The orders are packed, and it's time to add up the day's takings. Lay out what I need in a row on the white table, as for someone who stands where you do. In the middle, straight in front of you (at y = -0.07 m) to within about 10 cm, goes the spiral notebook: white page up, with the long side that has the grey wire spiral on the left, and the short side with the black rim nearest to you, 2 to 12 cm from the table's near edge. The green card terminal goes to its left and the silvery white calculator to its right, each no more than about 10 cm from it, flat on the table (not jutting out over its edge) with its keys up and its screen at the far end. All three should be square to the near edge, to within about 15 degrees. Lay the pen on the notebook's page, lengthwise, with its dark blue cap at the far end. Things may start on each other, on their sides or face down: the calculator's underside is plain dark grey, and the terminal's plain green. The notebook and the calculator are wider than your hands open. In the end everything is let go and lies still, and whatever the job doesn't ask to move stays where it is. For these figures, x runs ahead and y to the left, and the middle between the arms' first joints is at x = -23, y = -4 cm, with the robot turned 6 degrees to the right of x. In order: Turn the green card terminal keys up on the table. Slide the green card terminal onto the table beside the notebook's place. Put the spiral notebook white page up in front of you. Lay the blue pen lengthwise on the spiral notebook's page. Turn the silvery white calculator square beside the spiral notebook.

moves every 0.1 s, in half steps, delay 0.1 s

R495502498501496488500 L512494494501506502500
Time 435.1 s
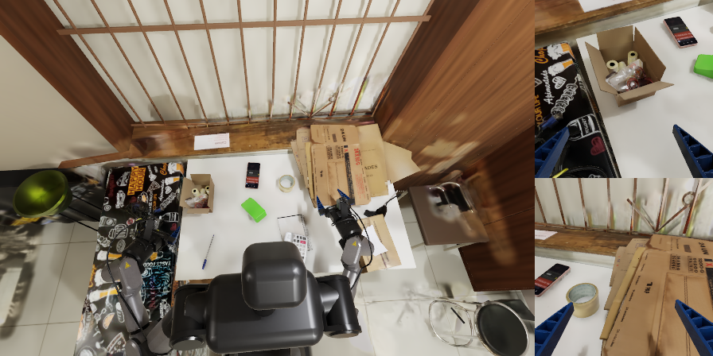C565 R574782364470527592595496532101e572777239 L392785330527558577595500467101e401759221

R490504498502490477500 L526490489501512502500
R479510495504480455500e553482484 L549480477504524503500
R473514491507472438500e564476481 L568472470507534505500e489476474
R463520485507462422500 L589470468510542506500e486472473
R460522487511456411500 L606472466510546506500
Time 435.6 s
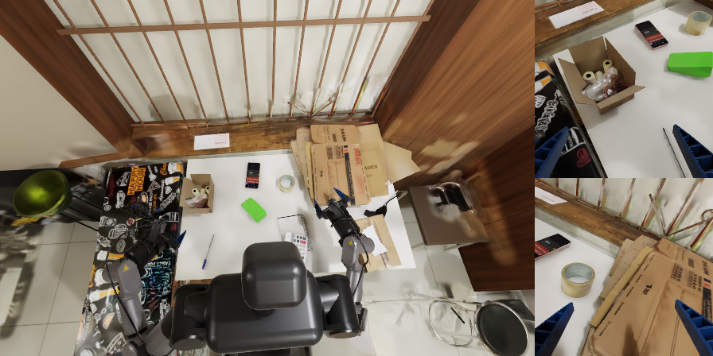C565 R570784363468535588580460545101e580774238 L405779325540556573586504449101e400757218

R452524486512450409500 L617480474513546504500
R447526484511446411500 L621486483515546503500
R436528485511442416500 L625494494516544501500e489498514
R428528487512438418500 L627500502516542501500e486498525
R417530486514432418500 L626512510514538502500
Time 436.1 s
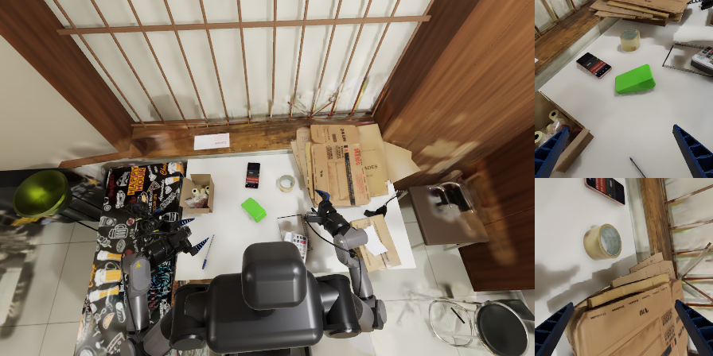C565 R557791359465554576499418558101e594767242 L435775321565548558558516420101e399757220

R410532487515430420500 L625514519518534500500
R405534486515428427500 L609512521517528498500
R401534487515424432500 L595512519513524498500
R400538488515424436500 L567508513508518498500
R396538490515426441500 L546504510505512497500
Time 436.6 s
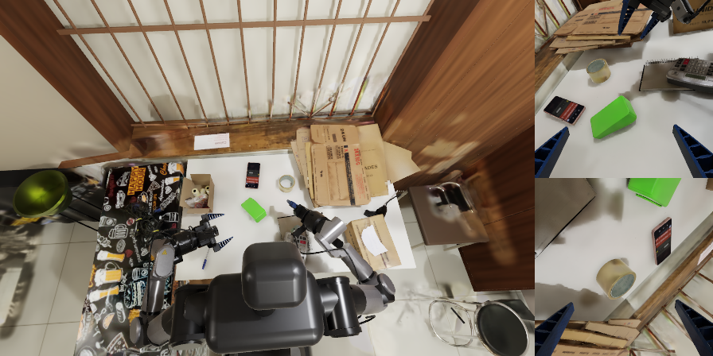C565 R535801355463570561420442518101e600761261 L462779325579542545536527411101e400763231

R387538490515428445500 L522502507
R381540491515428450500 L506502504
R381542491512428458500 L500502500
R389542494511432461500
R414538494509448469500
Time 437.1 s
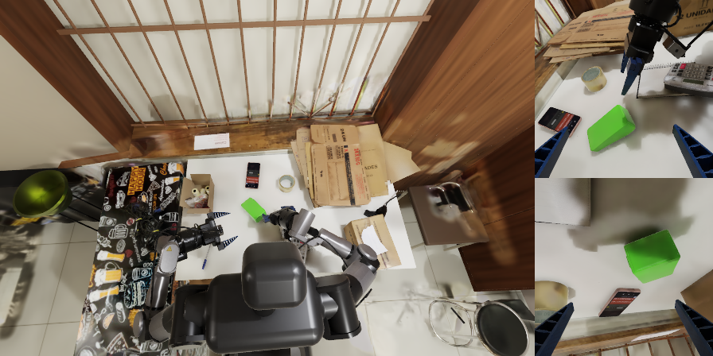C565 R509811352463580547410482459101e591760283 L466779326581541542533529410101e401765234

R432534494507458478500
R463528499504476487500
R479520499502490495500
R491510500
R498504501
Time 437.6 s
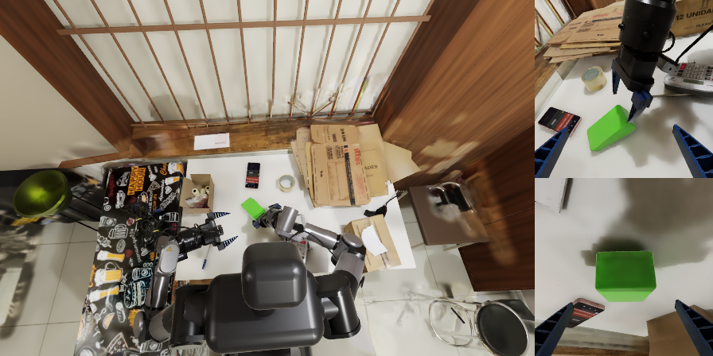C565 R495819351464585539426500433101e580759293 L466779326581541543533528410101e402765234

hold
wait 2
R496508505
R492516506
R486534512
R483544515
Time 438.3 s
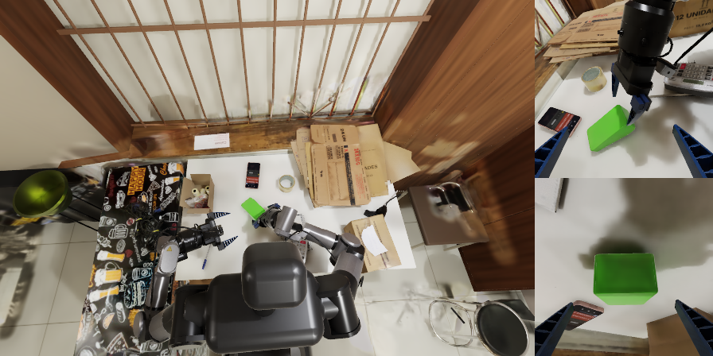C565 R494822353464584539426500432101e578760293 L466779326581541543533528410101e402765234

R488530508
R490524507
R487526514
R489528510
R491520509
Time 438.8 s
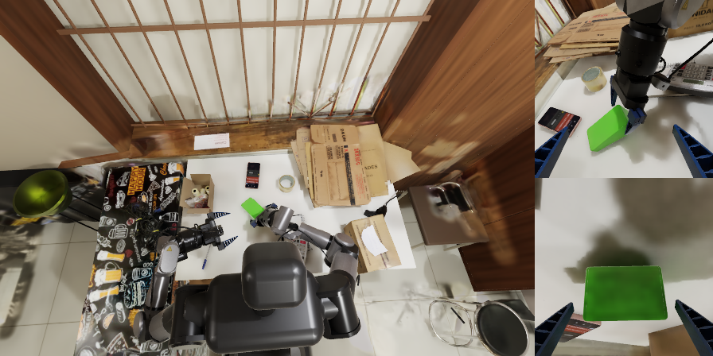C565 R491830356464585539426500433101e573762294 L466779326581541543533528410101e402765234

R493516508
R492514506
R491512505
R493510504
R494510505
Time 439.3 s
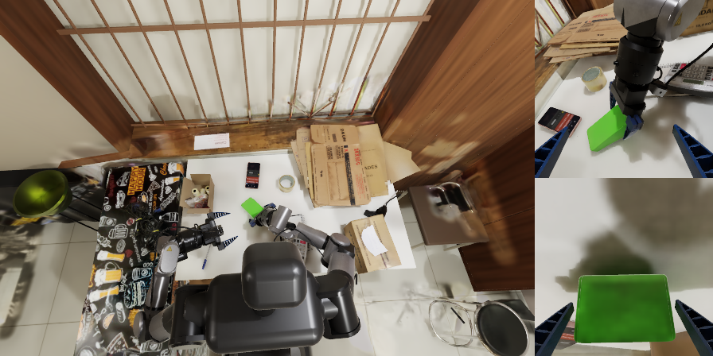C565 R489834357464585539426500433101e570763294 L466779326581541543533528410101e402765234

R494512505
R496508505
R496502502500500500460
R498500501500500500460
R497500499500500500472
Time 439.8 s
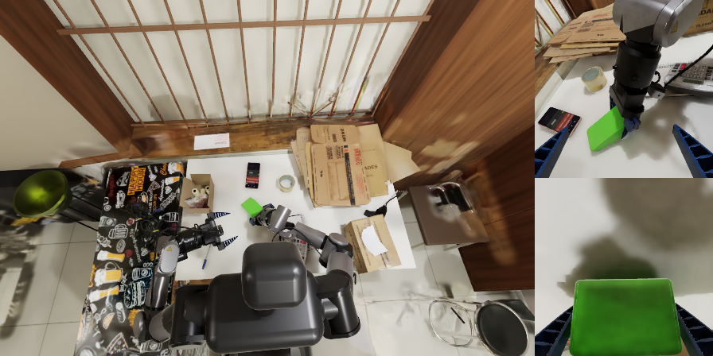C565 R488836358464585539426500433080e568763294 L466779326581541543533529410101e402765234

R500500500500500500487
R500500500500500500487
R500500500500500500487
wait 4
R500490500 L502498504
R500480500 L504498507501502502500
R501458502 L507496514500504504500
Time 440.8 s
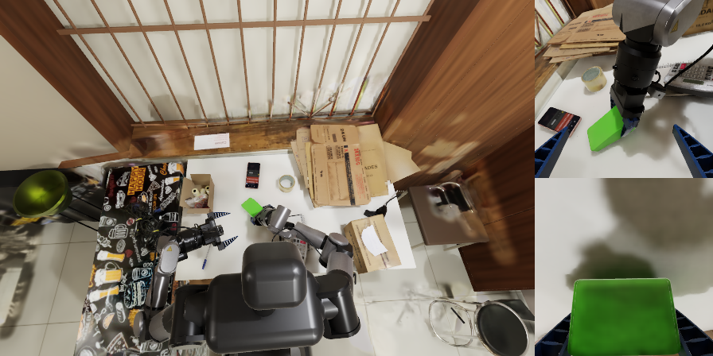C565 R488836358464585539426500432074e569762294 L466779327581541542533529410101e401765235

R500438504500502504490 L509496518498504505500
R511416503497512513490 L513494520497506508500
R525404501491518518490 L515494524497508508500
R543396496483528529490 L516492528497510508500
R558392495480536535490 L516492528497510508500
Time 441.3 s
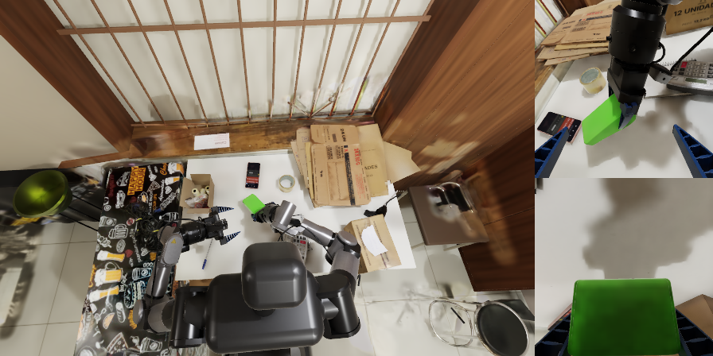C565 R492818357460584537420488441074e577759295 L470778332581545538527529408101e399764245

R566390493474538538490 L518492527498508510500e484476560
R568390492473538539490 L518492527498508510500e483472558
R567390495471540540490 L518492527497510508500
R566396493466540540490 L521492528497508508500
R555406494460542541490 L522492525497508508500
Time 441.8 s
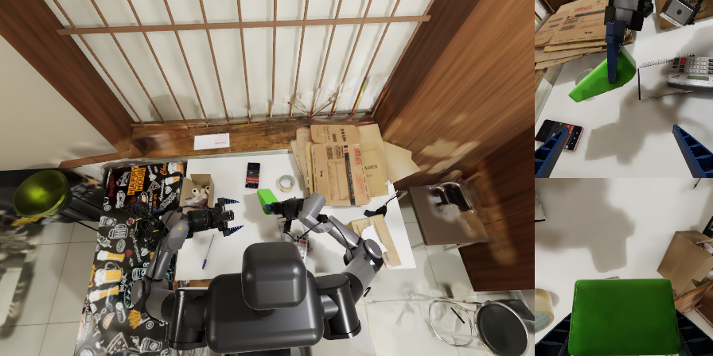C565 R507791353443576531418447480073e594754288 L475776338580552530518528406101e397759260

R547414496455544543490 L522490525497510508500e495470556
R533426494449544546490e531482477 L520490526497510508500e495464556
R529434496443546547490e528484479 L520490526499508507500
R515454499438542545490 L523492522499508507500
R503468501435540544490 L526492520497508508500
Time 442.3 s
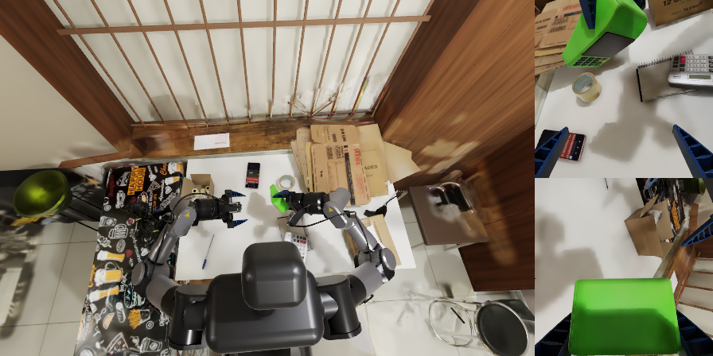C565 R515772350425562523450424541073e602751282 L480774344578558523508528404101e398753274

R478496500430536543490 L526492520497508508500e508466550
R459516503430532543490 L526490520496508506500e507462548
R448530504434526538490 L518492518498506505500
R447532502439522534490e464530505 L516494514498506505500
R461524502454516524490 L512498510497504504500
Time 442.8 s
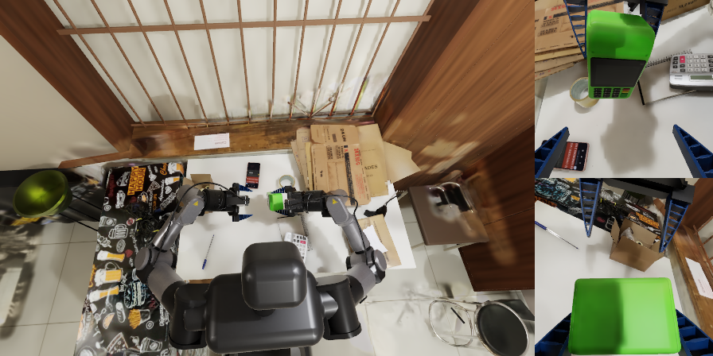C565 R508774351411544514493457590073e596757282 L487772349576562517500526403101e401747285

R471516501470508515490 L509496509499504503500e498476519
R486504503488504506490 L504498503e493478508
R494498501 L497498504
R499492503
R501494502
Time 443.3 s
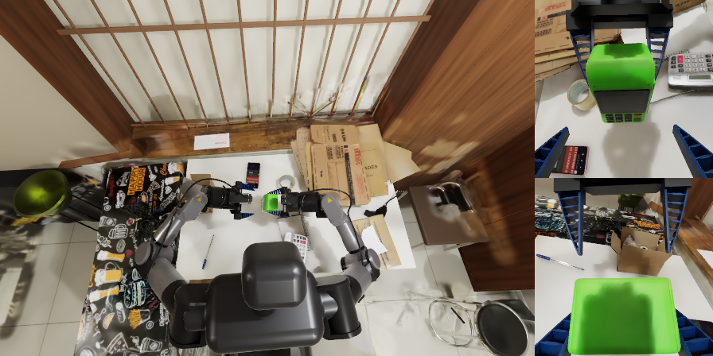C565 R503778351409539512502475597073e592760282 L489772350576564514497525403101e402743288

R501494502
R501494502
R500494500
R500496500
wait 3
L507508501500502491500
L517514503500504482500
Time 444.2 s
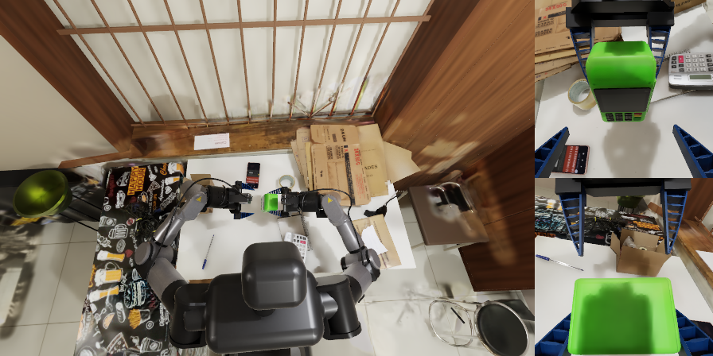C565 R503777351408539512502475597073e592759282 L488772350576563514497525403101e403744288

L532528506498508465500
L543536509499512453500
L547546509494512449500
L552544509495512446500
L553534507495508460500
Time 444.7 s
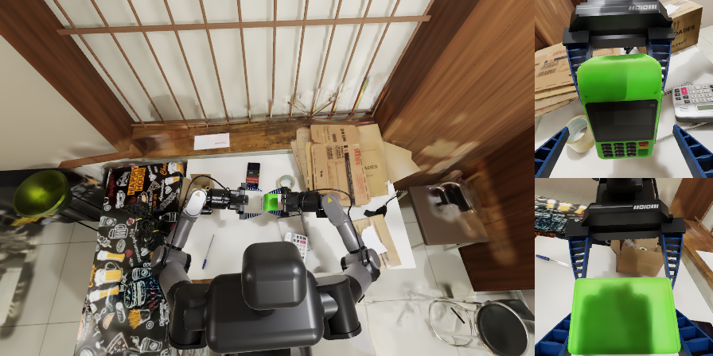C565 R503777351408538512502475597073e592759282 L498780352595532505496527404101e413756286

L552526505495506473500
L549510504500504487500
L547508503e520498512
L535502502e506494508
L523506497
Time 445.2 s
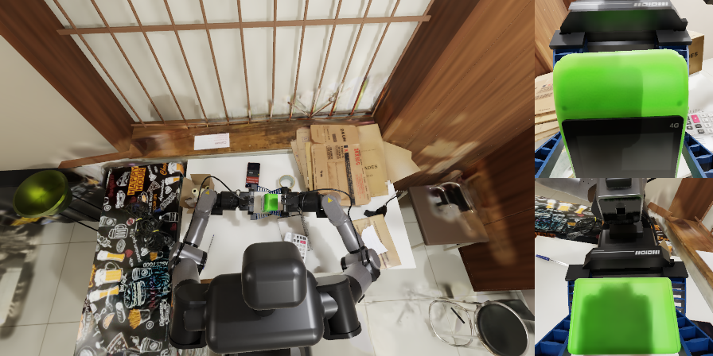C565 R503777351408538512502475597073e592759282 L510785353599516501497526403101e426760290

L511502499500500500460
L506500499500500500460
L503500501500500500471
L503500501500500500486
L502500499500500500486
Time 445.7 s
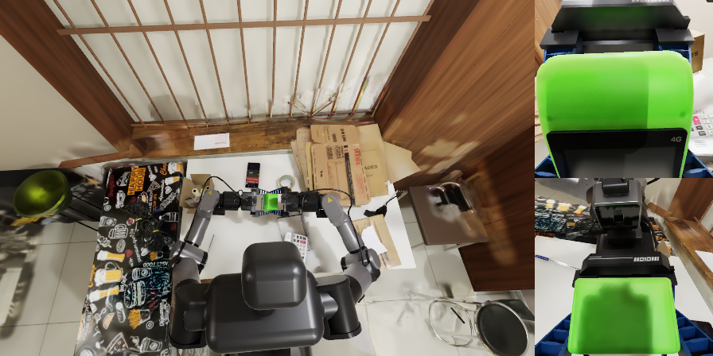C565 R503777351408538512502474597073e592759282 L512785353599516501497526403073e426760291

L502500499500500500486
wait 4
L500500500500500500515
L500500500499500498515
L500500500500500500512
hold
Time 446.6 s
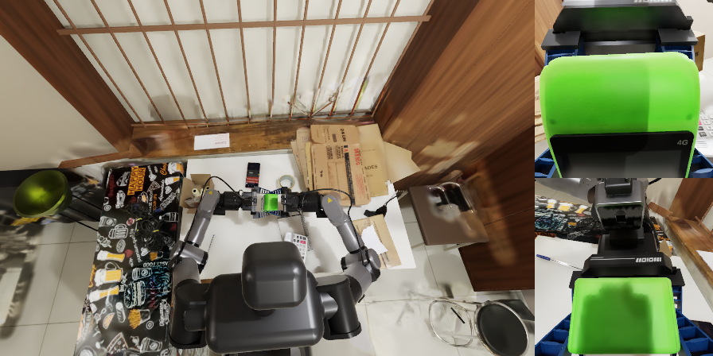C565 R503777351409539512502475597073e592759282 L512785353599516501497526403086e426760291

hold
hold
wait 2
L500500500501500502500
L490498498501494524500
L481496498500488545500
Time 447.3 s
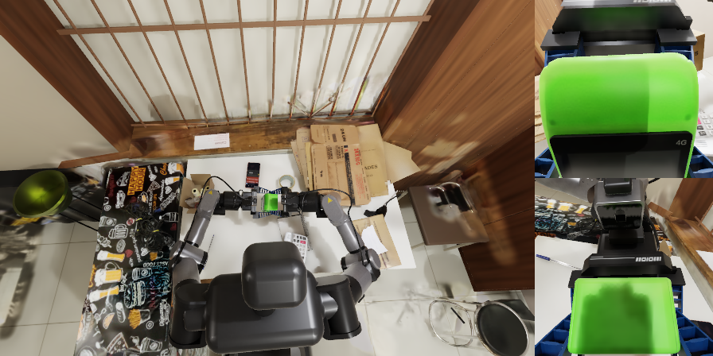C565 R503777351409539512502475597073e592759282 L512785353598520502497525403087e425759291

L475490495504488556500
L477492494504488561500
L480488497507492553500
L485490497505494545500
L492494497503496523471
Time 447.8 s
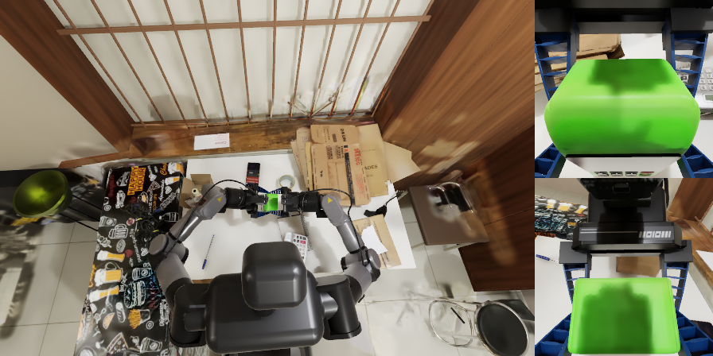C565 R503777351408539512502475597073e592759282 L505784353577563513498523403087e411747294

L501494497503502505471
L499502498501500502483
L498502501501500502486
L498502501500500500486
L498500501500500500486
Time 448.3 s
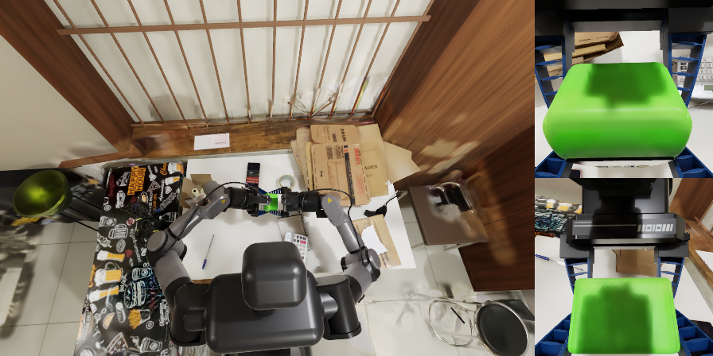C565 R503777351409539512502475597073e592759282 L505783353573567514496524403073e411743296

hold
hold
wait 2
R500500500498500501529
R500500500498500501529
R501502502500500500520
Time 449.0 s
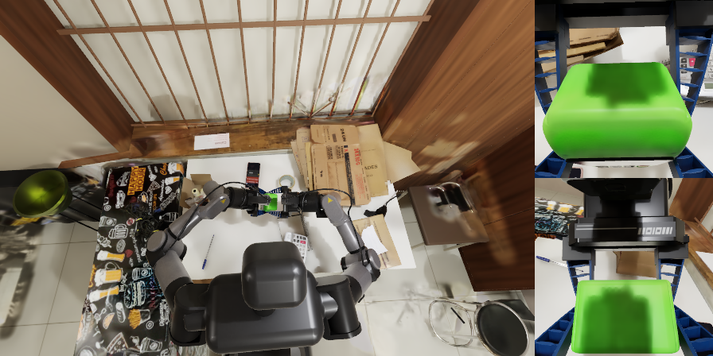C565 R503777351408538512502475597089e592759282 L505784353572568515496525403073e411743296

L504498498
L504498498
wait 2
R503500501
R506498499
R521492498 L500500500
R536486495 L500502500498500501490
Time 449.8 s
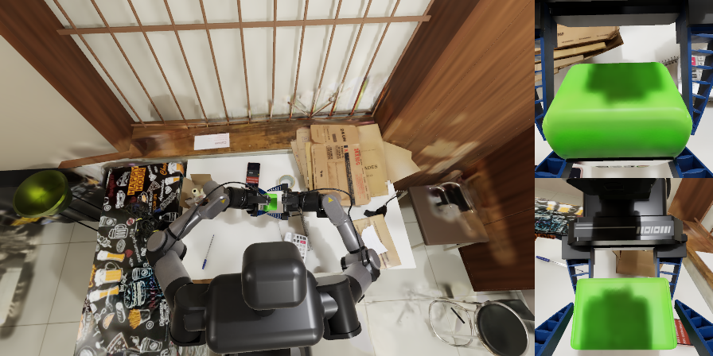C565 R504776351408538512502475597100e593759282 L505784353572568514496524403073e411742296

R555488494496502497500 L489512492488494508490
R566490493490504494500 L479522486478490514490
R571508498478512487460 L466536477466482522490
R571524498466520482460 L453546470456474529490
R566550498452528473460 L446554465453468535490
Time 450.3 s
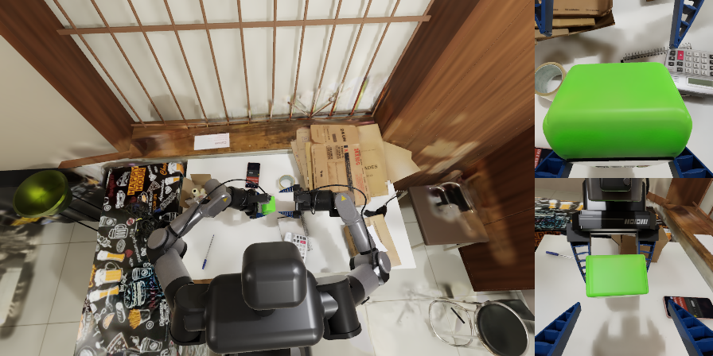C565 R518775350411544512507487599077e600754280 L500789348563578507506504400073e412740298

R562570498444534466469 L442556462451462536490
R556582491443542464482e529450512 L443558459454460537490
R557588489442548462494e522454513 L441560456454456537490e514472520
R558592477447550462500 L441560454458454537490e508472516
R557590471451554462500 L433560458462450540490
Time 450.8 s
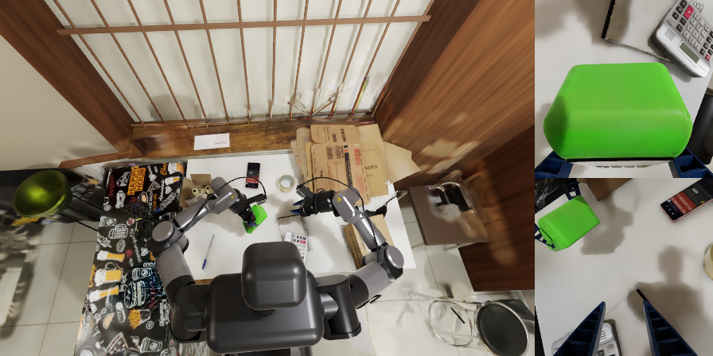C565 R534795348435575512548529583037e607744282 L486804337536592487547470417073e416736302

R559594457456556462500 L433560453466446540490
R558592450461556464500 L439562450470446538490
R553590446469552466500 L437564447473444539490e496496500
R551590445475548468500 L433566444475442540490e493492499
R535576450481536476500 L432562450484446539490
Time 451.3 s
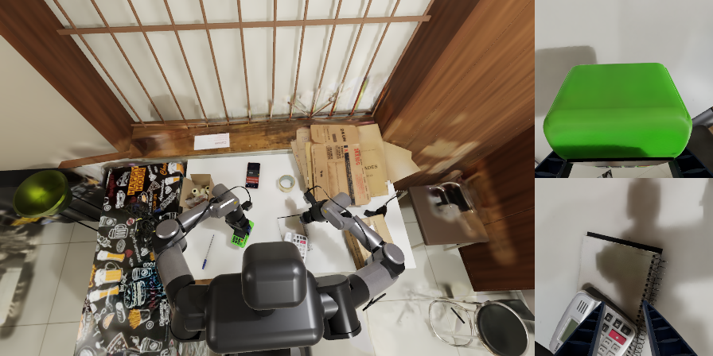C565 R549818339468595508590527534037e607742282 L470820324514595472590476463073e416736302

R525564460487526484500e498506496 L435562452488446538490
R514544475491516491500e501498502 L450552458491460527490
R511528486495506496500 L459544469495470521490e495498498
R504510498 L477528482497482513490e501488506
R501504497 L485516492498496505490
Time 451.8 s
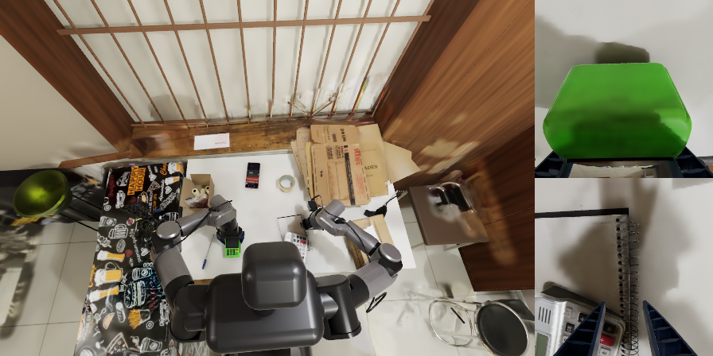C565 R554829332480598504597519515037e607744281 L459833315502595467600498502073e414737301

R501504497 L492506502
R500504496 L494502501
R500502496 L495500498
R500502496 L496500497
L497502499
L497500499
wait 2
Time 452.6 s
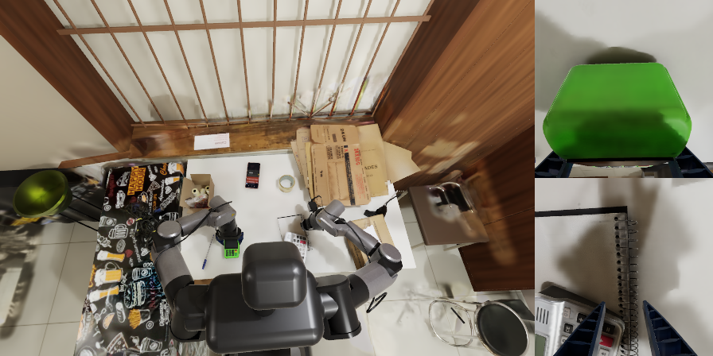C565 R554830332480598504597519515037e607744281 L457835314501595467600500503073e414736301

L499504498
L499508498
L500510500
L501510502
L501510502e509490509
L501508502e510486511
L497506504
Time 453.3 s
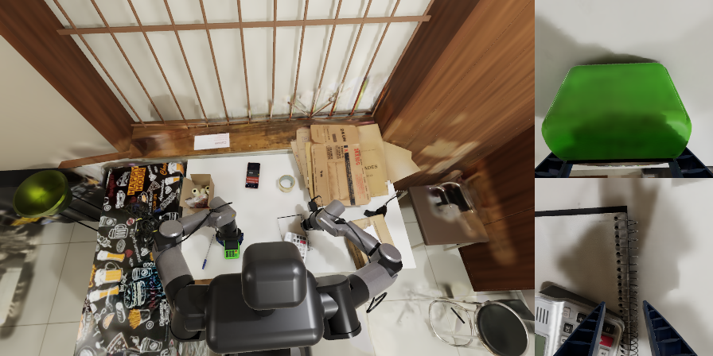C565 R554830332480598504597519515037e607744281 L457837314502594467600500503073e415736302

L499506503
L500500500
hold
L500498500
L499500503
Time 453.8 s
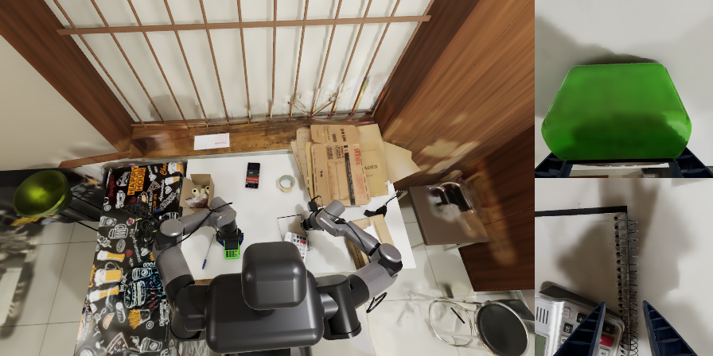C565 R554830332480598504597519515037e607744281 L457837313501594467600500503073e416735302

hold
hold
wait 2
R499498503497500499500 L501500502500500500528
R497496504 L501500502500500500528
R496494506496500497500 L501496502500500500520
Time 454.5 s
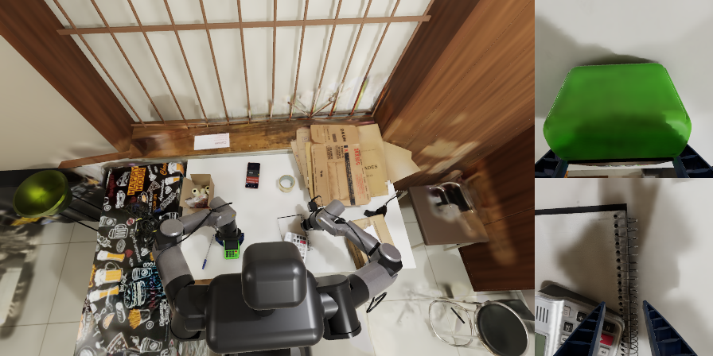C565 R554830332480598503597519515037e606744281 L457837314501594467600500503088e415735302

R496494505495500498500 L501492502
R496496506e497486517 L499476507
R498498505e503482514 L499462512
R503498505 L513452520501510493460e504460516
R502498504 L528446524503522487460e511458517
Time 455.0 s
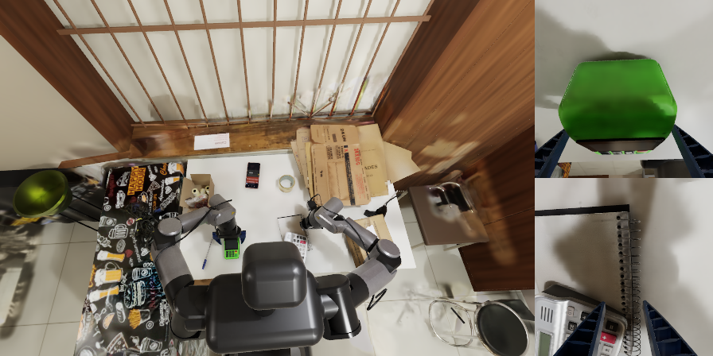C565 R554829332481598500597519514037e606743284 L458831316502594467600498502093e416732303

L554458526510546479460
L579472523513564469460
L607486520518580461460
Re504486507 L618494520522590460460
Re504484507 L623498516525594460476
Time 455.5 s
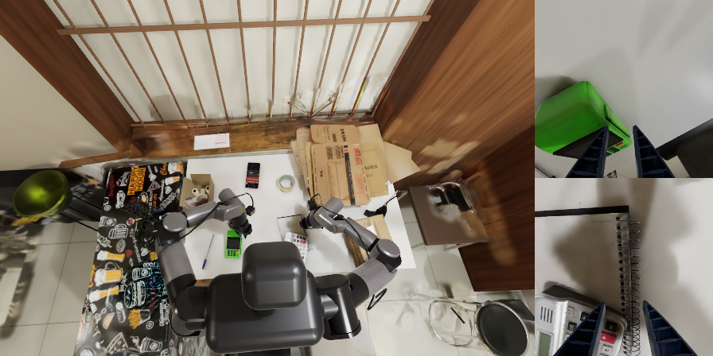C565 R554829332481598500597519514037e606742285 L476824322510596475582477447015e422728307

L616498520528592463494
L604498519532592466500
L599498517533594468500
L590498514535592471500e533526499
L587498516539590471500e529528494
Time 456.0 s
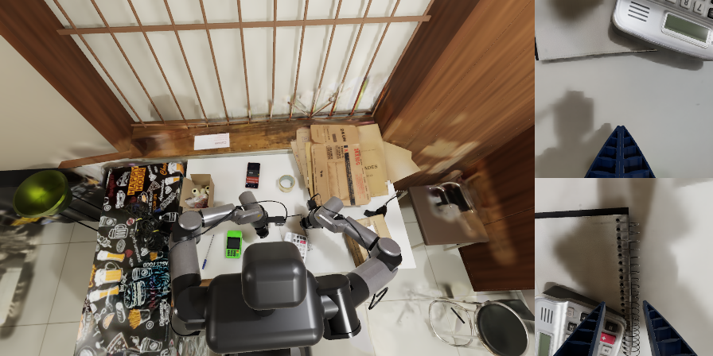C565 R554829332481598500597519514037e606741285 L504824327524596487501486401000e434732310

L582500512541592475500
L577500510545592477500
L565500509547590483500
L555502510551588485500
Re501490506 L547502509552588487500e502518495
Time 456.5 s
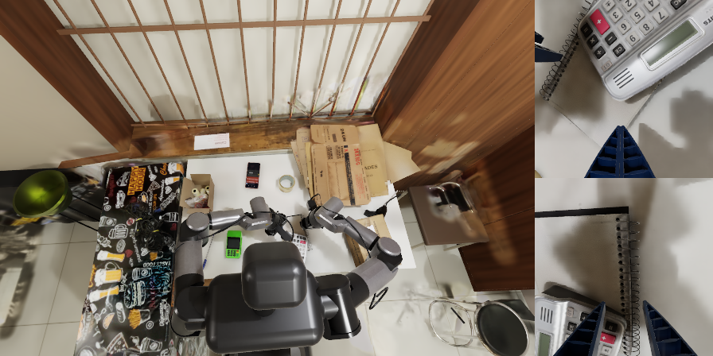C565 R554829332481598500597519514037e606740286 L523823332539592500427531439000e439736309

Re501488506 L540502509553584489500e496520493
L533506503543568492500
L525512501536554495500
L514514502523534497500
L506514499511516499500
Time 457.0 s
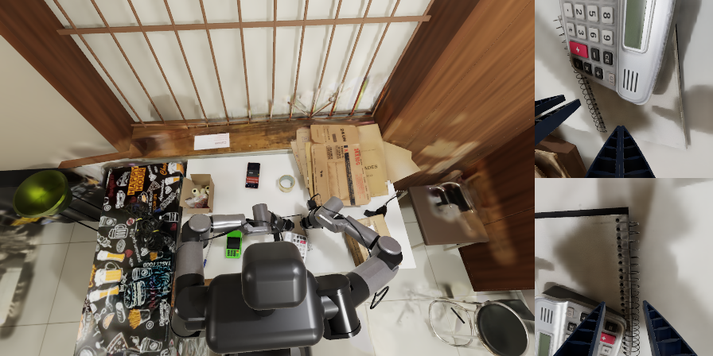C565 R554829333481598500597519514037e606739286 L532824334549587509413548511000e440738308

L502510499504506500500
L501506497
hold
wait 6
R500504500 L500504500
R500508500 L500506500
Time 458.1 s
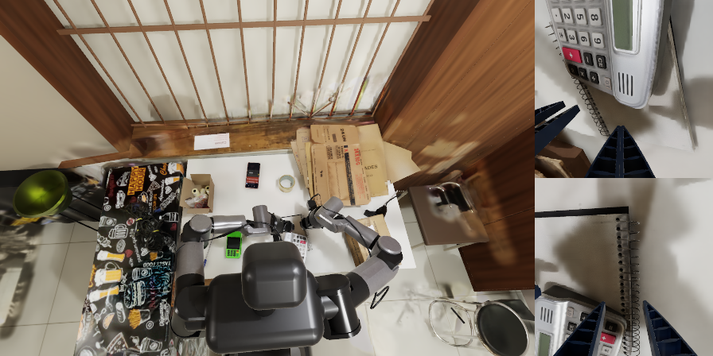C565 R554829332481598500597519514037e606739286 L533826334550586510414548517000e440739308

R500510500 L500508500
R497512499 L500508500
R497512499 L500508500
R498512496 L500508500
R500512496 L500506500
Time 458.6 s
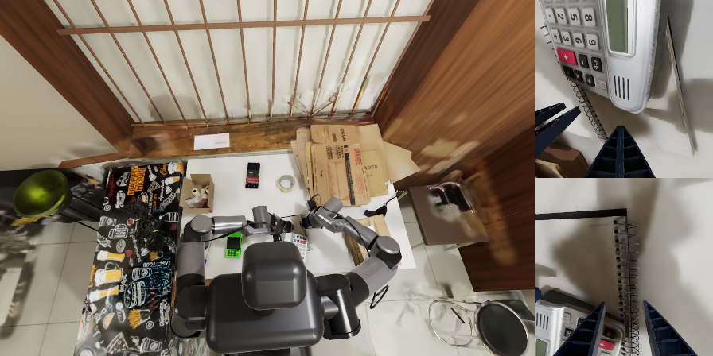C565 R554831333481598501597519514037e606740287 L533827334550586510414548517000e441740308

R500514496 L499508498
R499514498 L500508500
R499512498 L500508500
R498512496 L500506500
R498512496 L499508498
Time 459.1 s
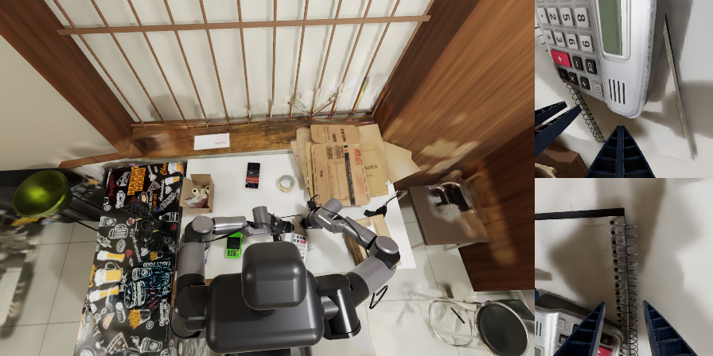C565 R554833333481598501597519514037e605741286 L533829335550586510414548517000e441741307

R498514496 L499508498
R499514498 L500510500
R500512496 L502508499
R500508496 L500508500
R500508496 L500508500
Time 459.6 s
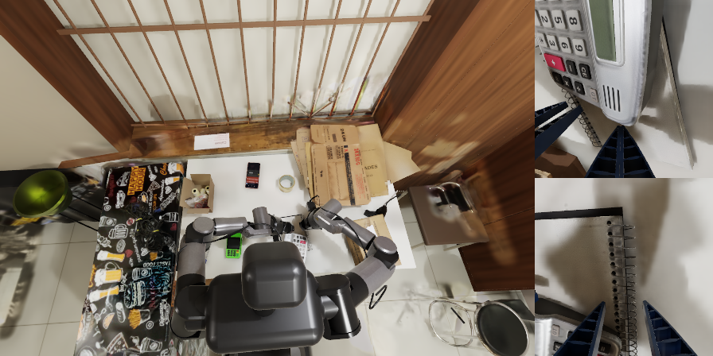C565 R554836333481598501597519514037e604742286 L533831334550586510414548517000e442742307

R498506496 L500508500
R498508496 L501504497
R499508498
R498508496
R498508496
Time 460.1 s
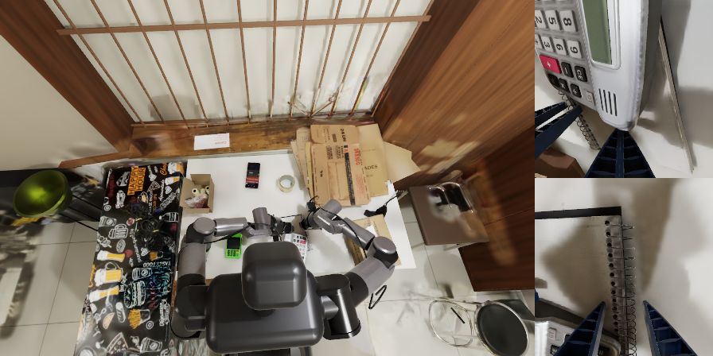C565 R554837333481598501597519514037e604743286 L533833334550586510414548517000e442743306

R498508496
R500508496
R500508496
R500508496
R498508496
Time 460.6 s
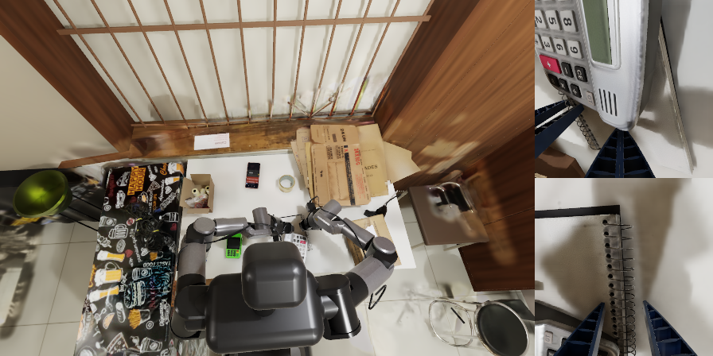C565 R554838333481598501597519514037e604744286 L533833334550586510414548517000e442743306

R498508496
R500500500
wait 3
R499496498
R498494496
R500496496500498500463
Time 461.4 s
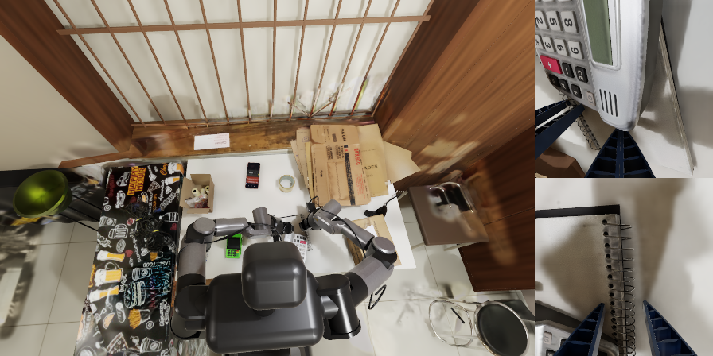C565 R554838333481598500597519514037e604744286 L533832334550586510414548517000e442743306

R499498498500498500463
R500498500500500500478
R502500499500500500485
R502500499500500500485
R502500499500500500485
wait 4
R496500502500496500490 L499502498
R496500505500492500490 L500502496
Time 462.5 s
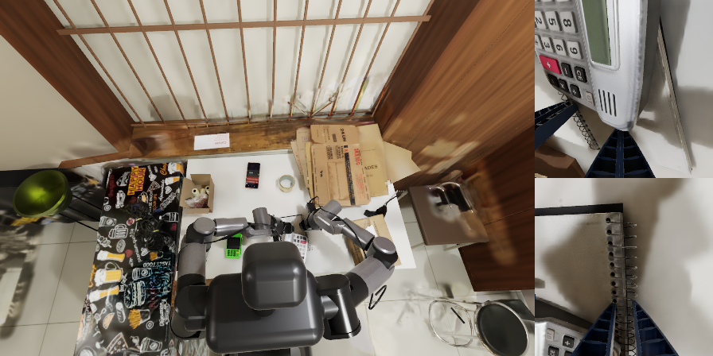C565 R554838333481598500597519515016e604743287 L533833334550586510414548517000e442743306

R492498511500484500490 L501504493
R490498516500478500490 L500508491
R488498520500478500490 L499508489
R487498522500480500490 L501508488
R483498529500486500490 L502506490
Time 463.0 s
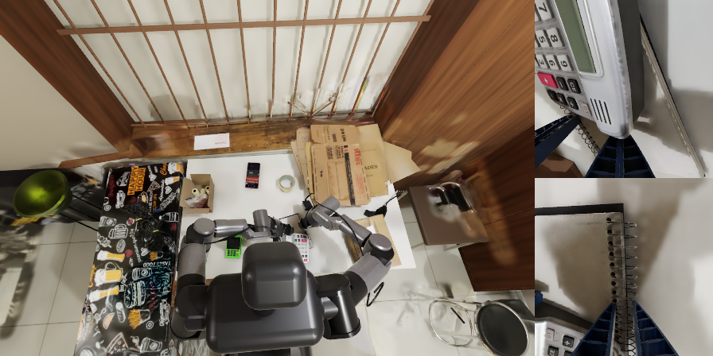C565 R553838336481598497593519531016e600744290 L533834332549586510414547517000e442744306

R481498537500490500490 L502504490
R478498545 L504500491
R478498549 L504500494
R476498550 L502500495
R475498549 L502500495
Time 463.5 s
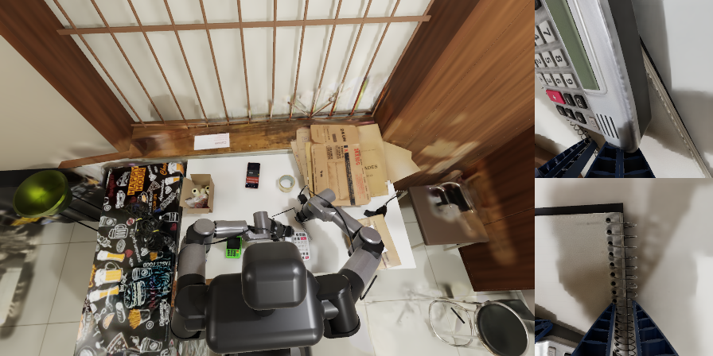C565 R549838345481598495591519537016e592745297 L533835331550586510414548517000e442745305

R477498548 L502502495
R479498542 L502502495
R484498531 L502502495
R486498525 L500500496
R488498524
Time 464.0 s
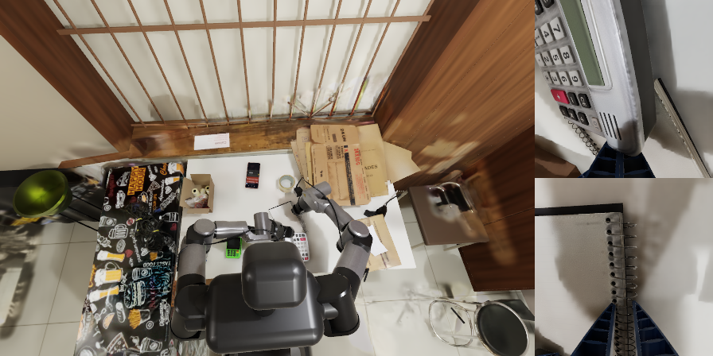C565 R545838354481598496591519537016e583746303 L534835330550586510414548517000e442745305

R489498522 L501500497
R490498516
R491498513
R492498511
R491498509 L501500497
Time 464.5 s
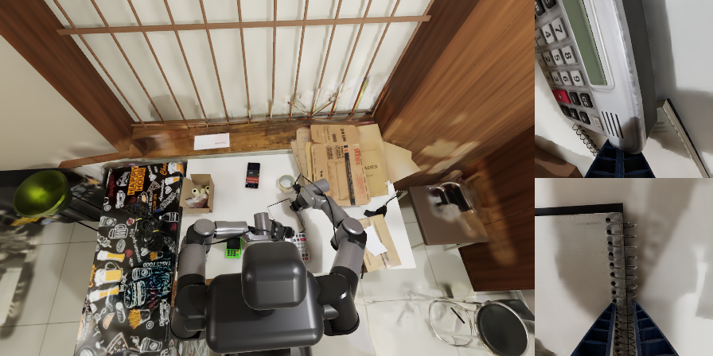C565 R544838358481598496591519537016e578745306 L534835330550586510414548517000e442745305

R492498511
R491498513
R493498513
R495498507
R496498505
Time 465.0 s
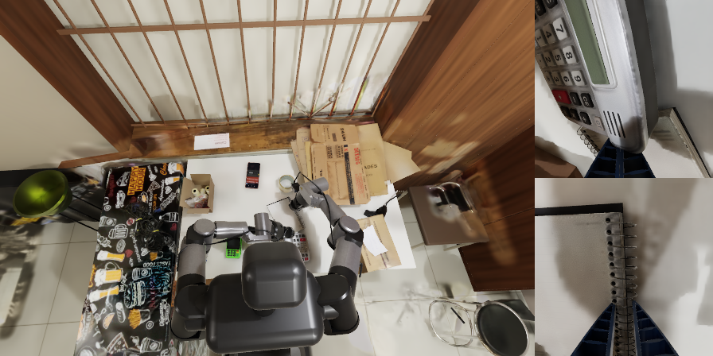C565 R542838360481598495591519537016e575745307 L534835329550586510414548517000e442745305

R496498505
R497498504
R497498504
R497498504
R497498504
R497498504
hold
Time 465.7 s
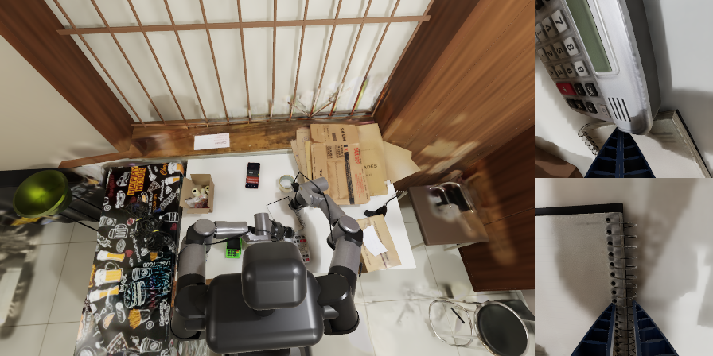C565 R542838360481598495591519537016e575745307 L534835329550586510414548517000e441745305

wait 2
L499490503
L498478505
L479464511494488501532
L461458511487476502532
R502494499 L428466503478460505523
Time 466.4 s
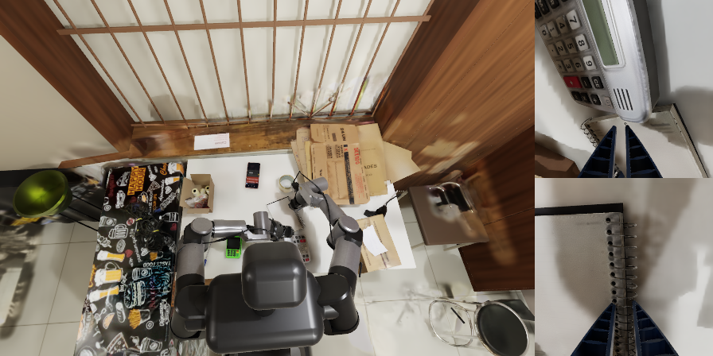C565 R542837361481598496591519537016e575744307 L531830329548587509413547510018e438743306

R502486499 L402476496471446506505
R502466499 L382488493468436507500
R501452497 L377494489468430507500e413506466
R495444498501492502490 L375496488468428507500e413508457
R492442497503484501490 L376496485468426507500
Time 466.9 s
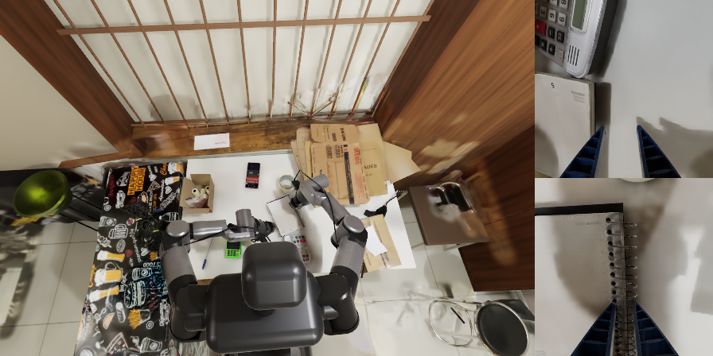C565 R542830360481598496591519537016e578742308 L504826327538592508421536450031e419740302

R483448497503466501490e507462514 L375496483471420508500
R477456498504452500490e493462522 L376498482471418510500
R471464497505442497490 L376500478471414510500
R464466491504436498490 L375500476474408511500e440498443
R455470487503434501490 L376502473477406512500e444500439
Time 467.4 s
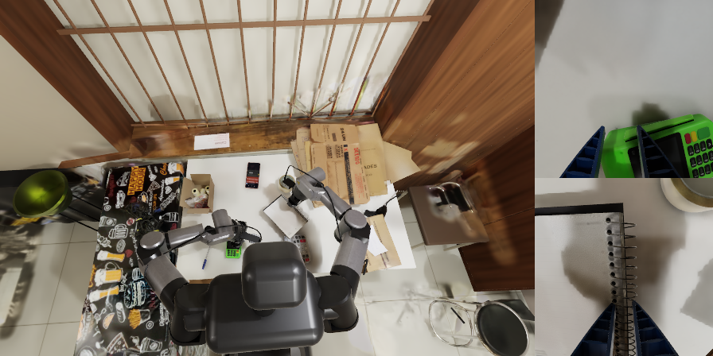C565 R537819360484598492569517570016e578734311 L471826322524597506480510403031e401738290

R454468485504434500490 L379504474478404514500
R452474480504434498490e473470518 L384506471481402516500
R447478475504432498490e469466518 L391508468486400516500
R447488475504434498490 L401512465489402514500
R443494471504434498490 L405514463490400516500
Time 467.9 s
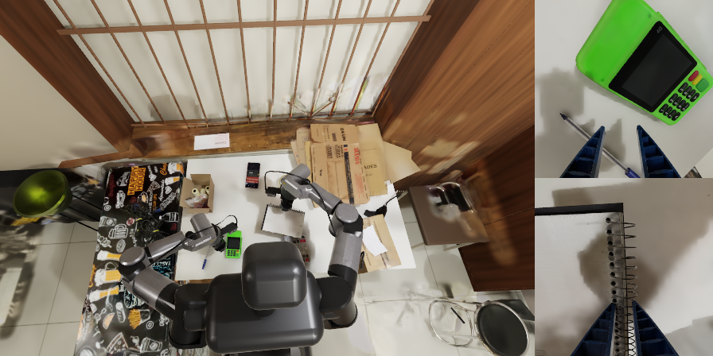C565 R525812356490599488516514598016e571729315 L442828314507600503566497425031e390736277

R442502460504434498490 L424518469494418514500
R440506457502432499490 L441522476497436513500
R444508452501432497490e458480510 L464520487499462507500
R445508449501434497490e458474510 L479518495500484504500
R448512450503432496490 L492510502
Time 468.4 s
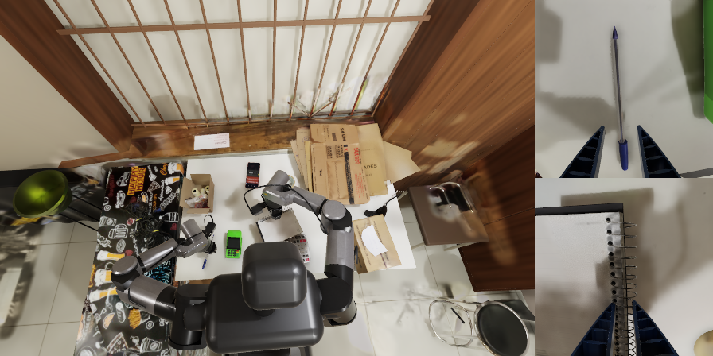C565 R510813346498599487457511590016e561727317 L427833307496600499597504474031e386736270

R445520445504432498490
R446534438502432499490 Le497486508
R448542437501434497490 Le498484510
R450550433501434497490e441504494 L496498502
R452554428499432498490e440504492
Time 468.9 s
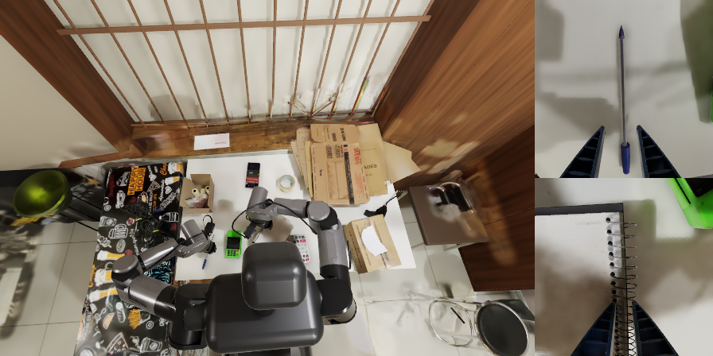C565 R495820332506599492413510549016e549728317 L426834307496600500597504476031e386735271

R464552438502436495490
R466552439501442497490
R476546449499456498490
R487542462498470496490
R496528479499484498490
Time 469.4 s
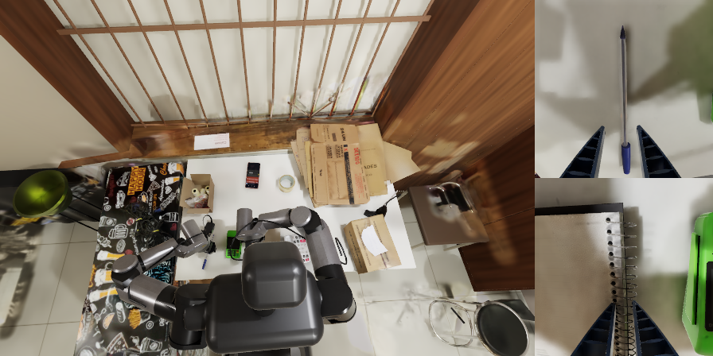C565 R486832319511599497401511501016e537732314 L426834307495600500597504476031e386734271

R501518488 Le499488507
R504510495 Le499488507
R504506495
R503506496
R503504496
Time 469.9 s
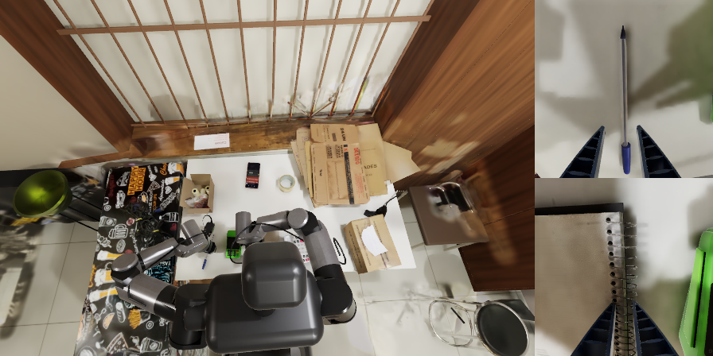C565 R485834318511599498401511497016e536733313 L426834307495600500597504476031e386733272

R504504495
R504504494
R503504496
R503502496
hold
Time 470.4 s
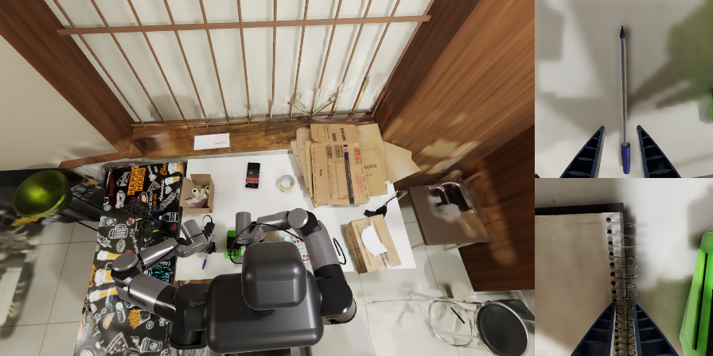C565 R486835317511599497401511496016e536734313 L426834307496600500597504476031e386733272

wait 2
R500506500
R500512500
R500512500
R500508500
R498506501
R496504502
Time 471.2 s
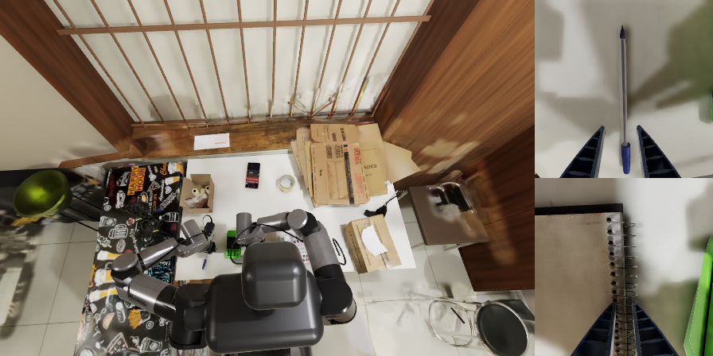C565 R486837317512599497401511497016e536735313 L426834307496600500597504476031e386733272

R496504502
R498504501
R500500500
hold
hold
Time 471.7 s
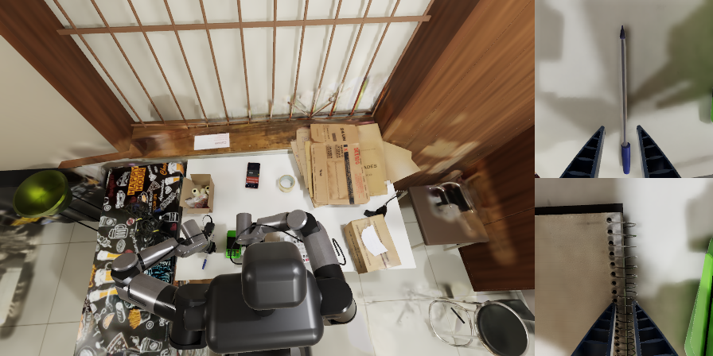C565 R486837317512599497401511497016e535735312 L426834307496600500597504476031e386733272

hold
hold
L499504498
L498506496
L498510496
L500510496
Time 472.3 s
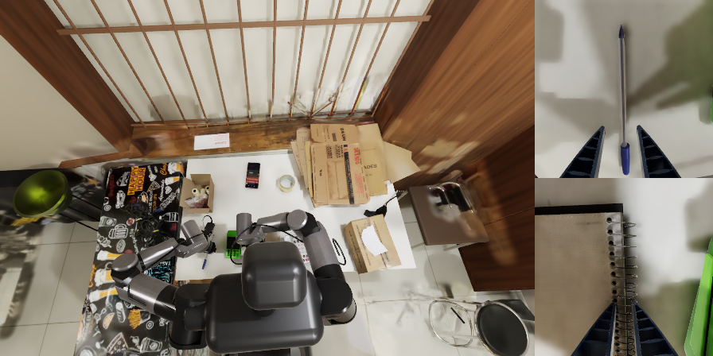C565 R486837317511599497401511496016e535735312 L426834307496600500597504476031e386733272

L500512496
L500512496
L500512496
L501512497
L499512498
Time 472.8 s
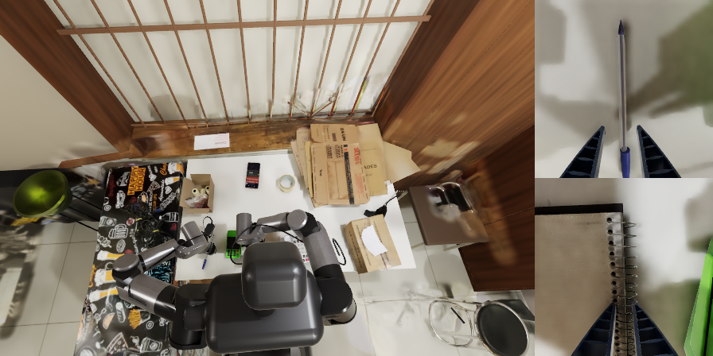C565 R486837317511599497401511496016e535735312 L426836306496600500597504476031e386734271

L499512498
L499510498
L502508499
L500508500
L500508500
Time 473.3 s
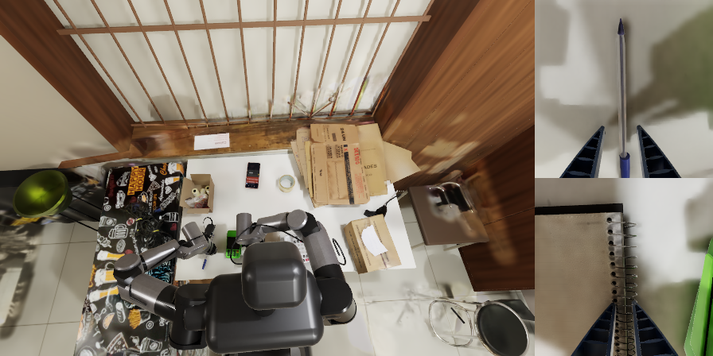C565 R486837317511599497401511496016e535735312 L426838306496600500597504476031e386736271

L499508498
L501508497
L499508498
L500508500
L500500500
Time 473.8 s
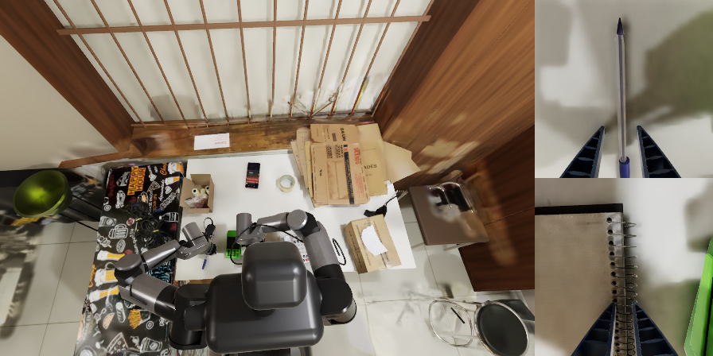C565 R486837317511599497401511496016e535735312 L426840306496600500597504476031e387736271

hold
L500498500
L499498498
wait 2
L498498501500500500468
L496496502500498500468
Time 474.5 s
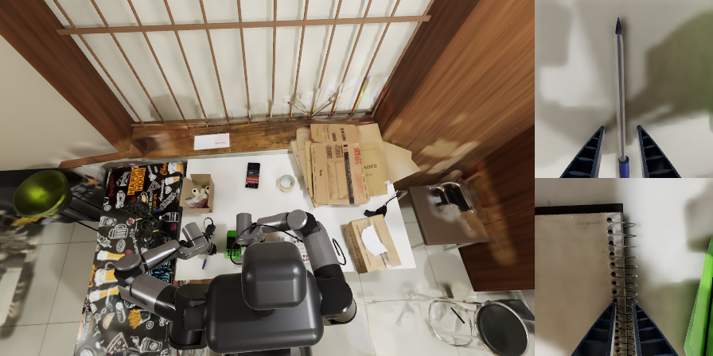C565 R486837317511599497401511496016e535735312 L426839306496600500597504476024e387736271

L498498501500498500482
L500500500500500500494
L500500500500500500494
L499500498500500500494
hold
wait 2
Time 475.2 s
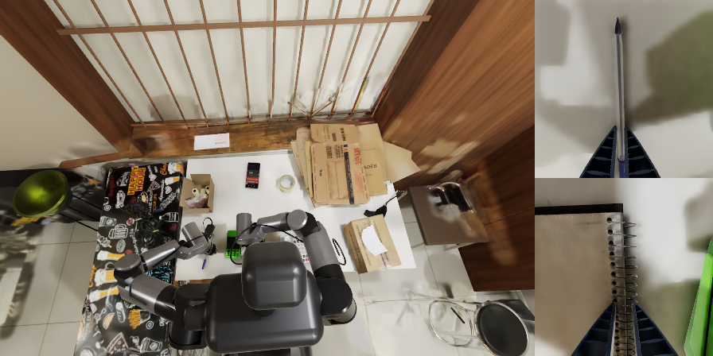C565 R486837317511599497401511496016e535735312 L426839306496600500597504477006e386736271

hold
R500500500500500500522 L501490502
R500500500500500500522 L501482502500504500494
R500496500499500498517 L505470511500522500494
R500492500 L510460520500538500494
R504480503500502500500 L516456532500560500494
R507470505 L518456540500578500494
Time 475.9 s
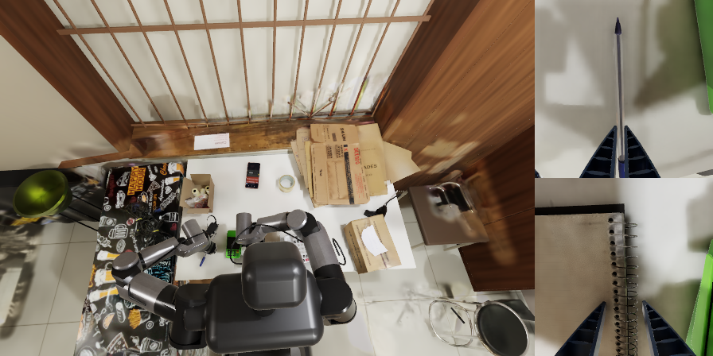C565 R486837317512599497401512496036e536735313 L427832309496600500590504456006e386732274

R527462518500510500464 L525458544502586499494
R542458526500516500464 L531462543502590499494
R570462541500522500479 L543470536500592500494
R584468547500526500500 L555476533500592500494
R602474554499534498500e588462514 L572484526500592500494
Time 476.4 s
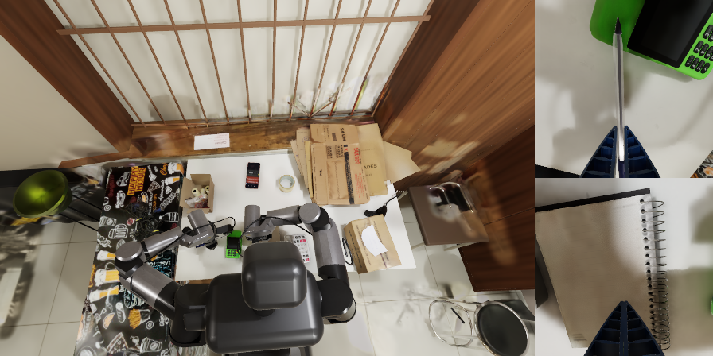C565 R498828322511599495401512509000e548728317 L435823319498600503528504404006e390728282

R607480551499538498500e588466505 L581490522500592500494
R616480555501540497500 L589496515500592500494
R614480547499542498500 L590500514500588500494
R615480536498550496500 L598506508500584500494
R617478528498556496500 L602512502500580500494
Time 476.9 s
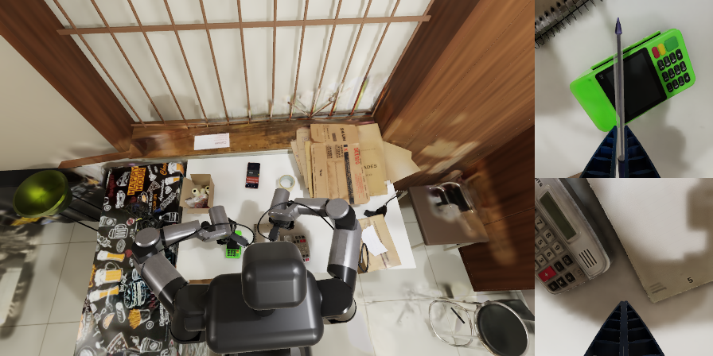C565 R526823335510599490411514543000e570721317 L457821323501600504446504416006e403731295

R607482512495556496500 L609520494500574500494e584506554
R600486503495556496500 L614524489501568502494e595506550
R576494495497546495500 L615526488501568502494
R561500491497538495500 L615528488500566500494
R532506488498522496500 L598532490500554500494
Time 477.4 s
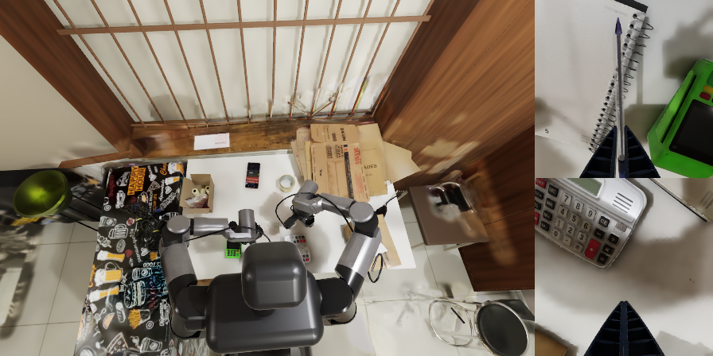C565 R550819337508598484441518578000e586717312 L486827321503600502406503467006e424735306

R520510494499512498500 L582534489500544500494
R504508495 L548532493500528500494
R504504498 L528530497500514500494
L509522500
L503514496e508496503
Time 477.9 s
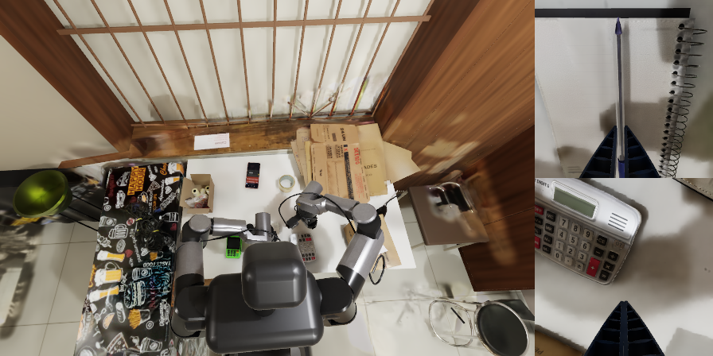C565 R553820336508598482447519583000e588717310 L501834320504600501400504495006e439739308

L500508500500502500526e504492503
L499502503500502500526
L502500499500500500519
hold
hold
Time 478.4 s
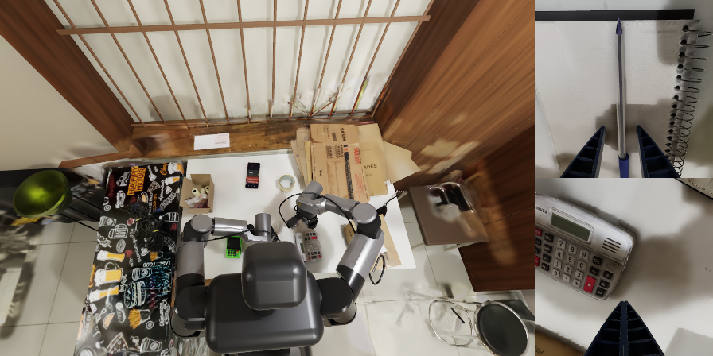C565 R553821336508598482447519583000e588717310 L501836319504600501400504496030e440738308

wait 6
R498502501499486503500 L500490500
R497504504498472505500 L500478500
R494508505499446512500 L517462498499492494469
R491512505497424517500 L533452494498484487469
R489516497498408519500 L563454483493470477482
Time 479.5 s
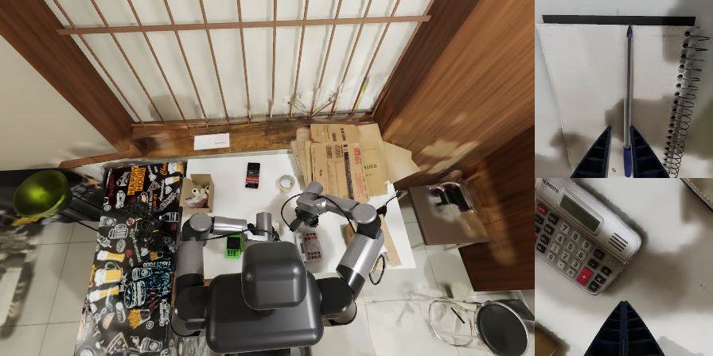C565 R552822337507598483423516562000e589718310 L503831318506600501401506492009e440737309

R489518492498400519500 L587460476489458470500
R490520485497414517500 L607472463484450463500
R494522483498432514500e512522489 L618480453480448461500
R496520484499458507500e509520491 L616490441476448461500
R495516487499478503500 L610496435471450461500
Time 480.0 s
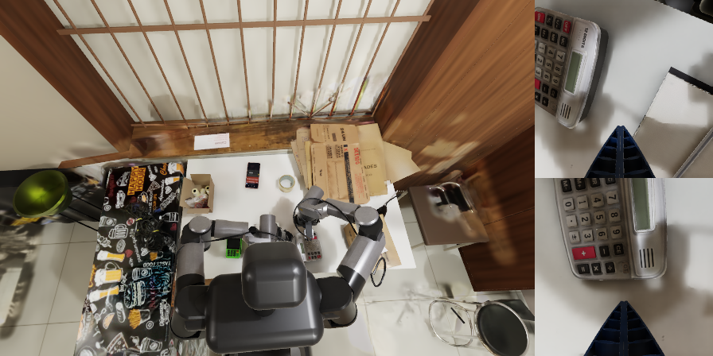C565 R551827335504599486400503492000e591721308 L528823311535593497419529449000e441743306

R495508496499488503500 L603504425467454463500
R496504497 L597510421466456464500
L579516426468464469500
L560522438472472476500
L536522461482482487500
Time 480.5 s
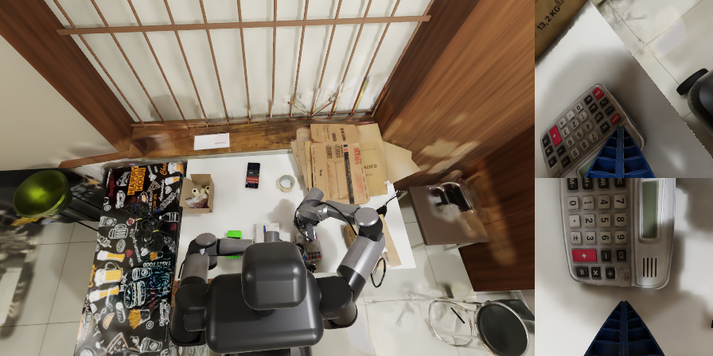C565 R550828334504599486401502485000e591722308 L552825293564576493455530416000e443761294

L519520475490490494500
L509510491495496496500
L502504495
hold
hold
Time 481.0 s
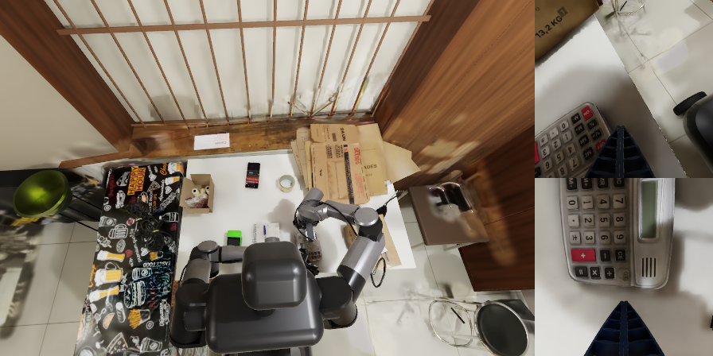C565 R550828334504599486401501485000e591723308 L556827288569572493462527411000e445766288

hold
R502510499 L500512500504504500500
R502520499500500504500 L502522499509510500500
R503534496 L502536499507510501500
R505544497499502503500 L504542500506508499500
R503538496 L500536500
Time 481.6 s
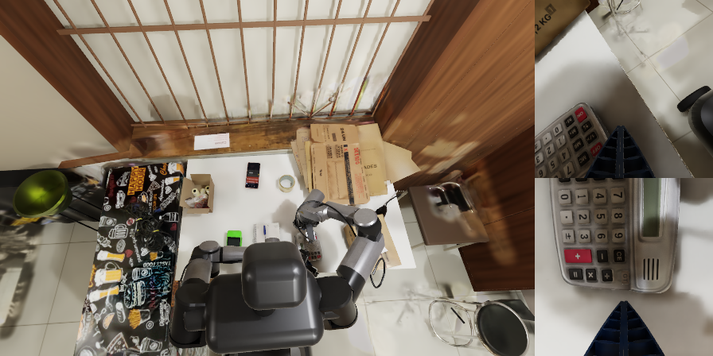C565 R550833334501599486401499485000e591725307 L557833289569572492457531415000e446766288

R504526495 L499526498
R503512492 L499512503
R503506489 L500504509
R503502485 L498500514
R505500484 L497498517
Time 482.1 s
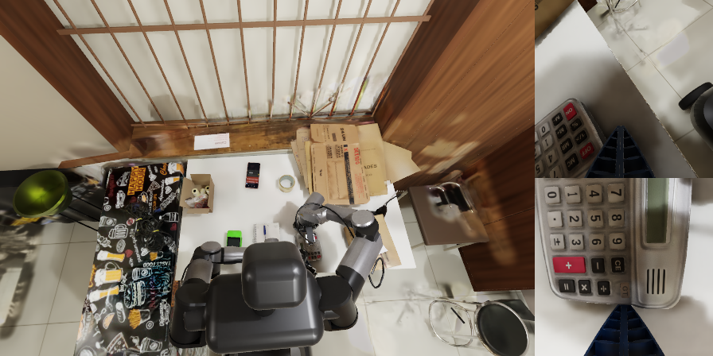C565 R550837332500599486401498485000e590728307 L556837289568572492456532416000e447766288

R506500486 L498498514e502486517
R504500491 L498500514e501486515
R506500495499506498500 L491502509505504502500
R510500497499510498500 L487502509510506502500
R516500501498518496500 L475504513517512503500
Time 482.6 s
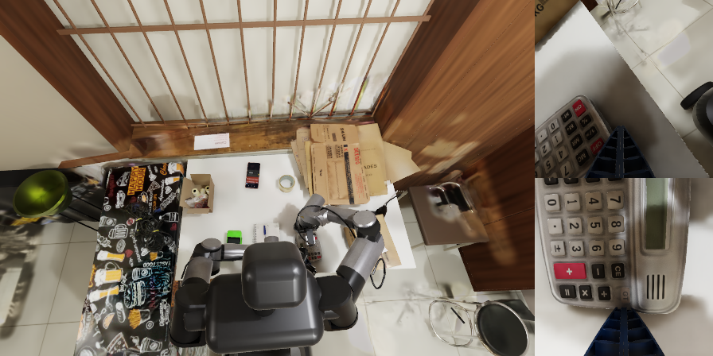C565 R551837331500599486401499487000e592727306 L556836291569572492455533417000e446764290

R521502502497526495500 L467504515521518502500
R527500504496532493500 L461504520527522504500
R529500503498536492500 L458504524530524505500
R529500499498536492500 L460504527530524505500
R528500497498536492500e511510490 L463502528529524503500
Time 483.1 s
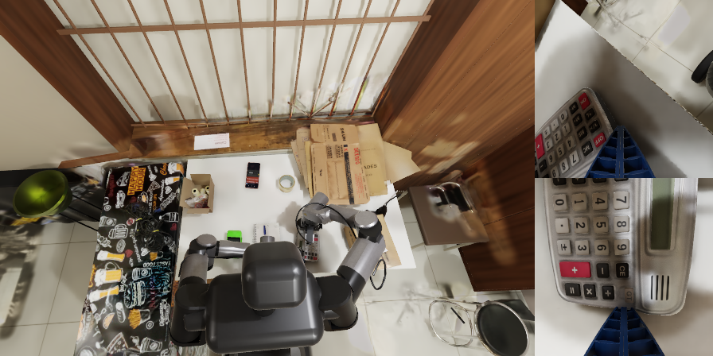C565 R556837332501599485401503514000e593727306 L548837294566575495441548436000e441760294

R526500494497536490500e512510489 L464500530529524503500
R524502490498536492500 L464500532530526505500
R522502486498536492500 L469500532530526505500
R522502482496534493500 L472500532530526505500
R519500479496534493500 L474498533529526503500
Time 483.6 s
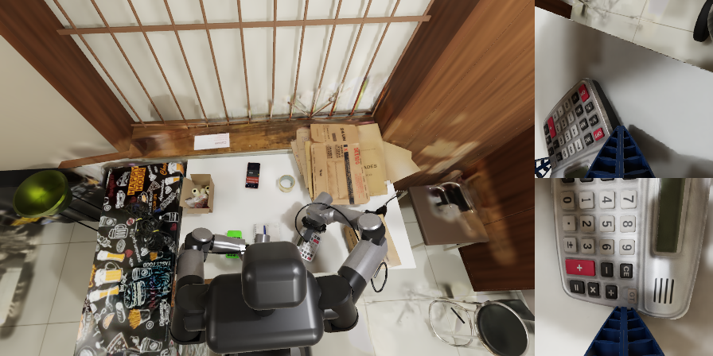C565 R562837332504599484412511546000e595728303 L540837300563578499427559466000e437754299

R519500477498536492500 L475498535529526503500
R515500472498534492500 L480498535530526505500
R514502470498534492500 L482496531528526506500
R510502468498534492500 L485494532527528504500
R508502467498534492500 L486494534527528504500
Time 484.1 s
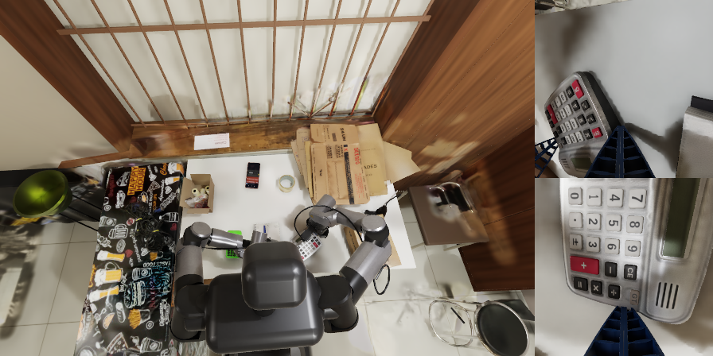C565 R567837327506598483433517572000e598727301 L534837307559580504420559500000e436747303

R504502464499532494500 L488496533528528506500e500484509
R503502462499532494500e516508483 L490496534528528506500e501488506
R501500475498518496500e510508488 L498496521514514502500
R496500479498516496500 L500496518513512503500
R496500479500522496500 L500496518515516503500
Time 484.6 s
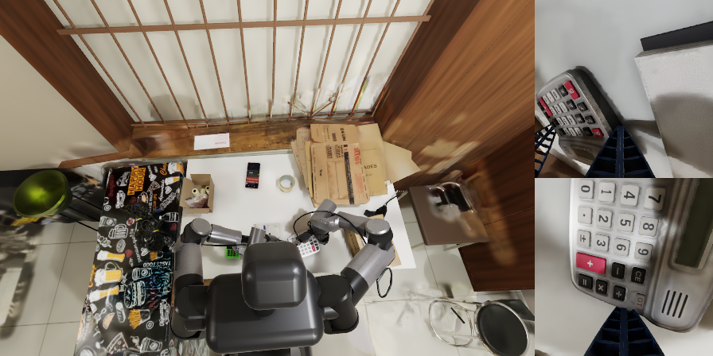C565 R569838321507598481455520587000e601728299 L531837314557582507420553528000e436743306

R496500479501516497500 L501494515513514503500
R496500484499510498500 L503496510509510500500
R497500486499510498500 L504496507507508501500e498508496
R501500488 L500496504504506500500e492510493
R505500493 L497496504
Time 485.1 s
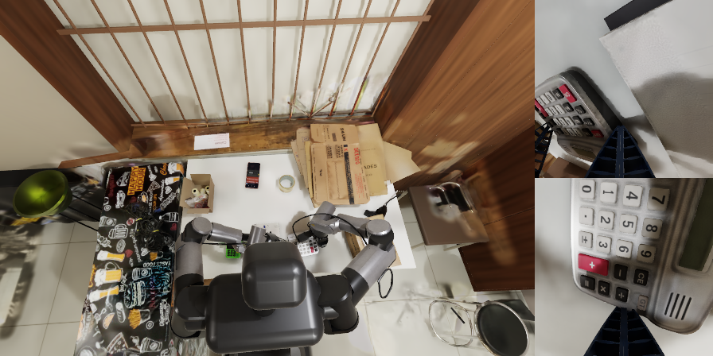C565 R569838317508598480468521592000e602728298 L530837317555583509422547541000e437741307

R505500497 L496498502
R508500498 L496498500
R511500499 L493498499
R511500499 L494498501
R508500498 Le492510493
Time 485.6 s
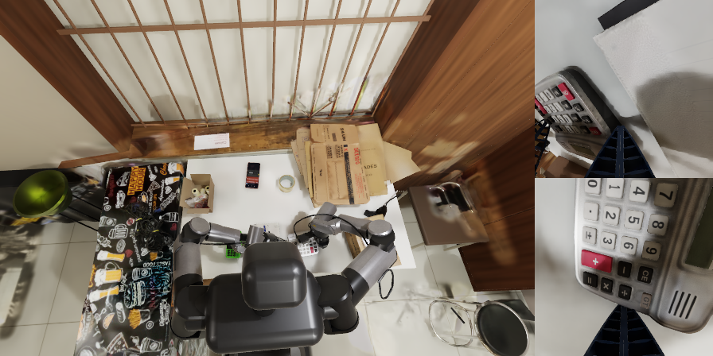C565 R570838317507598480467521592000e602727297 L529837317556582509422548541000e435742306

R504500498 Le495510494
hold
hold
hold
hold
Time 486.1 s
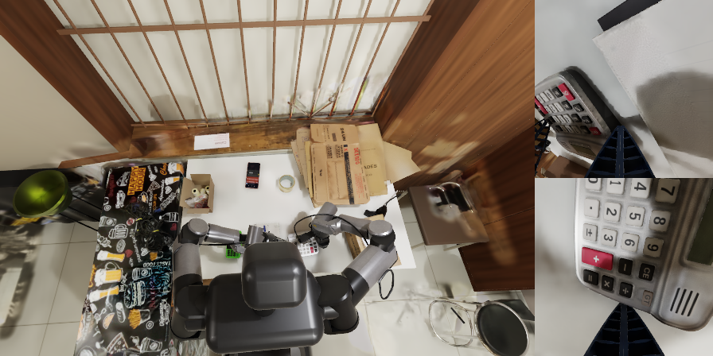C565 R570838317507598480467521592000e603727297 L529837317556582509423548541000e434743305

R504488500 L498490501
R504476500 L498480501
R503450510 L494456501
R499430521 L489436501
R497416547503498501540 L482412500500500500540
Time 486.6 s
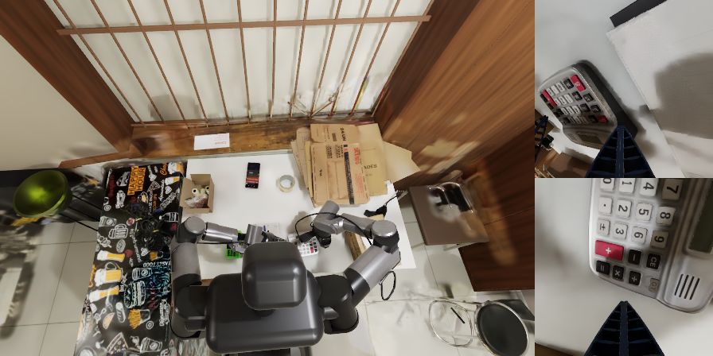C565 R571831316508597479468522592000e604723297 L527831317556583509422548541000e431739306

R492410563503498501540 L477398498502500499540
R487412581504500500540 L473398500503500501540e453442501
R486418583503500501539 L472410498502500499540e456448498
R486438565503500501526 L482432500501500497527
R490458546503500501511 L487456500500500500512
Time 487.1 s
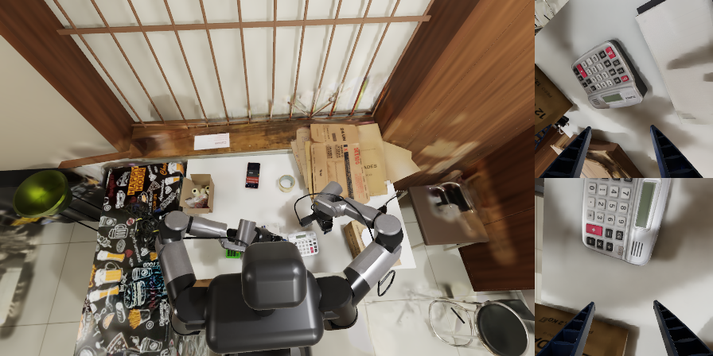C565 R570811331507598479468522592064e602715300 L521808316556582509422548541062e421725308

R493480522 L494478501
R497492511e492486506 L498492501
R496496502e496488505
R500496504
R499498503
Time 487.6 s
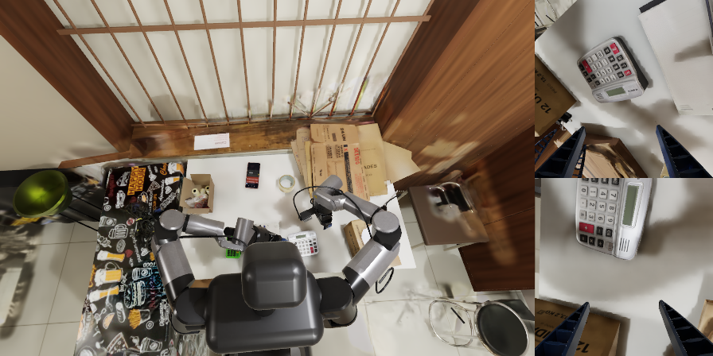C565 R569807335507598479467522592069e600713302 L520804315556583509422548541069e419721308

hold
hold
hold
hold
hold
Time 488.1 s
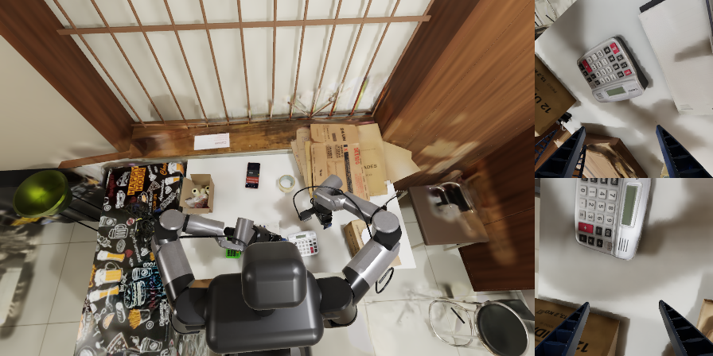C565 R569807335507598480467522592069e600713302 L520804316556582509422548541069e419721308

hold
hold
hold
hold
hold
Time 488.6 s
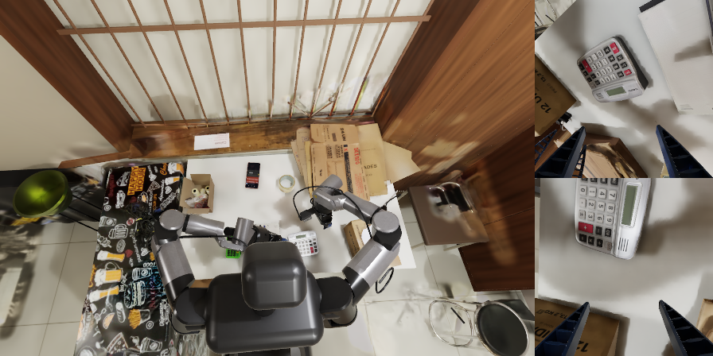C565 R569807335507598480467522592069e600713302 L520804316556582509422548541069e419721308

hold
hold
hold
hold
hold
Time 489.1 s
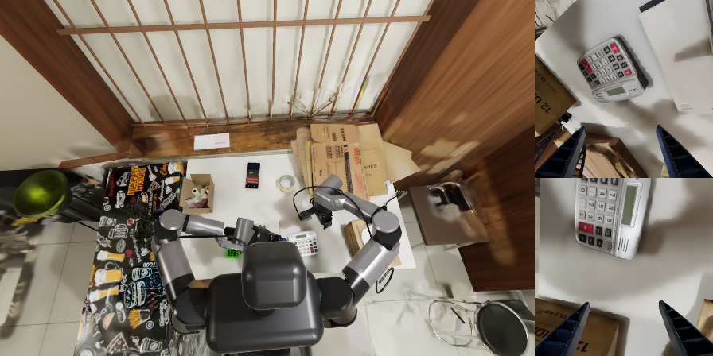C565 R569807335507598480467522592069e600713302 L520804316556582509422548541069e419721308

done
